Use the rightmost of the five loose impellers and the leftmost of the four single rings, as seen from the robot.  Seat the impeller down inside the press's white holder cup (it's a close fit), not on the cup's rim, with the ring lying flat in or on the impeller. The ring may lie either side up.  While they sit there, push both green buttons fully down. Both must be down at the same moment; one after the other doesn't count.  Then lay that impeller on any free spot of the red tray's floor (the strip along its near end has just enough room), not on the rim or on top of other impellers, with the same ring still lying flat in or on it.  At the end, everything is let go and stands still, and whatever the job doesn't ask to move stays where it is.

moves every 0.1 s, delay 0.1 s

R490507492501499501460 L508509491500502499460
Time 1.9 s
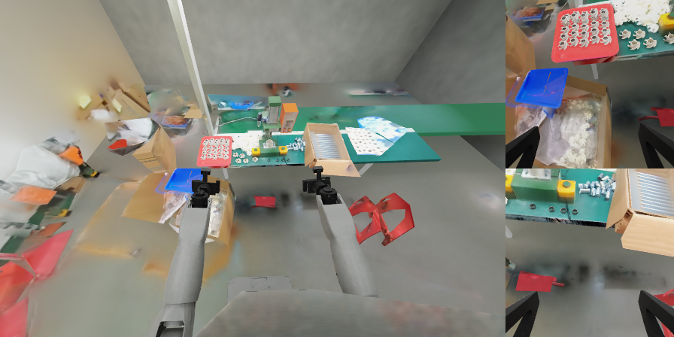C554 R584684364505561579599486504089e580653211 L440682359488559579599516503089e454653206 E500553

R485515482501499501460 L516518481500503499460
R478521475501498501460 L521526473500504498460
R475526471500498501479 L522529470499504497480
R481523475500499501495 L517526474499504498500
R483520477501499501500 L516524476500504498500
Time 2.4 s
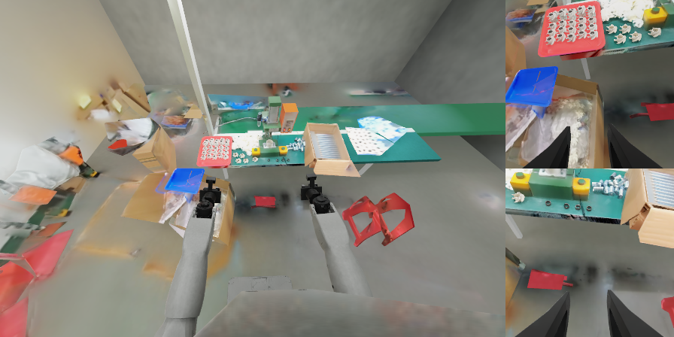C554 R573690356501559581599490507033e576653204 L448689350493558581599513499033e455653198 E500553

R482519477501499501500 L518525475500504498500
R482520477500499501500 L517525475499503498500
R481522475500498501500 L518527474498504498500
R481522475501498501500 L519525475499504498500
R483522476 L517523476500504498500
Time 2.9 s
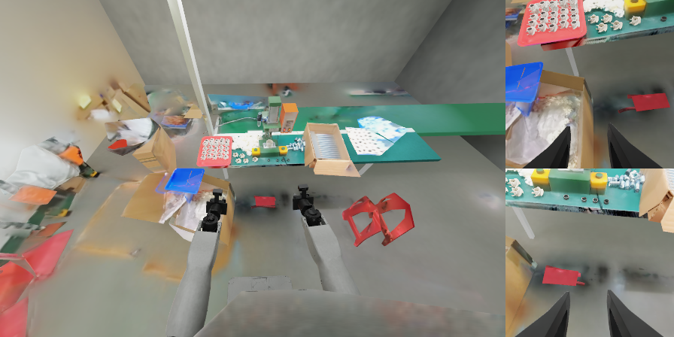C554 R562698347496556583599494509033e572652194 L457699340500556583599510493033e457651188 E500553

R482522475500499501500 L517525474500504498500
R480521476501498501500e502496481 L518526473499504498500
R482520477501498501500e505496483 L518525474499504498500
R483521476500498501500 L518524475500504498500
R485521476501499500500 L518524475500504498500
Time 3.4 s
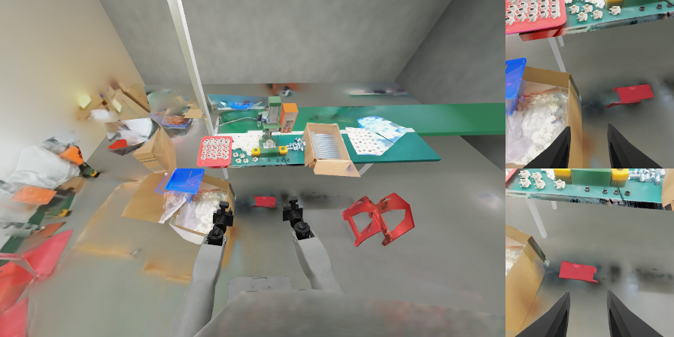C554 R549706336491553584599497513033e569650187 L466709330508554584599506487033e458649180 E500553

R484521477501499500500 L517523475499504499500
R482521477500498501500 L513519480499503499500
R483517479500498501500e504497489 L509514486
R489514483501499500500e507498492 L506511490499502500500
R493512486 L506508492
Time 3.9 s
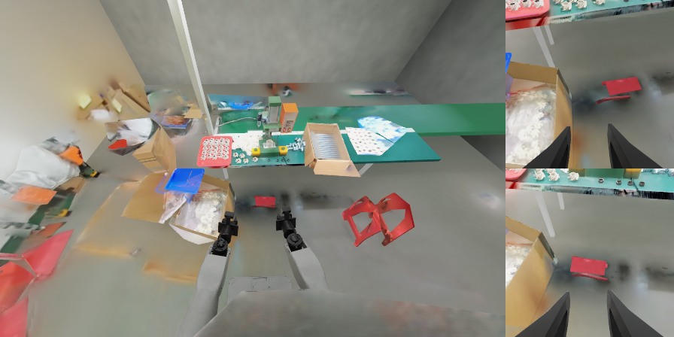C554 R537715326486550585599500516033e568649181 L474717321513554583598503483033e459648175 E500553

R499511488500500499500 L504507493500502500500
R499509490 L501506494
R499508491500499500500 L500505496
R500507492e509499497 L500503498
R499507492e509500497 L500502498
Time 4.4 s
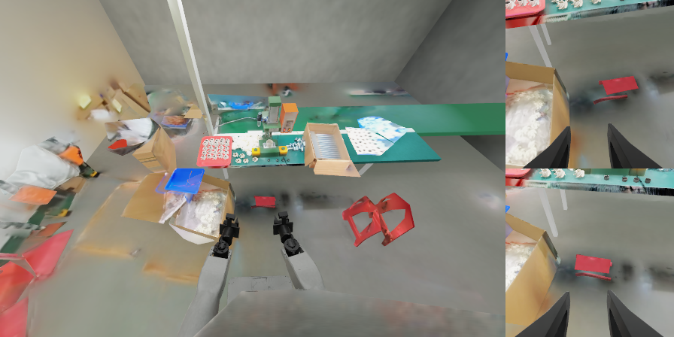C554 R535718323486550586599501516033e569649180 L475718320514553584598502482033e460648174 E500553

R500506493 L500502498
R503506494 L500502498
R503505494500500499500 L500502499
R503505495 L501502499
R505504496 L500501499
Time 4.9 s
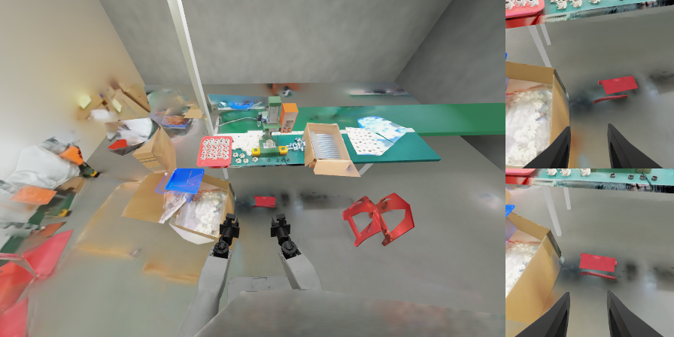C554 R533719321485550585599501517033e569648179 L475719320514553583598502482033e460648174 E500553

R506503496
R505502497
R505502497
R503502497
R502501498
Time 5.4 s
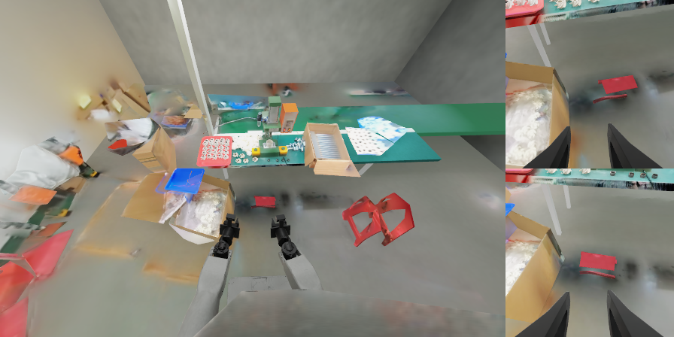C554 R533720320485550585599501517033e569648179 L475719320515553583598502481033e460648174 E500553

R502501499
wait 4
B505499500
B510498500
B514497500
B518496500
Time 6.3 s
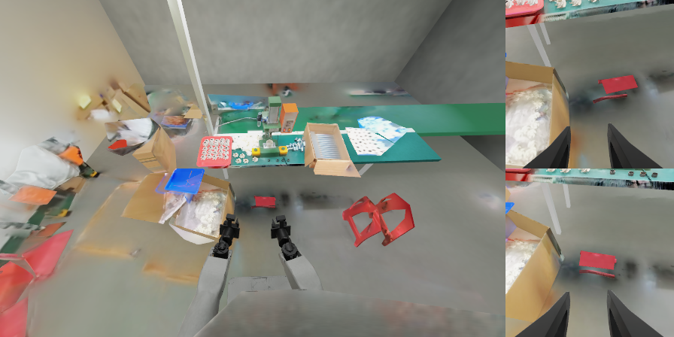C554 R533720320485550585599501517033e570648179 L475719320515554583598502481033e460648174 E500553

B519496500
B520495500
B520495500
B520495499
B520495500
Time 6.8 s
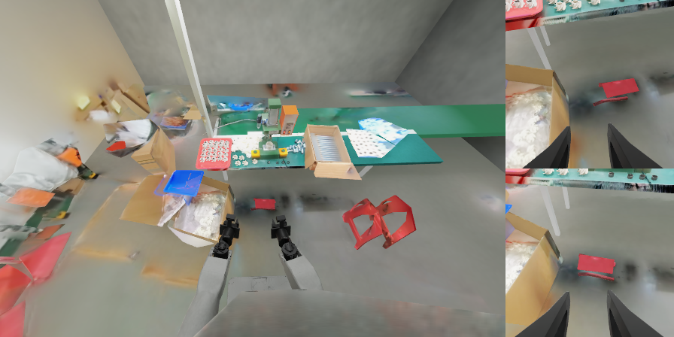C554 R537715323486550585599501516033e572643181 L478713323515554583598502481033e462642177 E500553

B520495500
B520495500
B519495500
B519495500
B519495500
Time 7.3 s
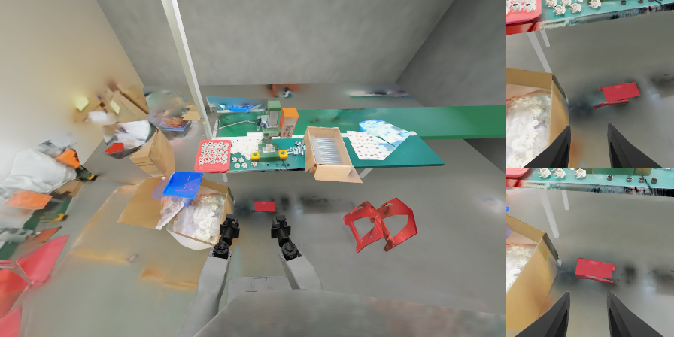C553 R533718322486550585599501515033e567646180 L474717322516554583598502480033e457646177 E500553

B520495500
B520495500
B520495500
B520495500
B520495500
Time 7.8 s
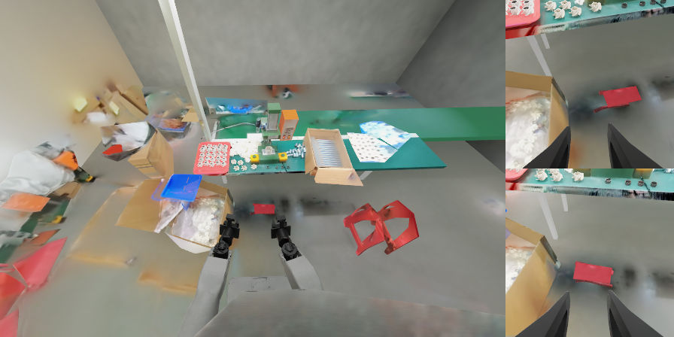C554 R532719322485550585599501517033e568647180 L474717321515554583598502481033e458646176 E500553

B520495500
B520495500
B519495500
B519495500
B519495500
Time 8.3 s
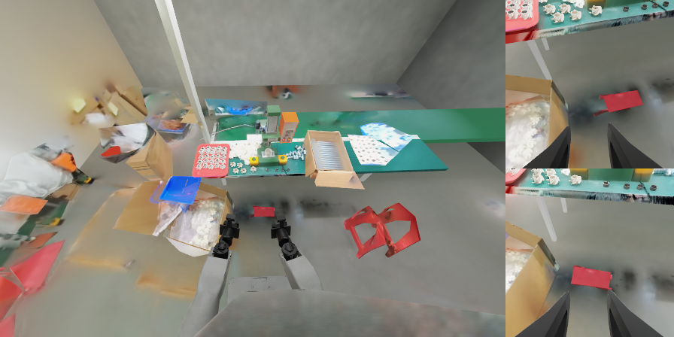C553 R532719324488550586599501514033e564647181 L474718325517554583598502478033e454646180 E500553

B520495500
B520495500
B520495500
B520495500
B520495500
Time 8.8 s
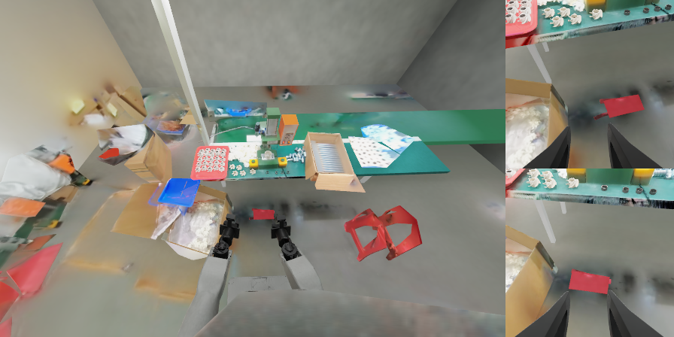C554 R531722319486550585599501515033e565650178 L472720320516554583598502480033e455649174 E500553

B520495500
B520495500
B519495500
B519495500
B519495500
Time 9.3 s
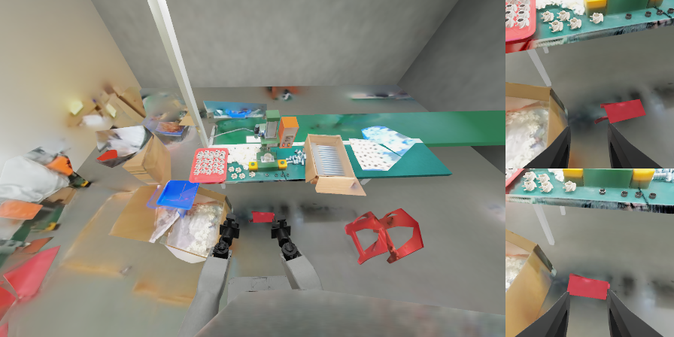C554 R530723322486550585599501516033e565650181 L471721322515554583598502481033e455650177 E500553

B520495500
B520495500
B520495500
B520495500
B520495500
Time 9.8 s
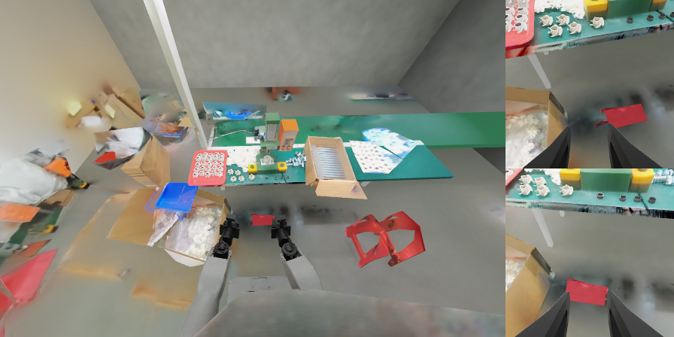C554 R532719327486550585599501516033e567647185 L473718327515554583598502480033e456647181 E500553

B520495500
B520495500
B519495500
B519495500
B519495500
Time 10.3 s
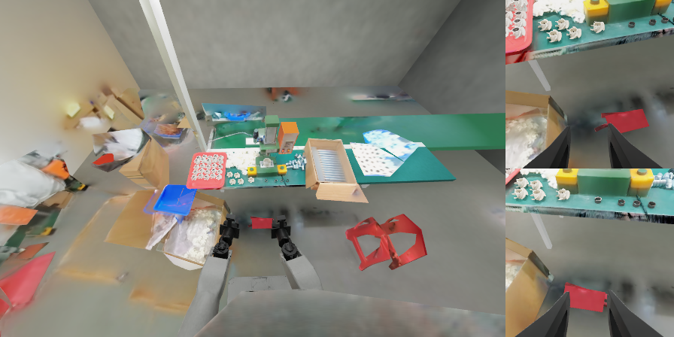C555 R533719322486550585599501516033e568646180 L475717322516554583598502480033e458646177 E500553

B520495500
B520495500
B520495500
B520495500
B520495500
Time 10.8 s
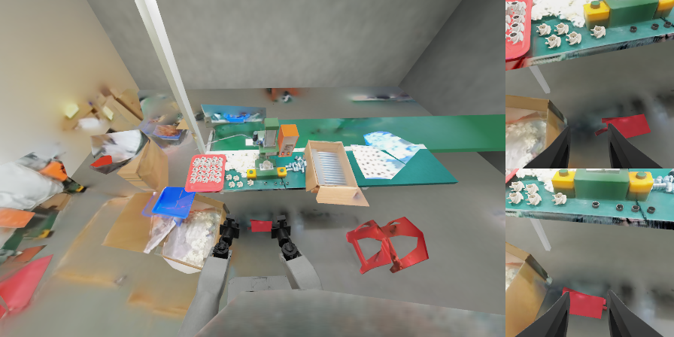C554 R533720323486550585599501516033e568648181 L474719323515554583598502481033e458648177 E500553

B520495500
B519495500
B519495500
B519495500
B520495500
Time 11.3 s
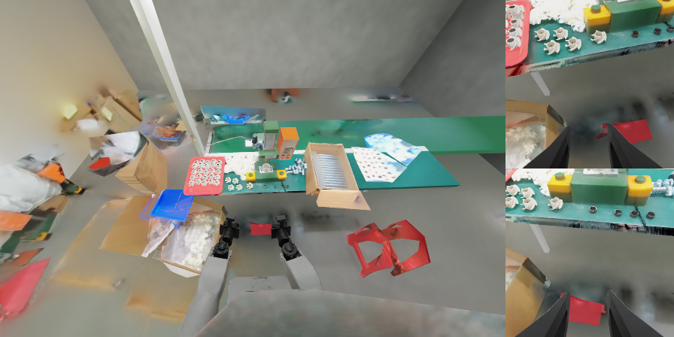C553 R529716322486550585599501516033e565643180 L471714321515554583598502481033e455643176 E500553

B520495500
B520495500
B520495500
B520495500
B520495500
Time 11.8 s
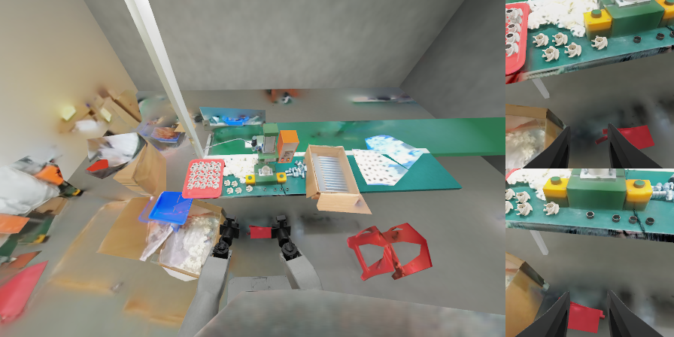C554 R532717321486550585599501516033e568645179 L474715320515554583598502481033e458644175 E500553

B520495500
B520495500
B519495500
B519495500
B519495500
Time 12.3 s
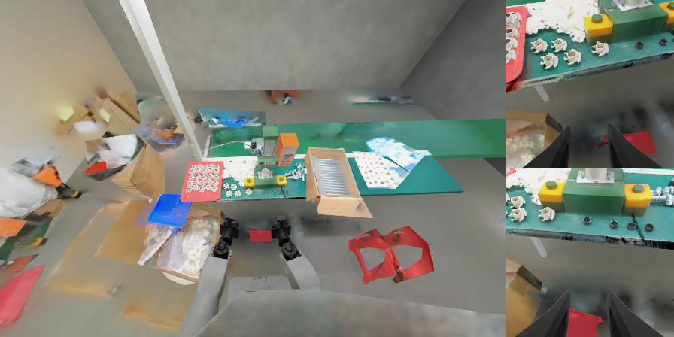C554 R528721319485550585599501517033e565648178 L470719319515554583598502481033e455648173 E500553

B520495500
B520495500
B520495500
B520495500
B520495500
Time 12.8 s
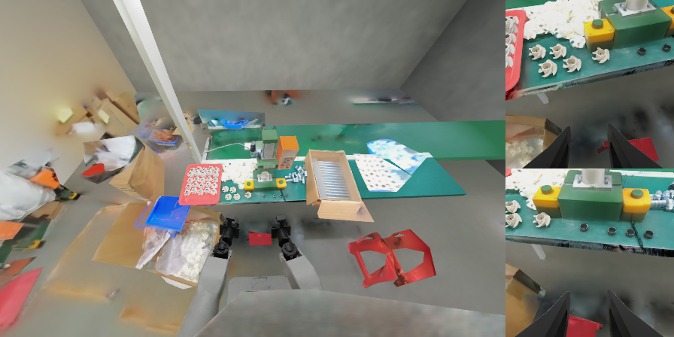C553 R530716322486550585599501515033e564644180 L472715322516554583598502480033e454644177 E500553

B520495500
B519495500
B519495500
B519495500
B520495500
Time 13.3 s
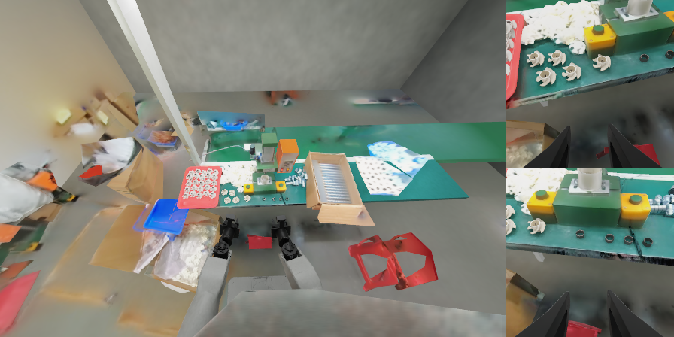C554 R530717324486550585599501516033e565645182 L471716323515554583598502481033e455644178 E500553

B520495500
B520495500
B520495500
B520495500
B520495500
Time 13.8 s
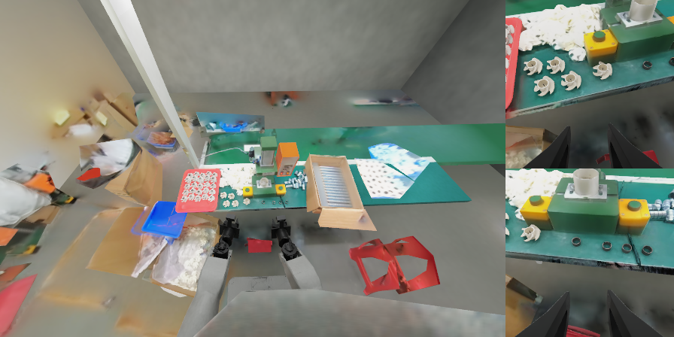C554 R532721322486550585599501516033e568648180 L474719321515554583598502481033e458648176 E500553

B520495500
B519495500
B519495500
B519495500
B520495500
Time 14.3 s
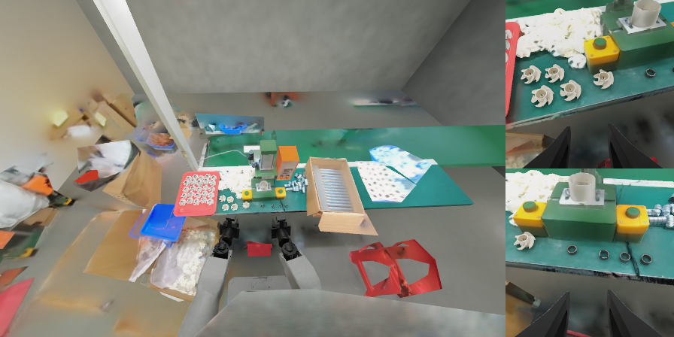C554 R533720322486550585599501516033e568648181 L475718322515554583598502481033e458647177 E500553

B520495500
B520495500
B520495500
B520495500
B515496500
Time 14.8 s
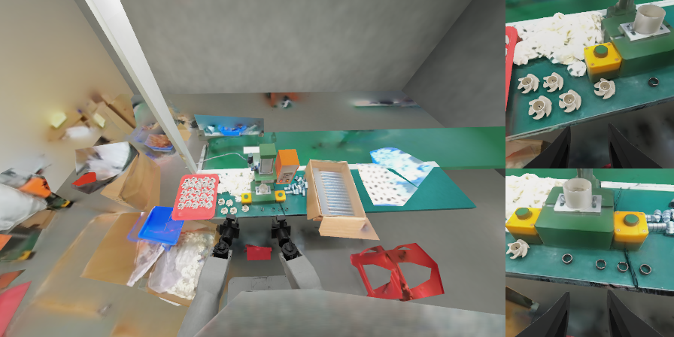C554 R534719324486550585599501516033e569647182 L476718324516554583598502480033e458646178 E500553

B510497500
B505498500
hold
hold
hold
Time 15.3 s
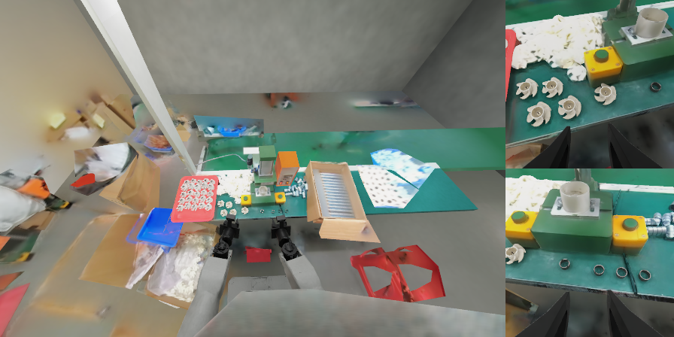C554 R532721321486550585599501516033e567649180 L473720320515554583598502481033e457649175 E500553

R494507509503499501500
R488514518505499501500
R485522524506499501500
R482518530508499501500
R482514525506498501500e496507534
R483516524506498501500e497506536
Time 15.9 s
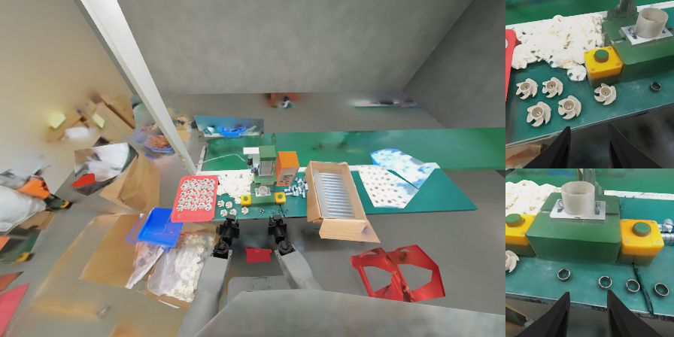C554 R527730329484542589598500518033e564652190 L473720320515554583598502481033e457649175 E500553

R486517526507499501500
R490519523505500501500
R490513521504500501500
R488511517503499501500
R490509514502500501500e498501526
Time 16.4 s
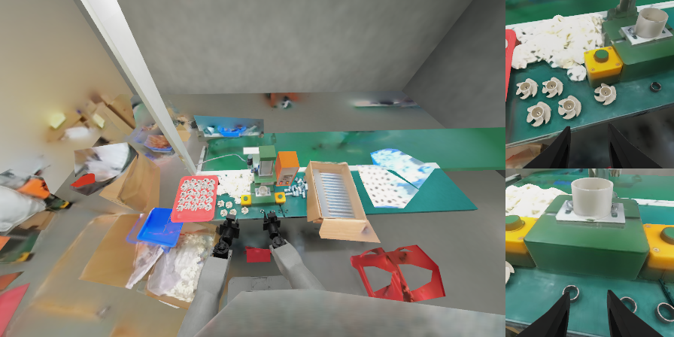C554 R522738338482533593598500520033e561654206 L473720320515554583598502481033e457649175 E500553

R493509511502500501500e501500523
R496504508
R500505506
R499505505
R497507504
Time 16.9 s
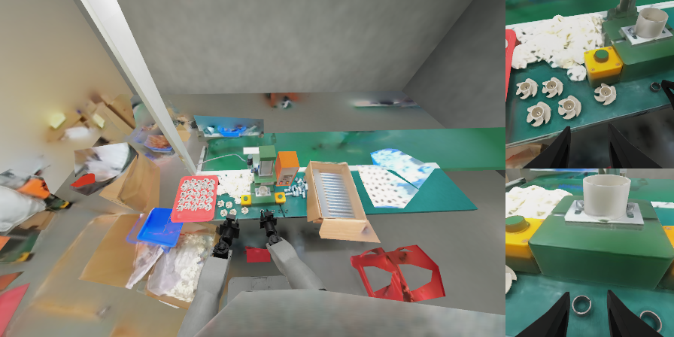C554 R518742341480531593598500521033e559654214 L473720320515554583598502481033e457649175 E500553

R495505505
R494504505e502500513
R494503505e503500512
R496501504
R504501503
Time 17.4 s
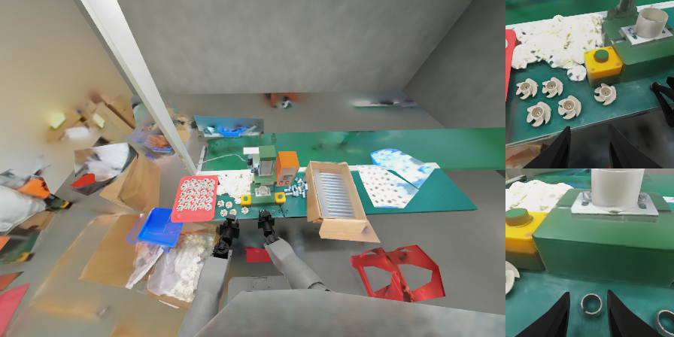C554 R515745342480531593598501521033e558653219 L473720320515554583598502481033e457649175 E500553

R503500501
hold
hold
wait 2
R499503504
R498505507500501500500
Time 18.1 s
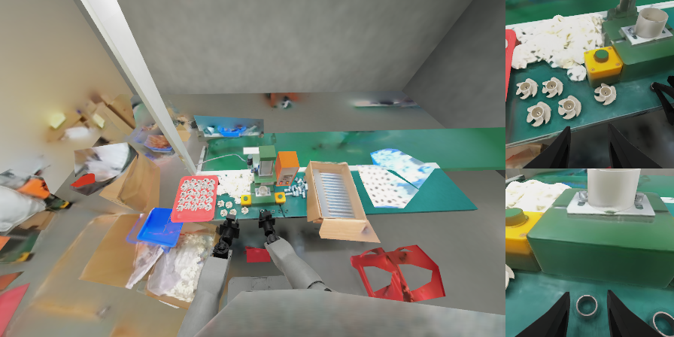C554 R516745343480531593598501521033e558653220 L473720320515554583598502481033e457649175 E500553

R497504508
R495502508500501500500
R493503507
R495503504
R496504503
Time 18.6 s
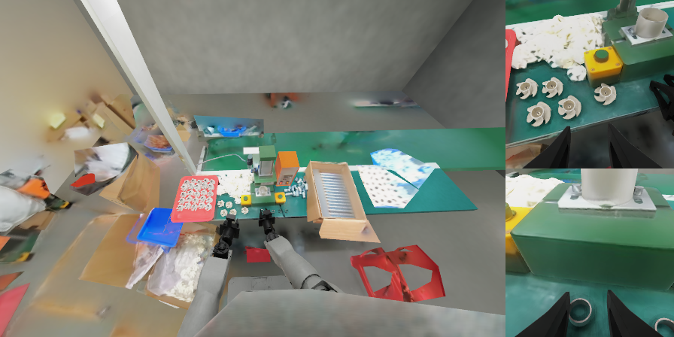C554 R516747346482531593598500519033e556652225 L473720320515554583598502481033e457649175 E500553

R497506502e501498512
R498505500e503499509
R499504500
R503501501
R502502499
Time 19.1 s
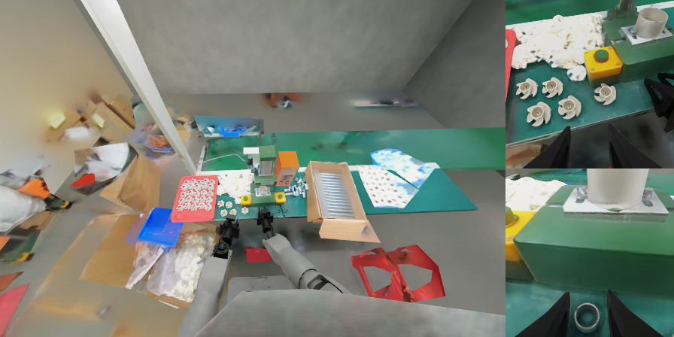C554 R514748347482531593598501519033e555652229 L473720320515554583598502481033e457649175 E500553

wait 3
R500501500
R499501501
R498501500
R497501501
R498501500
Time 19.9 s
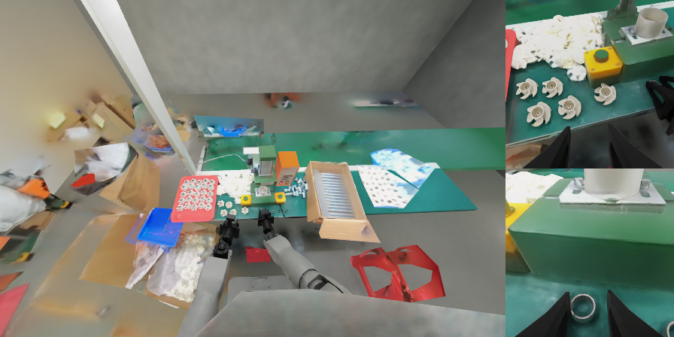C554 R515749346482531593598500519033e555652229 L473720320515554583598502481033e457649175 E500553

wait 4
R499501501
R498501502
R498501502
R500500500500500500500 B500500500
R500500500500500500500
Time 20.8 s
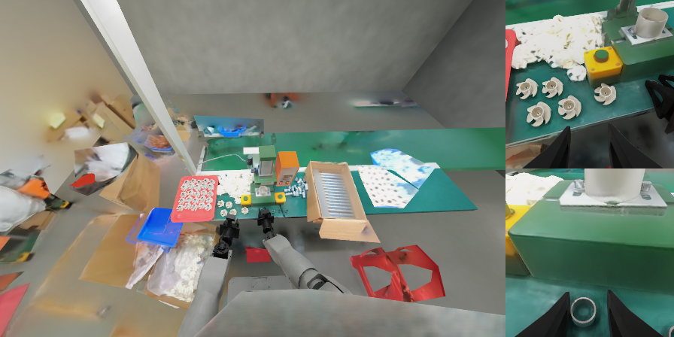C554 R515749347482531593598500519033e555652230 L473720320515554583598502481033e457649175 E500553

hold
hold
hold
R499499500
R498498499
R498497499
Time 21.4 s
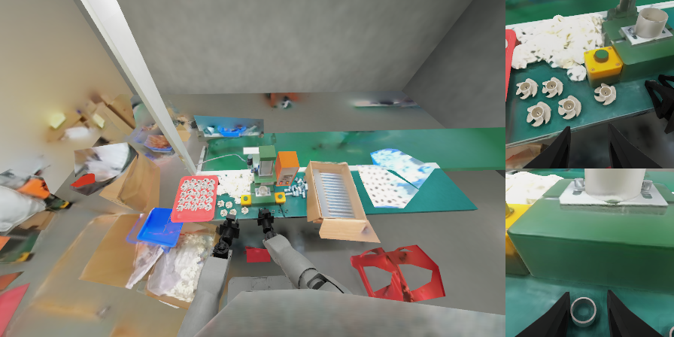C554 R515749347482531593598500519033e555652230 L473720320515554583598502481033e457649175 E500553

R498498500
hold
R500501498
hold
R500501498
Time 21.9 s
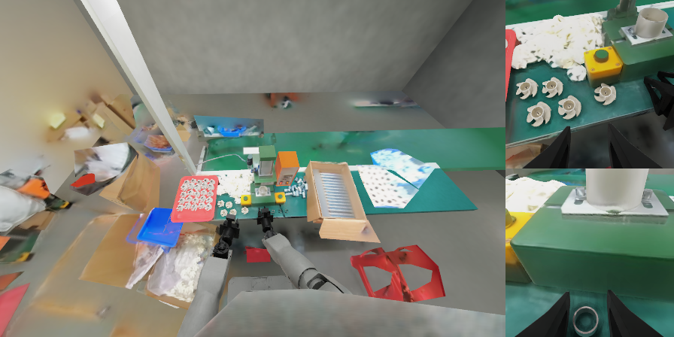C554 R514748348482531594598501519033e555652230 L473720320515554583598502481033e457649175 E500553

hold
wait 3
R501501500
R502502500498500500500
R500502500497501500500
R499502499
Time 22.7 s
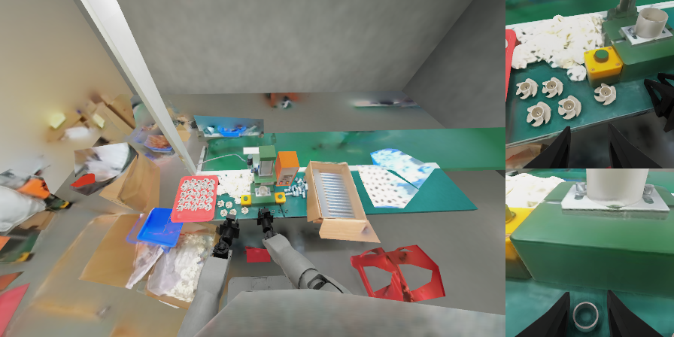C554 R514748348482532593598500519033e555652229 L473720320515554583598502481033e457649175 E500553

R498501499
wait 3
R499501500499500500495
R500501500499500500495
R500500500500500500490
R499500500500500500490
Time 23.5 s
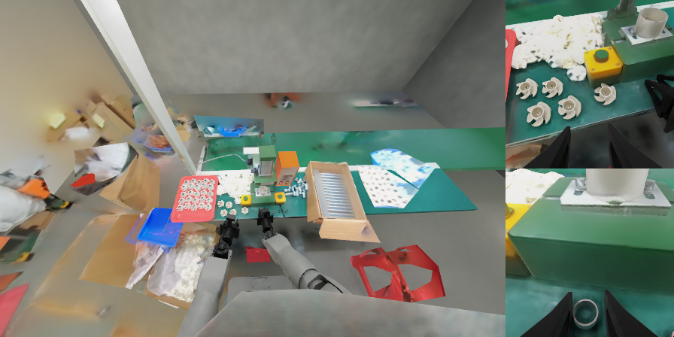C554 R514749347483534592598500519027e555652229 L473720320515554583598502481033e457649175 E500553

R500500500500500500490
R500500500500500500490
R500500500500500500495
R500500500500500500491
R500500500500500500495
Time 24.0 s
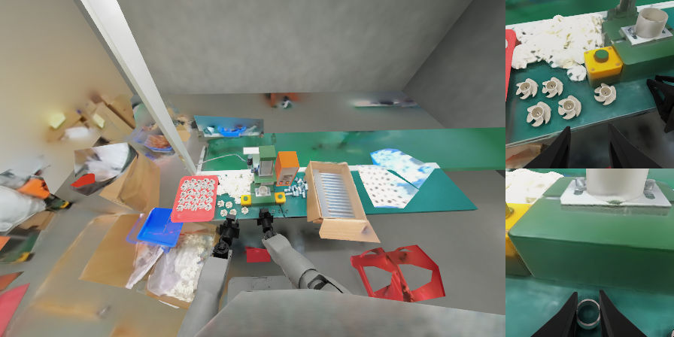C554 R514749347483534592598500519019e556652229 L473720320515554583598502481033e457649175 E500553

R500500500500500500495
R500500500500500500495
R500500500500500500505
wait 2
R502487499
R505474498
R513468495502499500500
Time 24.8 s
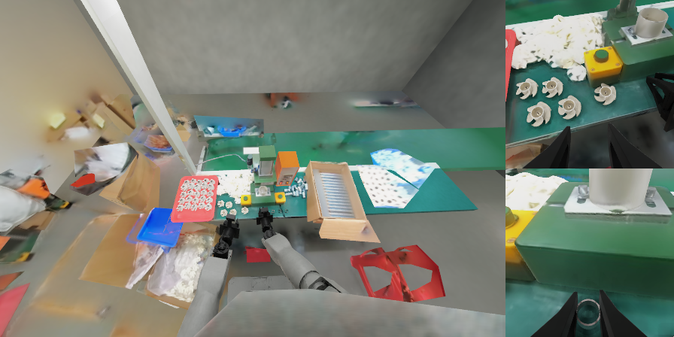C554 R513745348482534592598501518019e557652226 L473720320515554583598502481033e457649175 E500553

R524473493502498499500
R523482492
R525483494503498500500
R527479495504497501500
R526479496504497501500
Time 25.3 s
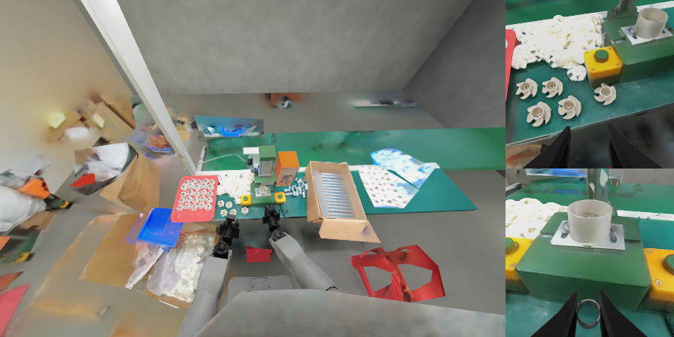C554 R523731346479529593598501522019e572654213 L473720320515554583598502481033e458649176 E500553

R529481495503498500500 L504506506501496501500
R531481495503498500500 L508511512502492501500
R526481495503497500500 L512511514502492500500
R523484496503498500500 L517512520504489500500
R520486497502498500500 L516518524505485501500
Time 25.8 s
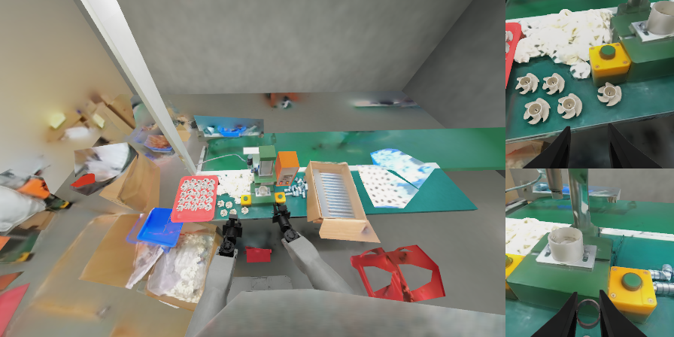C554 R536721344475524594597500526019e583653206 L475725325502551586600506494033e464650180 E500553

R513491497 L516515518502490500500e518505525
R506497499e506499498 L513504510501497499500e494504513
R502500500 L505507515503493501500
Re500500501 L492509512502491502500e499504518
Re500500501 L505506506e491503511
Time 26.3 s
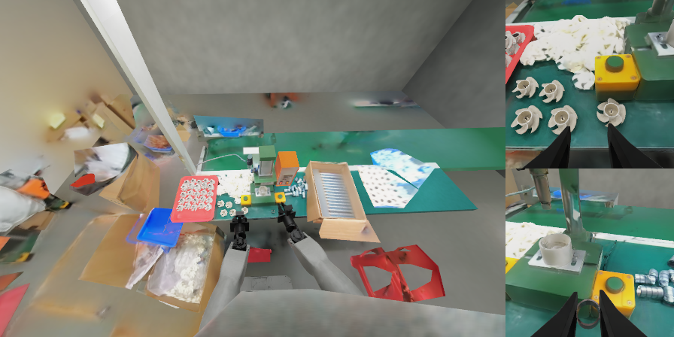C554 R540719344474523594596500527019e588652204 L479731330489548587599507509033e470652189 E500553

L513503513503496499500
Re500500501 L501507510502494501500e500503517
L501507510501495501500
Re500500501 L506500507e494502510
L503508509501495501500
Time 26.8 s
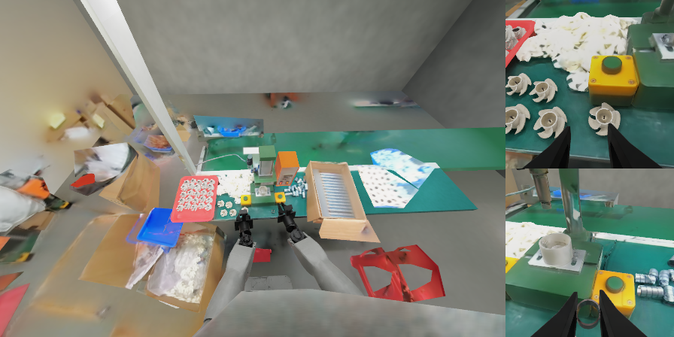C554 R540719344474523594596500527019e588652204 L483733334483546587599507516033e470653196 E500553

L505512512502494501500
Re500500500 L504508510501495500500e501502519
L508503510501497499500e498501518
L503503509502498500500
L496507508501497501500
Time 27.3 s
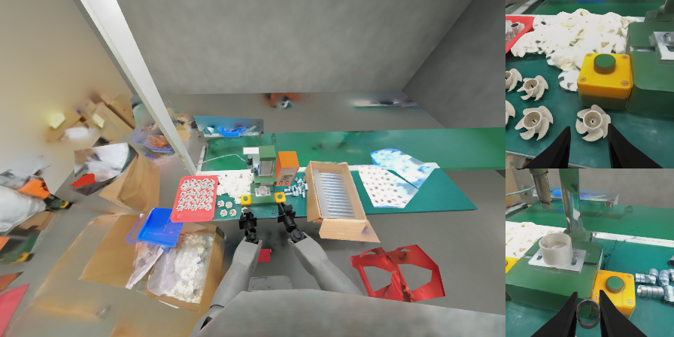C554 R540719344474523594596500527019e588652204 L486738338476544587597507523033e471654204 E500553

L501508506
L503506506e496501512
L503504507e494501512
L501504507
L497506506
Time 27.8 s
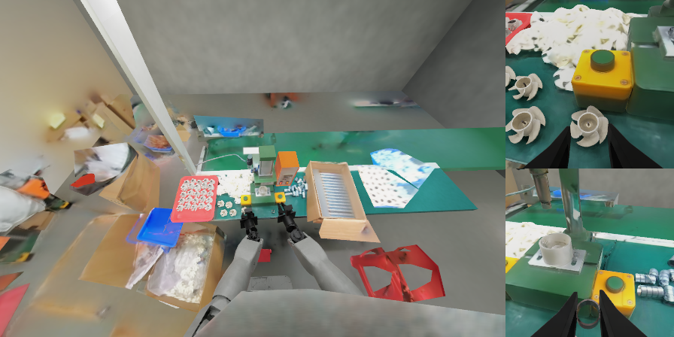C554 R540719344474523594596500527019e588652204 L488741340476544586597507524033e471654209 E500553

L499506504
L500503503
L500500503e495500504
L500499502e495500502
L500499502
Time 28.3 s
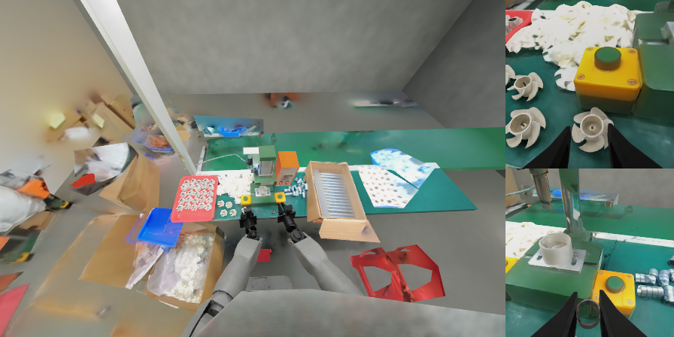C554 R540719344474523594596500527019e588652204 L487743341475544586597507524033e471654212 E500553

L497500501
L497499501
hold
hold
hold
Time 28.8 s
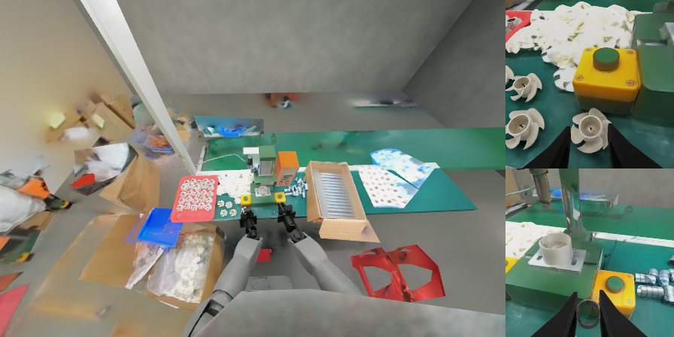C554 R540719344474523594596500527019e588652204 L487743341475544586597507524033e470654213 E500553

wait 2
L500503504
L499505506
L500504508
L500503508
L501504507
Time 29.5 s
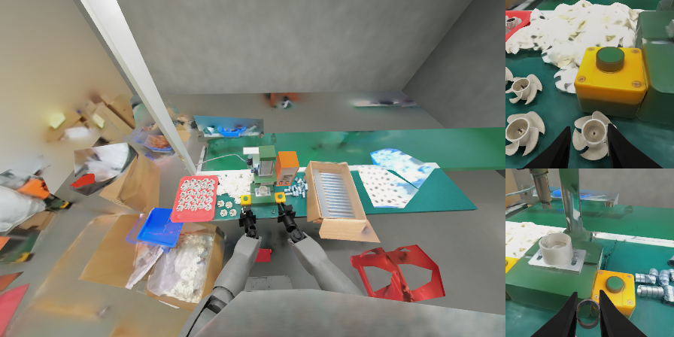C554 R540719344474523594596500527019e588652204 L485744343475544586597508524033e470654215 E500553

L501503505e495500510
L501503504e494500509
L500503504
L496503503
L498502501
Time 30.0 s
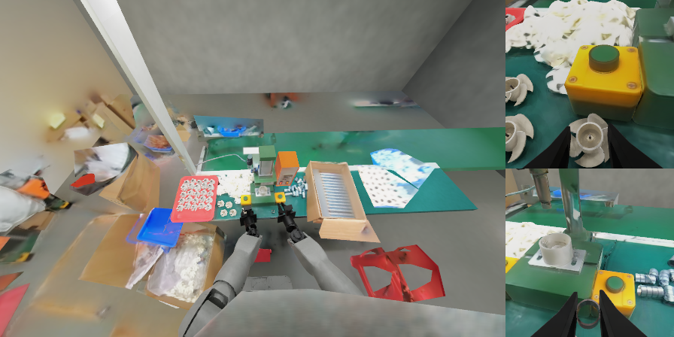C554 R540719344474523594596500527019e588652204 L486746345475544586597507524033e470653219 E500553

L500500500
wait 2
L500500500500500500495
L500500500500500500495
L500500500500500500490
L500500500500500500490
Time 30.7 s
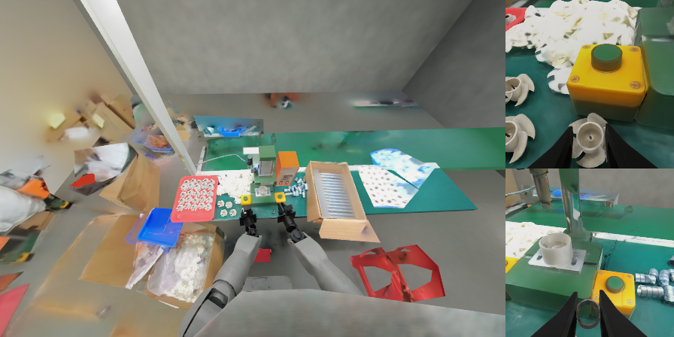C554 R540719344474523594596500527019e588652204 L486746345475544586597507524028e470653220 E500553

L501500500500500500490
L500500500500500500495
L500500500500500500495
L500500500500500500495
L500500500500500500505
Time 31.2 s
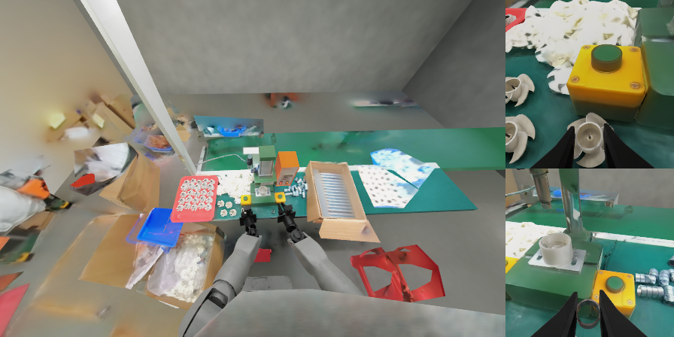C554 R540719344474523594596500527019e588652204 L486746345475543587597507524026e469653218 E500553

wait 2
L500487497
L501473494
L504464495501502500500
L508467494501504500500
L511473499505510500500
L513480502508515500500
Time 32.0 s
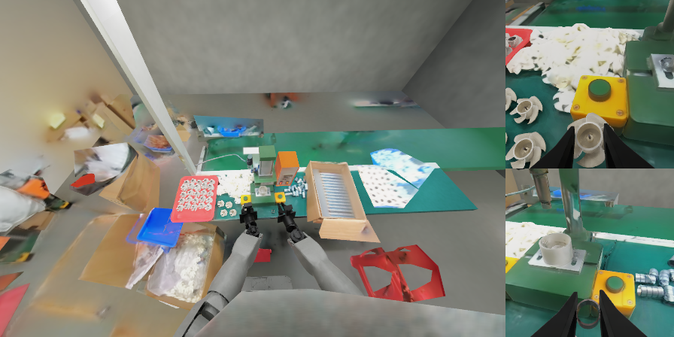C554 R540719344474523594596500527019e588652204 L490730345481541589598505519026e463654211 E500553

L512482505509517500500
L510483507509516501500
L512483508509516501500
L516483508509516500500
L515480511509516500500
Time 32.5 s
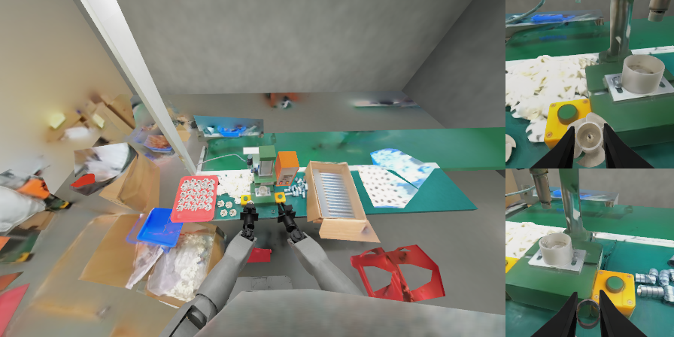C554 R540719344474523594596500527019e588652204 L496725347506529596600505492026e453654210 E500553

L515480511509516500500
L516482511509515500500
L514486512509514500500
L512492511505508500500
L509497509
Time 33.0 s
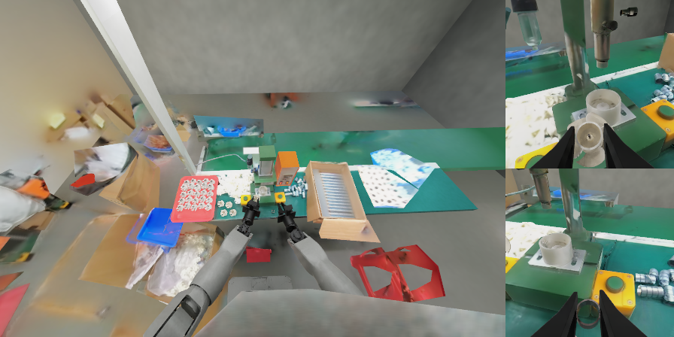C554 R540719344474523594596500527019e588652204 L505716352531514594594507468026e448653215 E500553

L509499506
L511500503
L510500503
L508500505
L508499505
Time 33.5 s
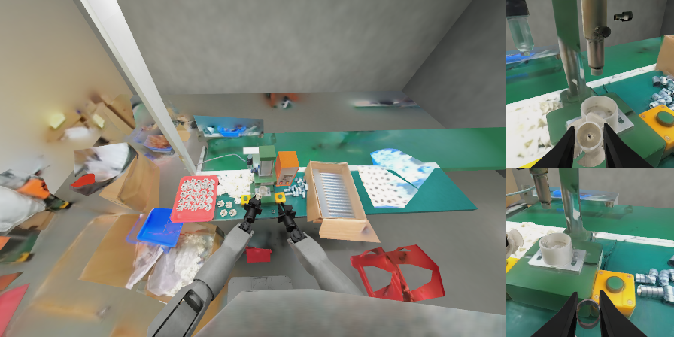C554 R540719344474523594596500527019e588652204 L508716355532514594594507467026e450653219 E500553

L507499503
L505499501
L503500500
hold
hold
L502499500
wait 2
L506501508
L510502516501500500500
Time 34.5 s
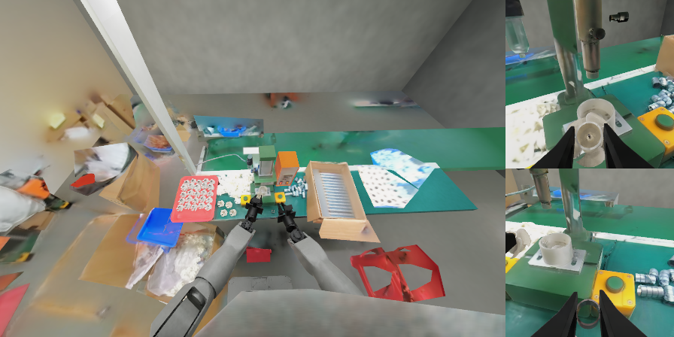C554 R540719344474523594596500527019e588652204 L509716356532514594594508467026e451653221 E500553

L513501522
L513499524502501499500
L511500520
L508502516
L506503513
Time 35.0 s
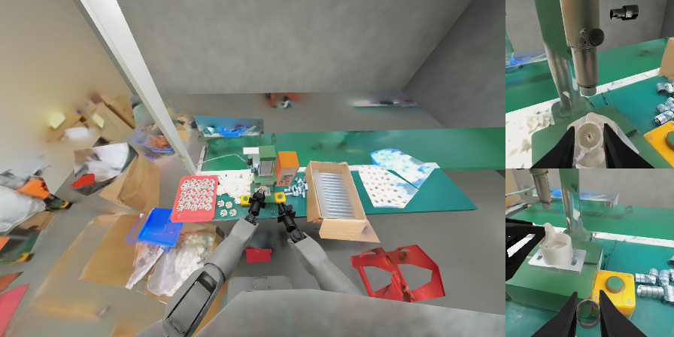C554 R540719344474523594596500527019e588652204 L514717366532512594594508467026e458652231 E500553

L506504512
L504502507
L503500505499500501500
L502504503497500501500
L501507501494500502500
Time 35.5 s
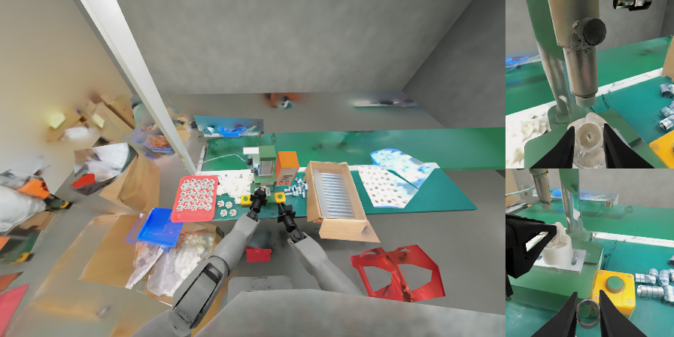C554 R540719344474523594596500527019e588652204 L515719370532513594594509466026e462651236 E500553

L500507501492500503500
L499503500495500501500
L499503500495500501500
L498506500492500502500
L497507500491500503500
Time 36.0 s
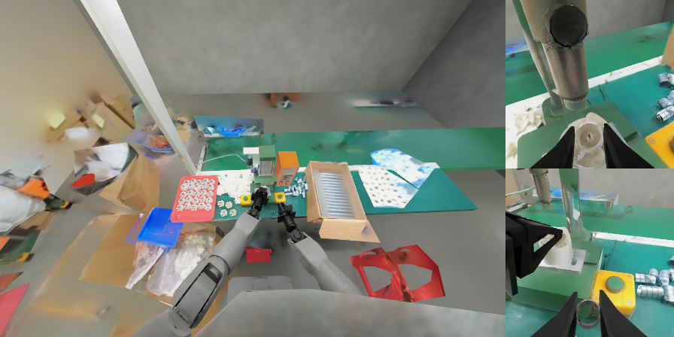C554 R540719344474523594596500527019e588652204 L517721371532526591593508465026e461651236 E500553

L499506500491500503500
L499505500491500503500
L499506499490500503500
L498510497490500503500
L499508499492500503500
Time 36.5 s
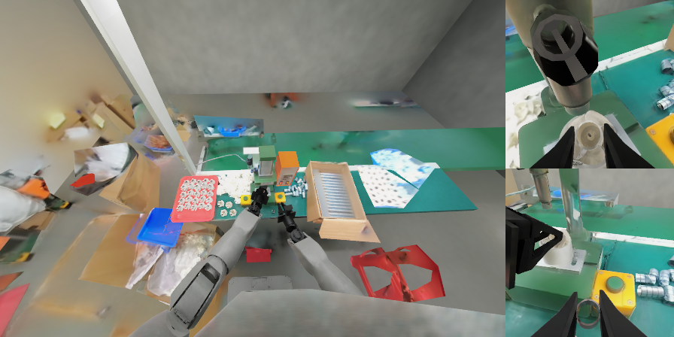C554 R540719344474523594596500527019e588652204 L517722371530537588593508464026e460651236 E500553

L499506500494500502500
L498505500495500501500
hold
hold
hold
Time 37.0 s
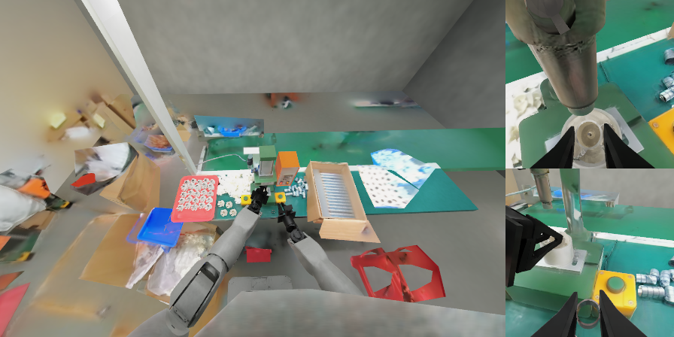C554 R540719344474523594596500527019e588652204 L516723371530543585593508464026e460651236 E500553

hold
L499501500500500500514
L499500500500500500508
hold
hold
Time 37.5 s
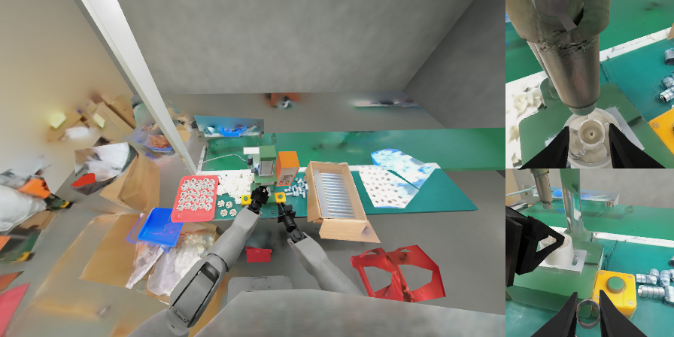C554 R540719344474523594596500527019e588652204 L516723371530543585593508464035e460651236 E500553

hold
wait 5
L501500499503500499500
L501499498505500498500
L500499498507500498500
L499499497508500498500
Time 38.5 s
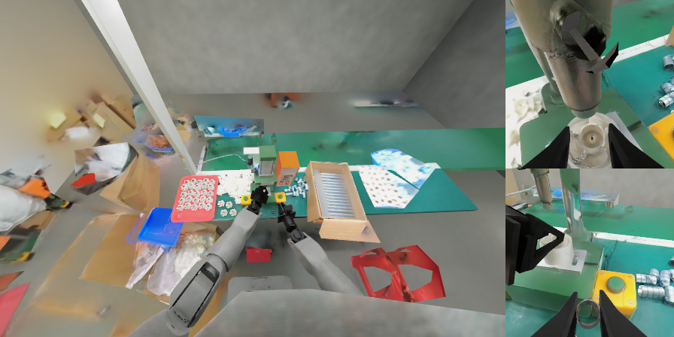C554 R540719344474523594596500527019e588652204 L516722371531538587593507464034e460651236 E500553

L498499494507500498500
L497499491505500498500
L495500484503500499500
L493501478502500500500
L484502473499499501500
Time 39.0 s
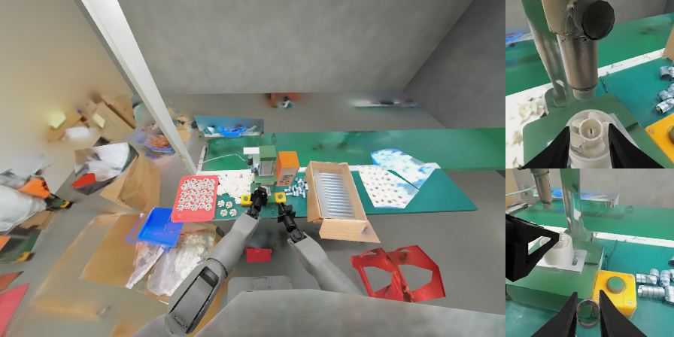C554 R540719344474523594596500527019e588652204 L515721368531528591594507466034e458651232 E500553

L477504469496498501500
L480505475496498501500
R500501499 L473507482494496501500
L468508485491494501500
L471502489492494500500
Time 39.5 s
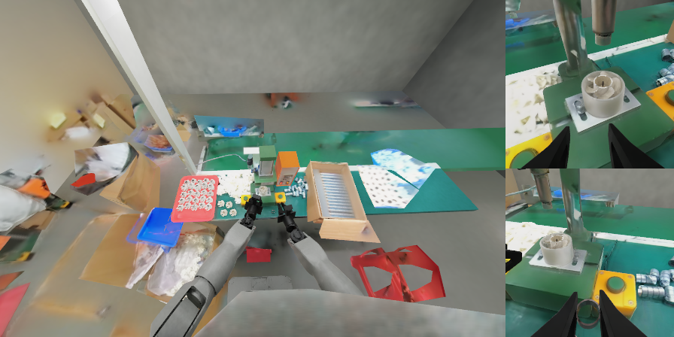C554 R540719344474523594596500527019e587652205 L506723356527536589595505469034e450653220 E500553

R491500508 L470505488492494500500
R483500516501500500500 L467506486491494500500
R482500517 L472507485492495500500
R476494523 L474511492490496502500e496500491
R475496525 L477512499488496502500
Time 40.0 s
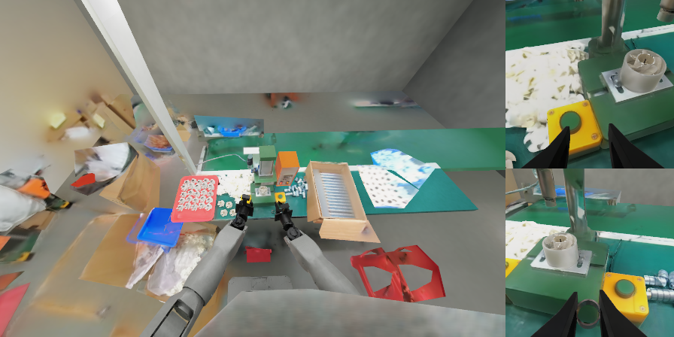C554 R534720348474523594596500527019e583653210 L489726350517552584598501479034e444653213 E500553

R478498522 L483508502491496501500
R481497519 L495504507494499501500
R485498517 L499506509494500501500
R488500514 L500504511496500501500
R490500512501500500500 L500503509497500501500
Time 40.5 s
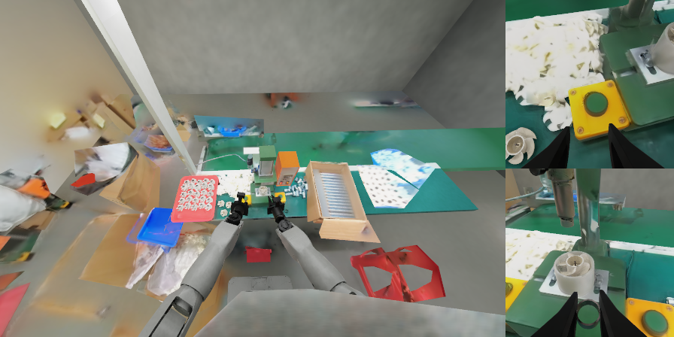C554 R526720356474523594596501527019e576654217 L484730352514562577598500482034e444653215 E500553

R492499507 L501503504
R494500506 L501501502
R495501506
R495500507
R493498508
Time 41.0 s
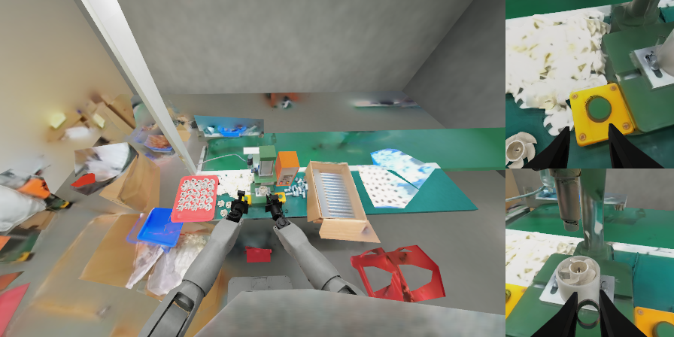C554 R523720360474522594596500527019e573654222 L483730354513563576598500482034e445653217 E500553

R493499508
R494500507
R496499504
R498499502
hold
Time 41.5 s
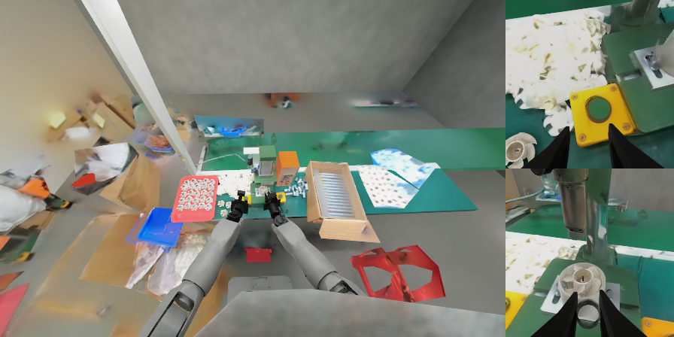C554 R521720362474522594596501527019e571653224 L484730354513563576598500482034e445653217 E500553

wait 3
R496499507
R494499514
R492496519
R492495518
R494496513
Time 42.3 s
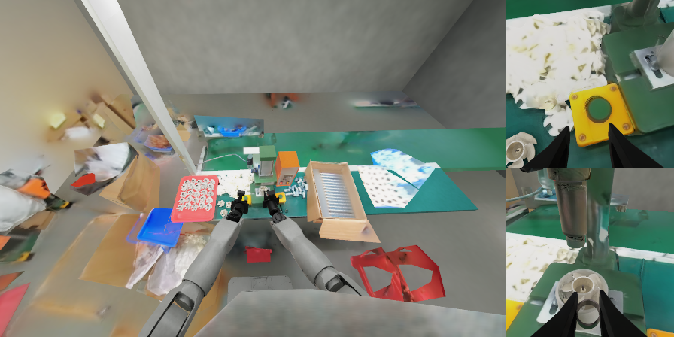C554 R519720367474522594596500526019e568653229 L484730354513563576598500482034e445653217 E500553

R495499509
R496501507
R497502505
R497500505
R497499506
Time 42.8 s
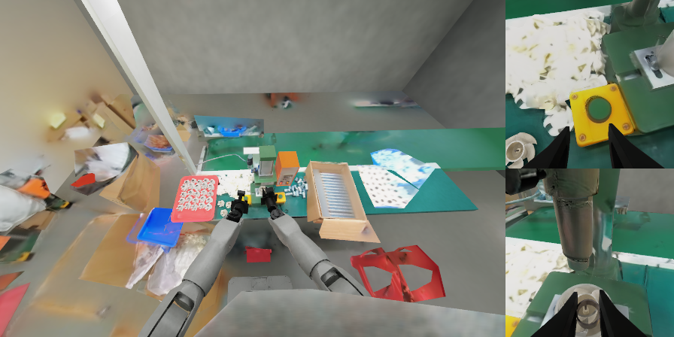C554 R517720371474522594597500526019e566652233 L484730354513563576598500482034e445653217 E500553

R497500507
R497500506
R497500504
R498500501
hold
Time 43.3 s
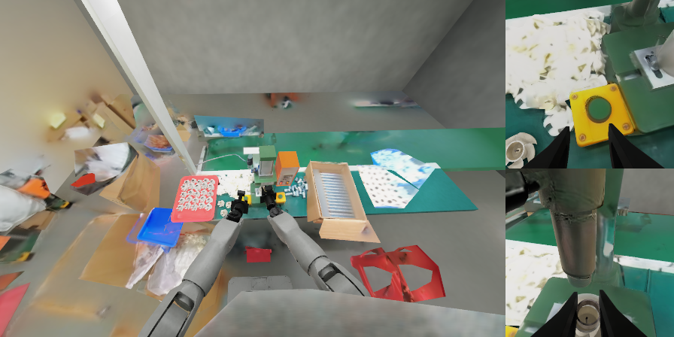C554 R516720373474522594596500526019e564651236 L484730354513563576598500482034e445653217 E500553

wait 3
R500502499
R500502500
R499503500
hold
hold
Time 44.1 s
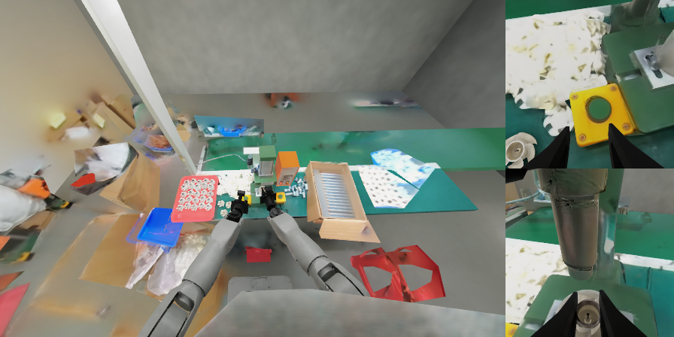C554 R516721373474522594596500526019e564651236 L484730354513564576598500482034e445653217 E500553

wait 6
R500501500
R500502500
R500502500
R500502501
hold
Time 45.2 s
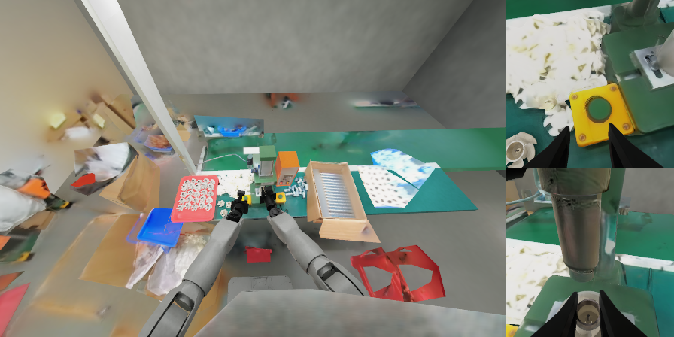C554 R516721373474521594596500527019e564651237 L484730354513564576598500482034e445653217 E500553

hold
hold
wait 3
R501500500500500500514
R501498500500500500512
R500498499500500500507
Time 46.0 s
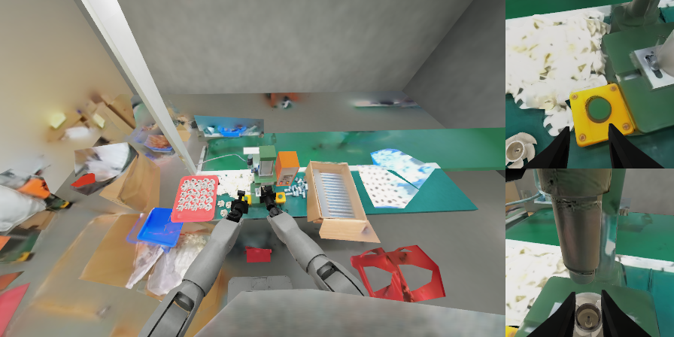C554 R516721374474522594596500527026e563651237 L484730354513564576598500482034e445653217 E500553

hold
hold
hold
hold
R502498493
R504497485
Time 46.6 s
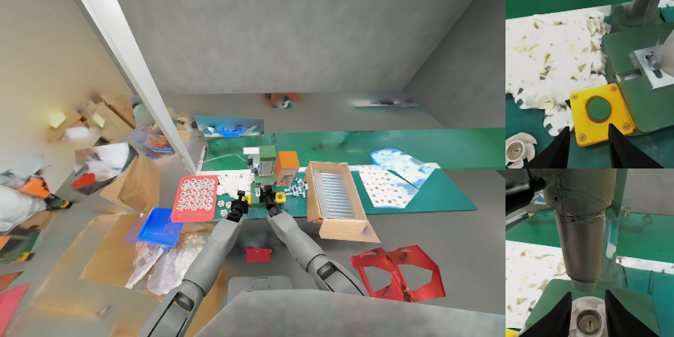C554 R515719374474521594596501527030e565651234 L484730354513564576598500482034e445653217 E500553

R507499473
R512504463
R522509464495499498500
R529512470492498497500
R528509479493499497500
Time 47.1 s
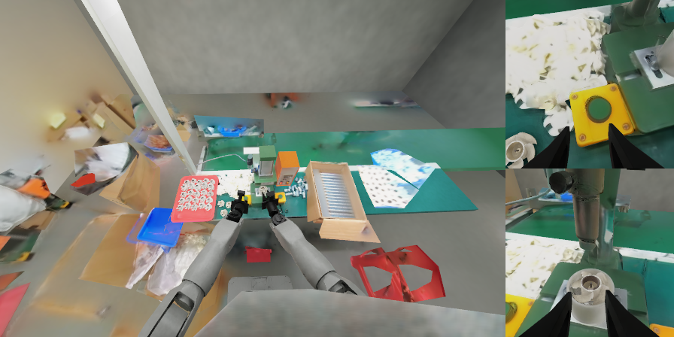C554 R519720361472525593596501528030e571653224 L484730354513564576598500482034e445653217 E500553

R532508485492499497500
R533508487491498498500
R530507488492498498500
R534509488492499497500
R533512484490498497500
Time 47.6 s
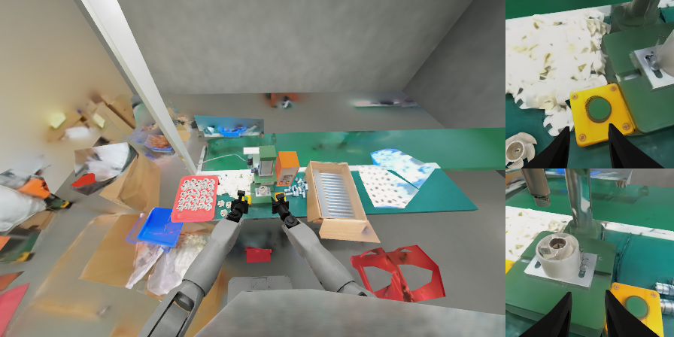C554 R535723355471540587595500531030e584653217 L484730354513564576598500482034e445653217 E500553

R530511485491498497500
R526510498491499496500
R519509508490499497500
R514506511491500498500
R509499513496500498500
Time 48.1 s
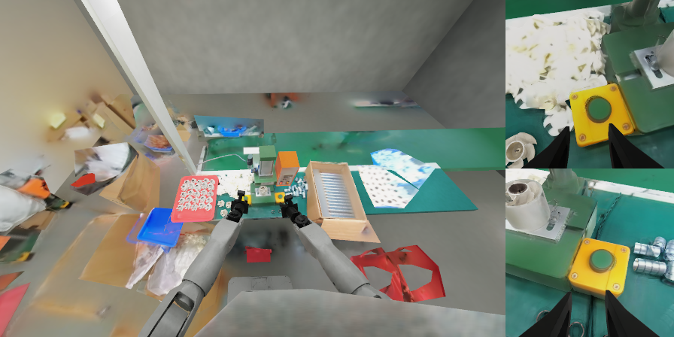C554 R547731351472557577594500534030e592652216 L484730354513564576598500482034e445653217 E500553

R503500512497500499500
R500503509497500499500
R500503508497500499500
R498501508497500499500
R497500510
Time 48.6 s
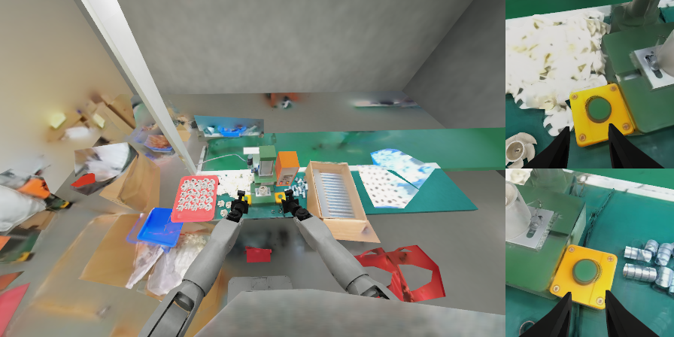C554 R549731357474562574594499533030e591651222 L484730354513564576598500482034e445653217 E500553

R497500509498500500500
R497501507
R498501504
R498501502
R498501500
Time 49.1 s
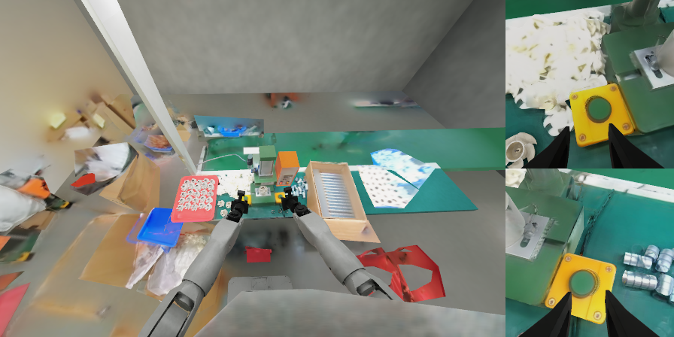C554 R548731360475564573594499533030e590651225 L484730354513564576598500482034e445653217 E500553

hold
R498500500
hold
R495502504499500500495 L504503505499500500495
R493504509499500500495 L508506510499500500495
R492504512500500500490 L511506514500500499490
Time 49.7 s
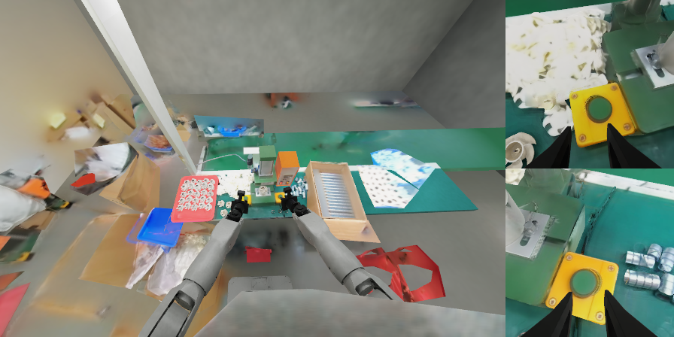C554 R548732360475565572594500533027e589651226 L484732354513564575598500483031e446653219 E500553

R493503511501500500490 L511504514501500499490
R495503507500500500490 L508503510501500500490
R498504503500500500492 L505505506500500500490
R499504501500500500494 L503506505500500500491
R500504500500500500495 L502505503500500500493
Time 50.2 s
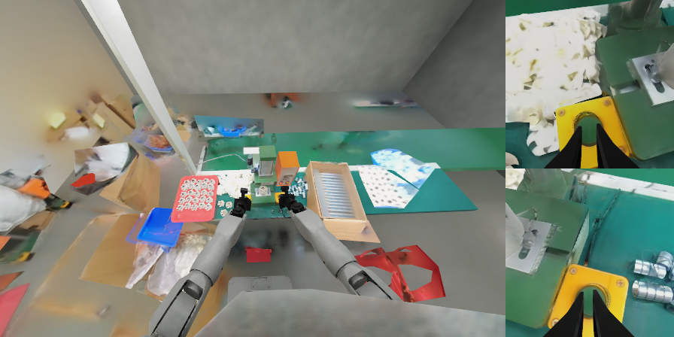C554 R545734364475565572594501533006e586651231 L487734360514564575599499483011e450652225 E500553

R501504500 L502504502500500500495
R501506500 L502506500500501500495
R502507500 L502508498
R501507500 L502508498
R502507498 L501508497
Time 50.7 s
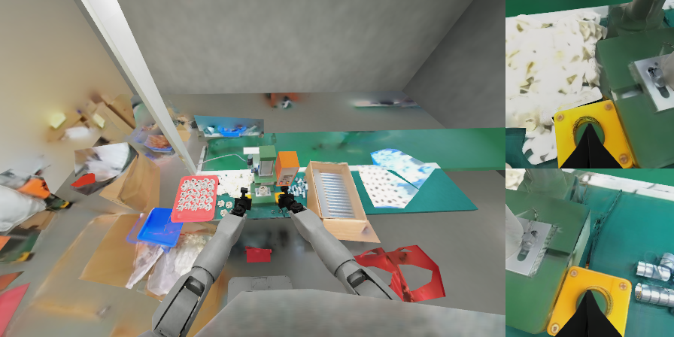C554 R544735365474563573594501533000e585651232 L488735362514563576598499483000e451652227 E500553

R502506496 L500507496499500501505
R502505496 L499505496
R501504497 L499506495
R501503498 L499505495
R502504498 L499506495
R501503498 L500505495
R501503498 L500505496
R501503498 L499505496
R501503498 L499504496
R501502498 L499504496
R501502498 L499504496
R501503498 L500504496
R501502499 L500504496
R501502499 L500504496
R501502499 L500504496
R501502499 L500504496
R501502499 L499504496
R501503498 L499504496
R501504499 L500504496
R501504499 L500504496
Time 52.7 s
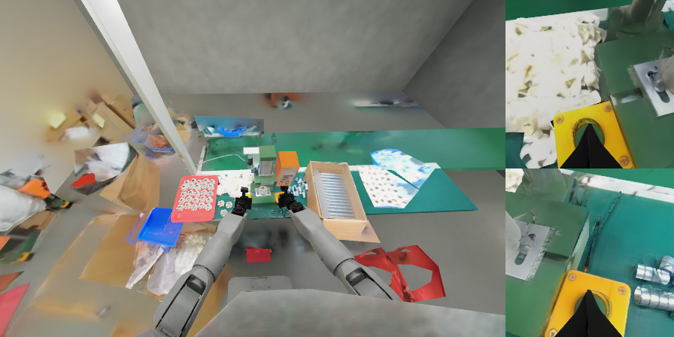C554 R544735366474563573594501533000e584651233 L488735362514562577598499483000e452652228 E500553

R501504498 L500504496
R501504497 L500504496
R501504497 L500504496
R501504497 L500504496
R501504496 L500504496
R501504497 L500504496
R501504497 L500504496
R501504497 L500504496
R501504496 L500504496
R501504496 L500504496
R501504497 L500504496
R501504497 L499504496
R503493493 L498493495499500500534
R506481489 L497482494499500500534
R507480478503499501500 L502480496503501500523
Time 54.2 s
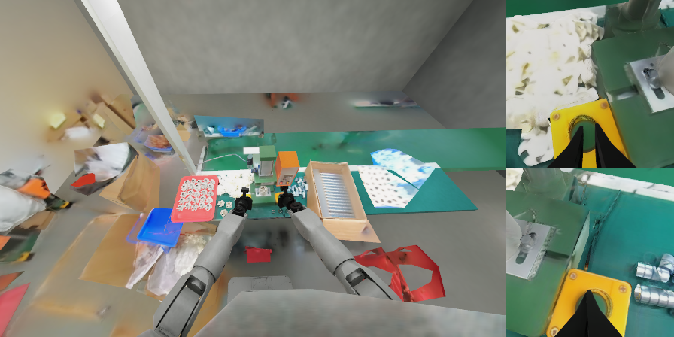C554 R544734364475565572594501533000e585651231 L489735360515564575598499482020e452652227 E500553

R512486471506499502500 L506480502508503499505
R514494473504500501500 L508483505508503499500
R512493471503500501500 L513484505510504499500
R510485472504500502500 L518484504513505498500
R508483478505500502500 L517488503511504498500
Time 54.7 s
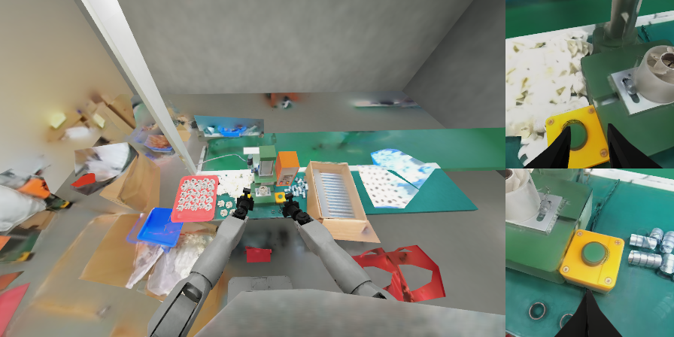C554 R549731349473562574594500534000e594651216 L493728360519555582597501477033e449653223 E500553

R510482477503500501500 L515488503511504499500
R510478474 L517485505513505499500
R508478478 L515486505511504499500
R508481480 L517486506512505498500
R507481482 L520483507515506497500
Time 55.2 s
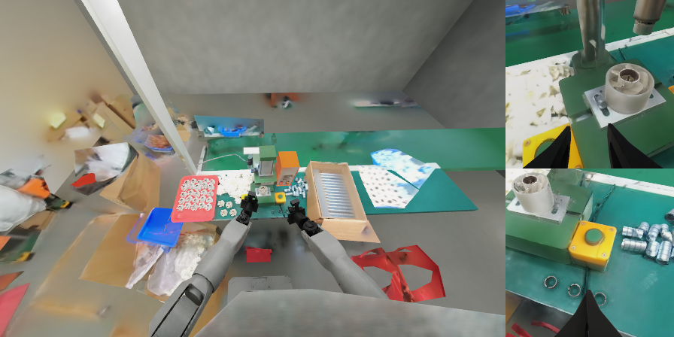C554 R553723336473560575594500534000e602648202 L502724359527537589595505469033e451653222 E500553

R504483490e505496484 L515486507510504498500
R502491497e500499492 L514489510505502499500
R499495501 L515490513504501499500
R496494503 L517488514505501499500
R496493504 L513488511504501499500
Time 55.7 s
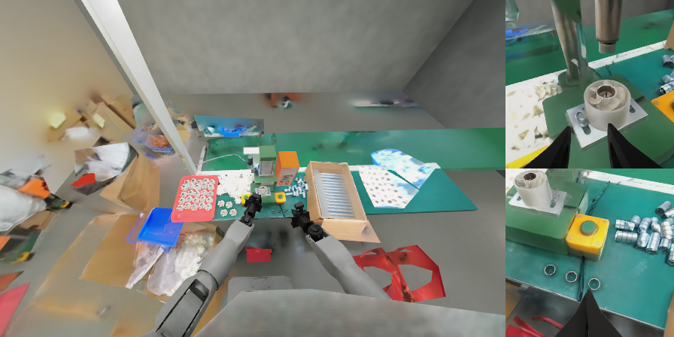C554 R556721333474561575594500533000e604647197 L508723361531529591594507466033e453653225 E500553

R497492505 L509491510
R498492505 L507493510
R498495503 L507493510
R498497502 L507492511
R498498501 L509492510
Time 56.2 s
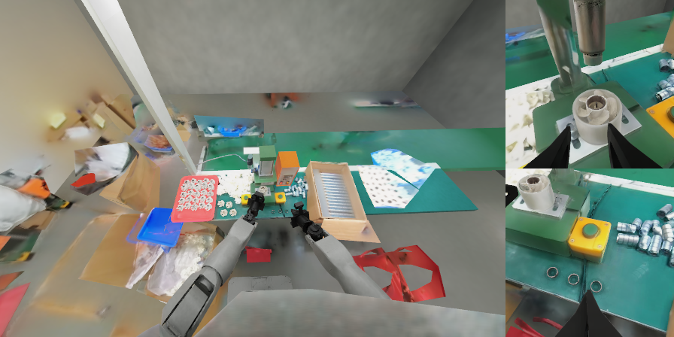C554 R556720333473560576594500534000e604647197 L512723363532528591593508465033e457652228 E500553

L510491510
L506491509
L503491507
L501492506
L501492506
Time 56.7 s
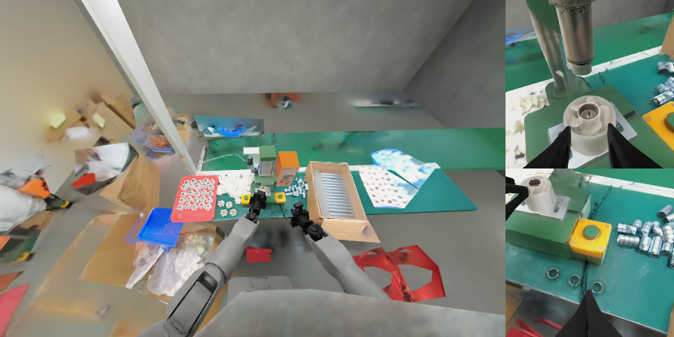C554 R555719333473559576594500534000e604647197 L514723365532528591593507465033e459652230 E500553

L500492505
L501492506
L500494505
L500496503
L500498501
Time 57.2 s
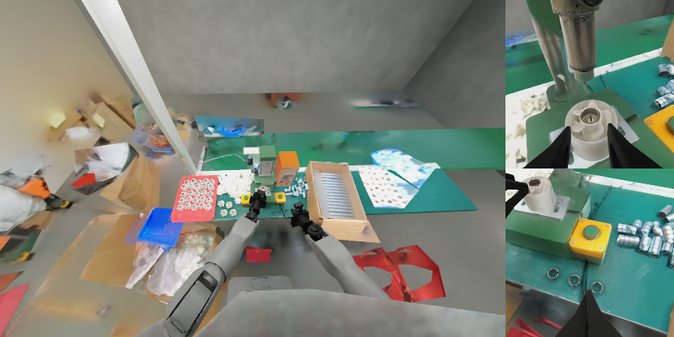C554 R555719333473559576594500534000e604647197 L514722366532526591593508465033e459652231 E500553

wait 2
L502500505499500500500
L505501510498500501500
L506499509
L506498509
L504501508498500500500
L503502506
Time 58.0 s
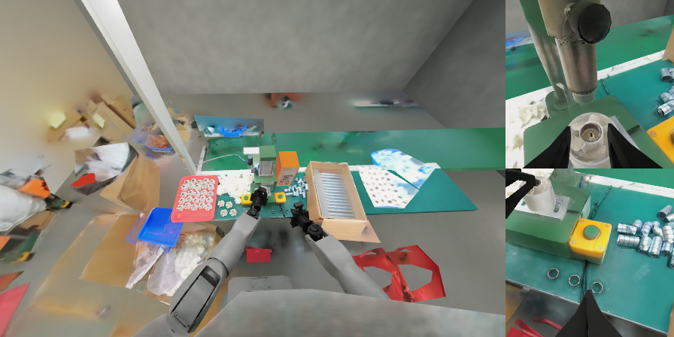C554 R555719333473559576594500534000e604647197 L516721369531528591593508465033e460651234 E500553

L504501506496500501500
L504502506494500502500
L504502505492500503500
L503503504492500503500
L503501504493500501500
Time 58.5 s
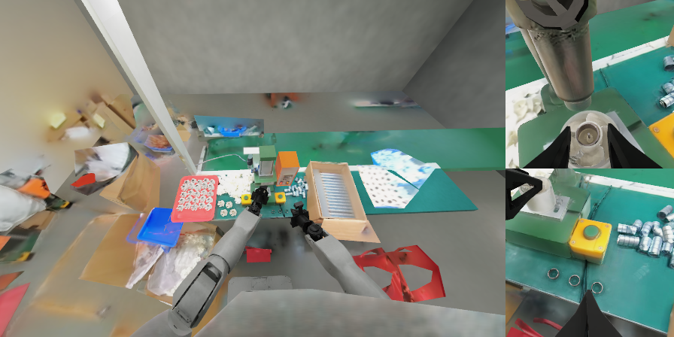C554 R555719333473559576594500534000e604647197 L517723371530538587593509464033e462651236 E500553

L502501502495500501500
L501502501497500500500
hold
L502499501
L502499501
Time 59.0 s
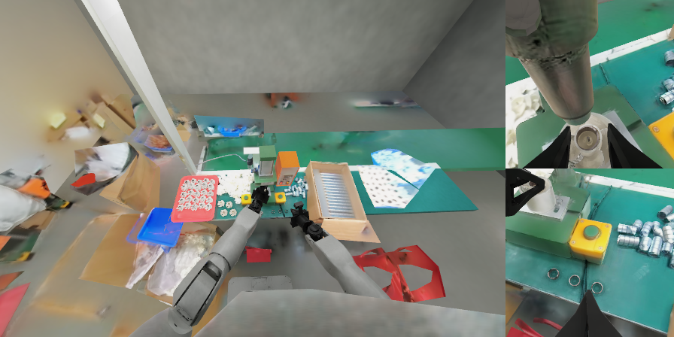C554 R555719333473559576594500534000e604647197 L517724372529543585593508464033e462650237 E500553

L502499501
L502499501
hold
hold
L500499501500500500495
L500499501500500500495
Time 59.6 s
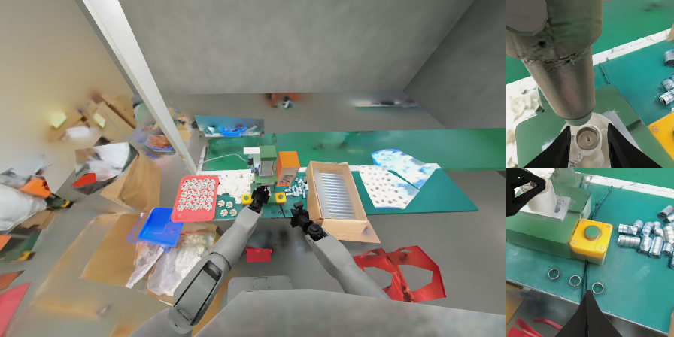C554 R555719333473559576594500534000e604647197 L518724372530543585593508464033e462650237 E500553

L500500501500500500490
L500500500500500500490
L500500500500500500490
L500500500500500500490
L500500500500499500495
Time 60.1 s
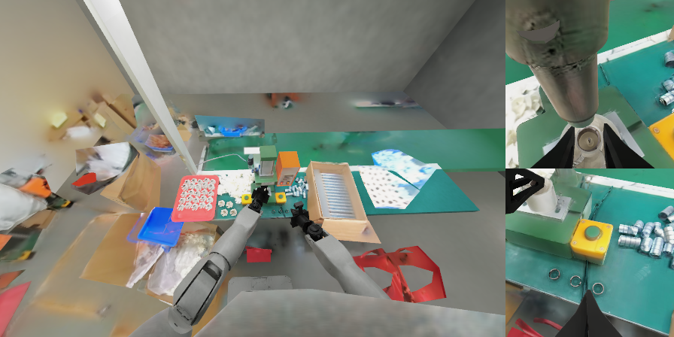C554 R555719333473559576594500534000e604647197 L518723372530543585593507463026e462650237 E500553

L500500500500499500495
L500500500500500500495
L500500500500500500505
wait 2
L499500499502500499500
L499499499505500498500
L498499498508500497500
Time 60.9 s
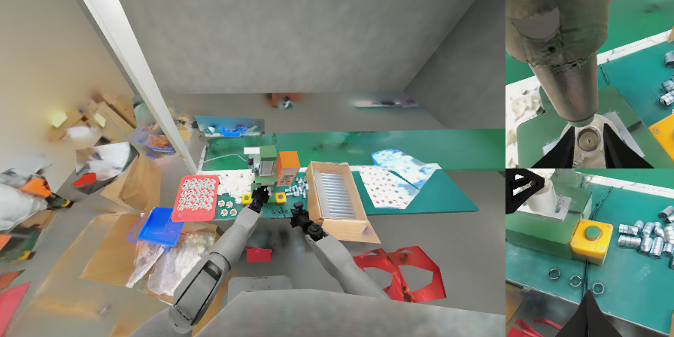C554 R555719333473559576594500534000e604647197 L518723372530542586593507464026e462650237 E500553

L498498498509500497500
L498496497509499498500
L498496497508499498500
L499495497509500497500
L498495497509500497500
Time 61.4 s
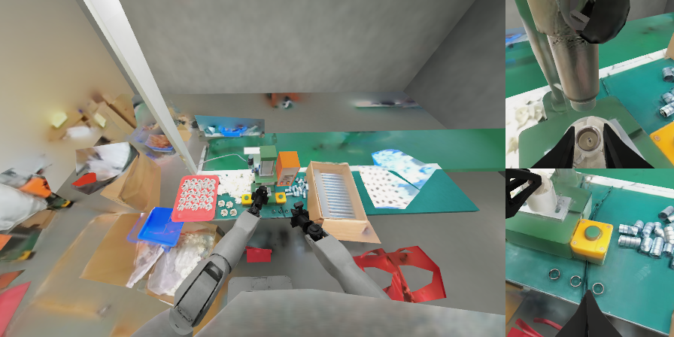C554 R555719333473559576594500534000e604647197 L517722372532527591593507465026e463650237 E500553

L498494498509500497500
L499493498509500497500
L498495496507500498500
L496496494505500499500
L494497488
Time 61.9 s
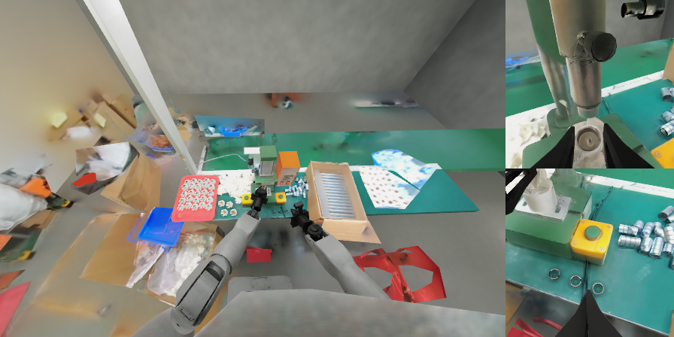C554 R555719333473559576594500534000e604647197 L517717372533512594594507466026e463650236 E500553

L493497482
L489500473498500502500
L486504468495500503500
L479504466494499503500
L473503467493497503500
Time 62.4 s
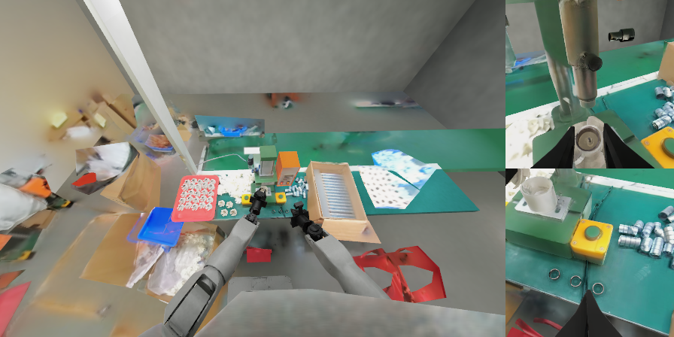C554 R555719333473559576594500534000e604647197 L514714363533514594594507466026e457652227 E500553

L477503475495497502500
L473504480496496502500
L467506481495495502500
L465501481495494501500
L462505480494494502500
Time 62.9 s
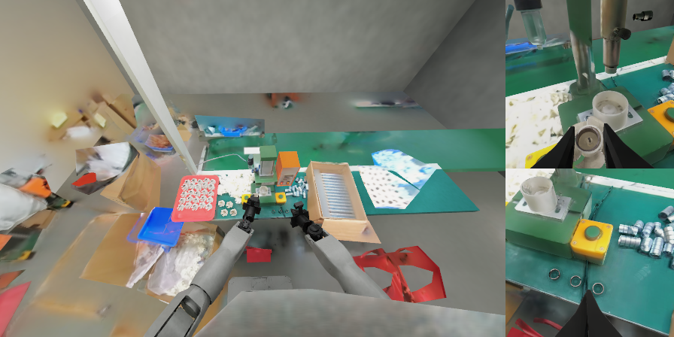C554 R555719333473559576594500534000e604647197 L501713353525524594596507473026e446653213 E500553

L462509480494494502500
L464508481495494502500
L463507484496495502500
L463508487496497501500
L462510488496497501500
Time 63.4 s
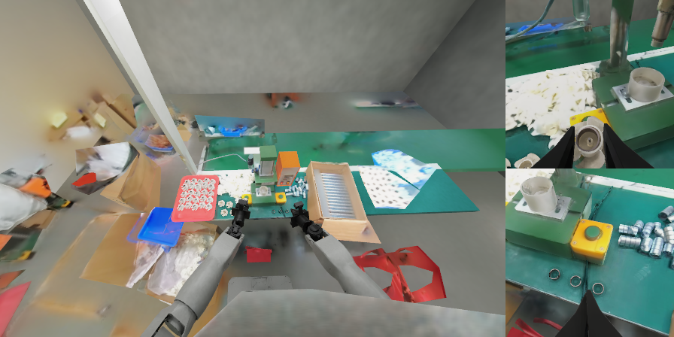C554 R555719333473559576594500534000e604647197 L484716346516532593598506481026e439652204 E500553

L461509490497497501500
L462509490497497500500
L462510491496497500500e490496488
L462510491496497501500e491497489
L463510490496497501500
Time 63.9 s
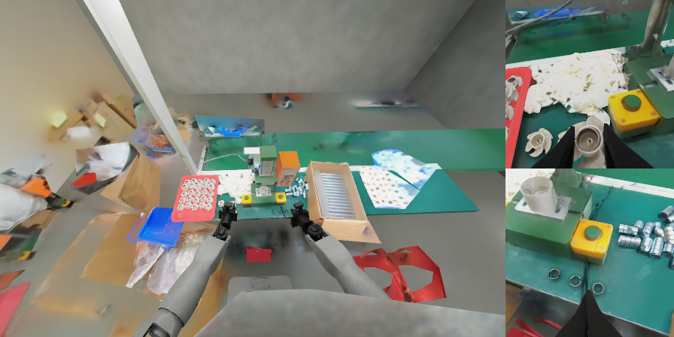C554 R555719333473559576594500534000e604647197 L464720344510537592599506487026e432650200 E500553

L465511489496498501500
L462511490497497501500
L460510492497496501500
L461509492496497500500
L462510490496497500500
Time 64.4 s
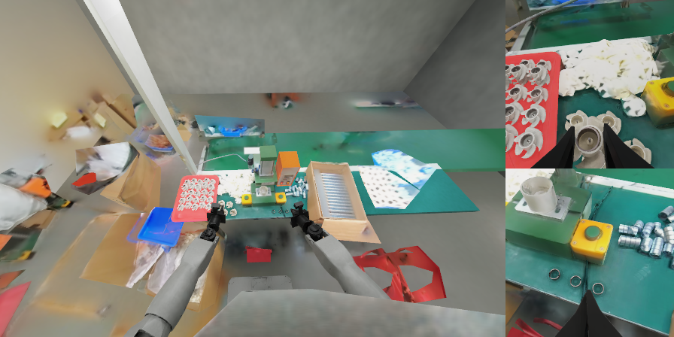C554 R555719333473559576594500534000e604647197 L449723341507542591599504491026e427648198 E500553

L460510490496497501500
L462511490496497501500
L462510491496497501500
L461510491496497501500
L462509491497497501500
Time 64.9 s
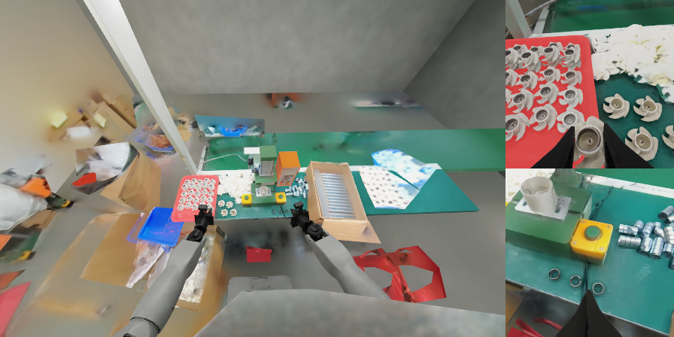C554 R555719333473559576594500534000e604647197 L432726338502547588600503496026e422646197 E500553

L476507493498498501500e497498496
L481508495498499501500e499500498
L482510495
L483509496498499501500
L482508497
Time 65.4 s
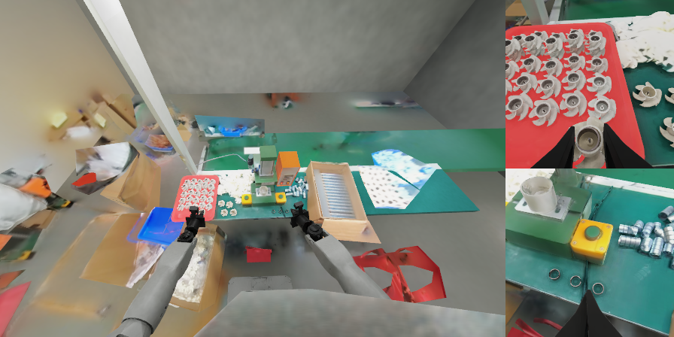C554 R555719333473559576594500534000e604647197 L419732335500551586600504498026e419645197 E500553

L488503500
L490502501
L491504500
L491505500
L491506499
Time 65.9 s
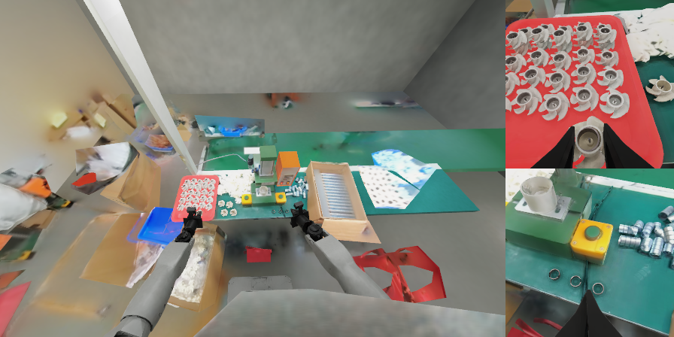C554 R555719333473559576594500534000e604647197 L415734335499552586600504499026e419645198 E500553

L492505500
L493505500
L494504500
L496502500
L498500499
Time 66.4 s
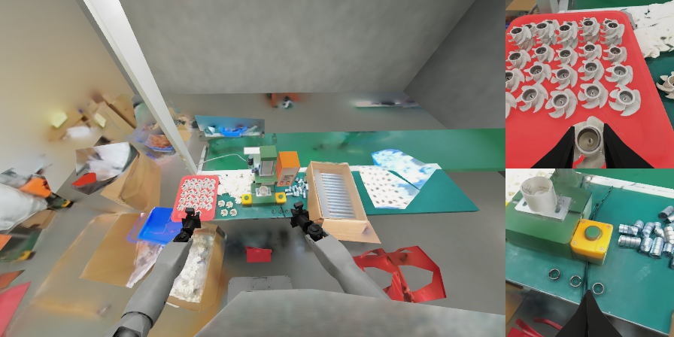C554 R555719333473559576594500534000e604647197 L412736336499552586600504499026e419645200 E500553

hold
L499500498
L499501498
L499501498
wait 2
L502506507
L504510513
L504508513
L507506511
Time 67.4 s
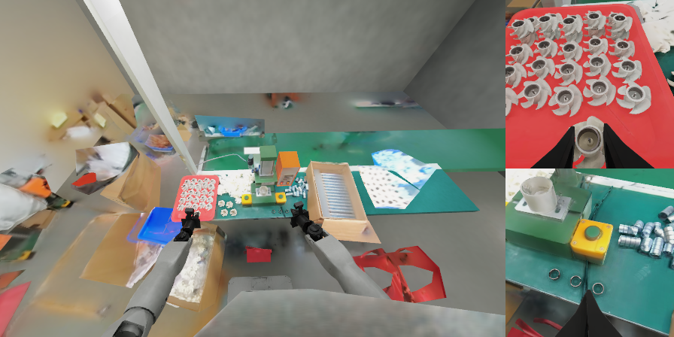C554 R555719333473559576594500534000e604647197 L411739338497552585600504500026e420646204 E500553

L505508508501500500500
L502509504
L503508502
L502507501
L502507502
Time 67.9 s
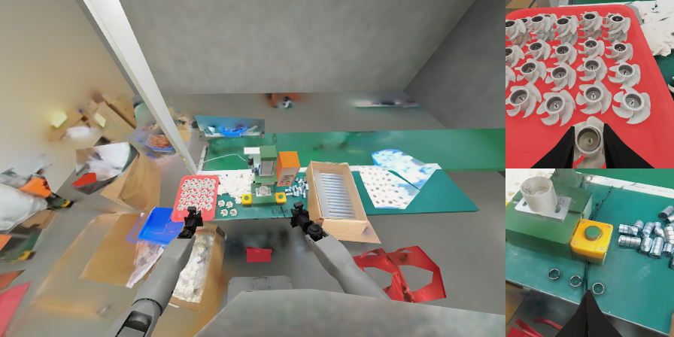C554 R555719333473559576594500534000e604647197 L413742340497551586600504501026e423647208 E500553

L502505502
L502504502
L502504501
L502505501
L503505501
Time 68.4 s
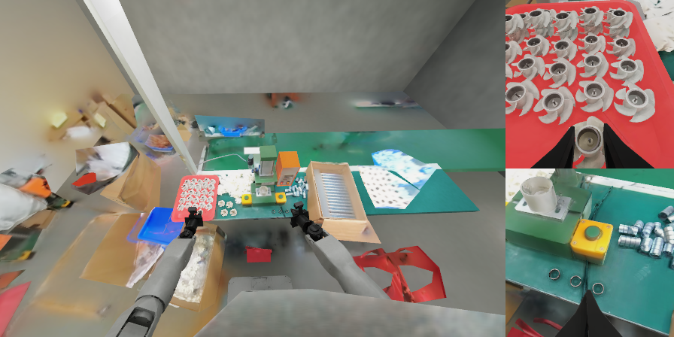C554 R555719333473559576594500534000e604647197 L412744340497551586600504501026e424647210 E500553

L503503501
L503501502
L502500501
L502500500
L502501500
L502501500
hold
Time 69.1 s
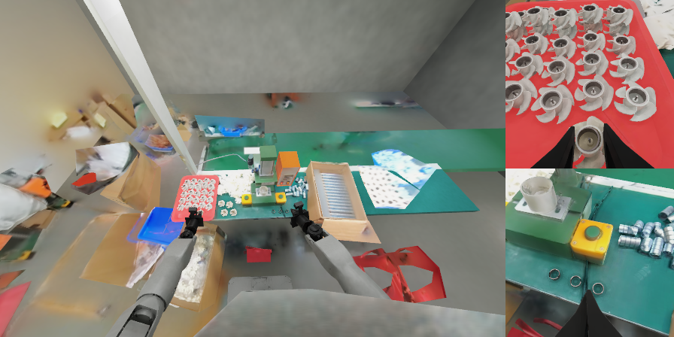C554 R555719333473559576594500534000e604647197 L413745341497551586600504501026e424648211 E500553

L501500500500500500514
L501500500500500500508
hold
hold
hold
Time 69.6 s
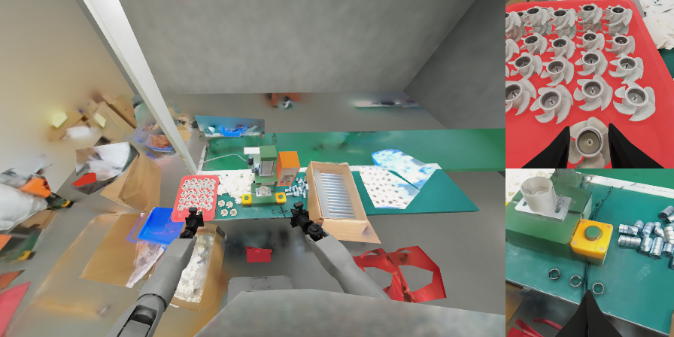C554 R555719333473559576594500534000e604647197 L413745341497551586600504500034e424648210 E500553

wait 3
L499494499
L498487498
L497481493
L493482484
L493479472
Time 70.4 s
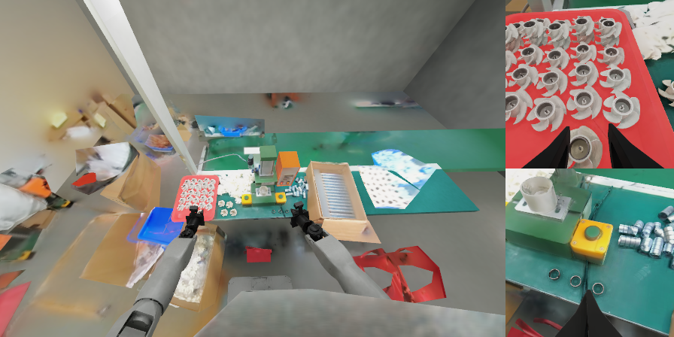C554 R555719333473559576594500534000e604647197 L415739340499550586600504499034e422647205 E500553

L496475465
L497473461
L496473461
L496478468
L498484476
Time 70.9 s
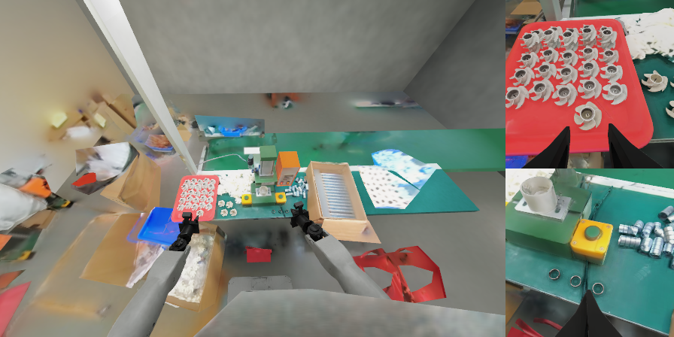C554 R555719333473559576594500534000e604647197 L414724324498550586600504500034e414641186 E500553

L498493487
L496497495
L497499500
L498498501
L497499501
L497499501
L498499500
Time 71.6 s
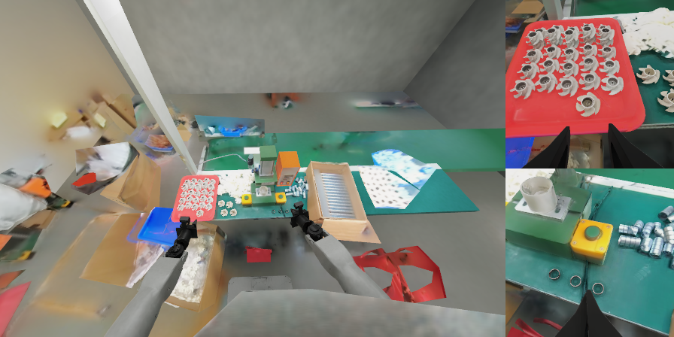C554 R555719333473559576594500534000e604647197 L414723320498551586600504500034e412638181 E500553

hold
hold
hold
hold
hold
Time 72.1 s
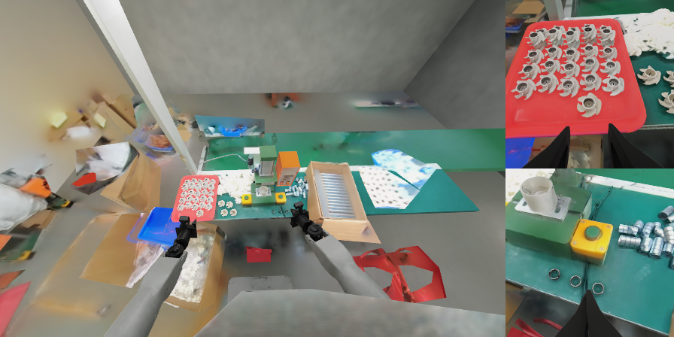C554 R555719333473559576594500534000e604647197 L414723320498551586600504500034e412638181 E500553

hold
hold
hold
hold
hold
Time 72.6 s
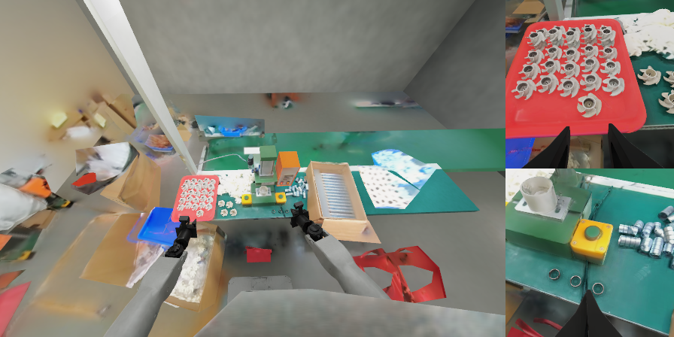C554 R555719333473559576594500534000e604647197 L414723320498551586600504500034e412638181 E500553

hold
hold
hold
hold
hold
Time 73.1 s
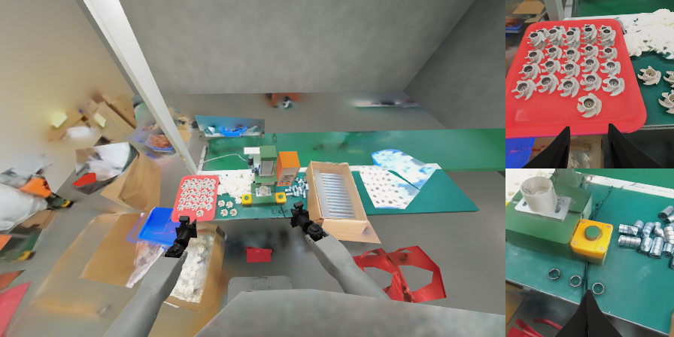C554 R555719333473559576594500534000e604647197 L414723320498551586600504500034e412638181 E500553

done
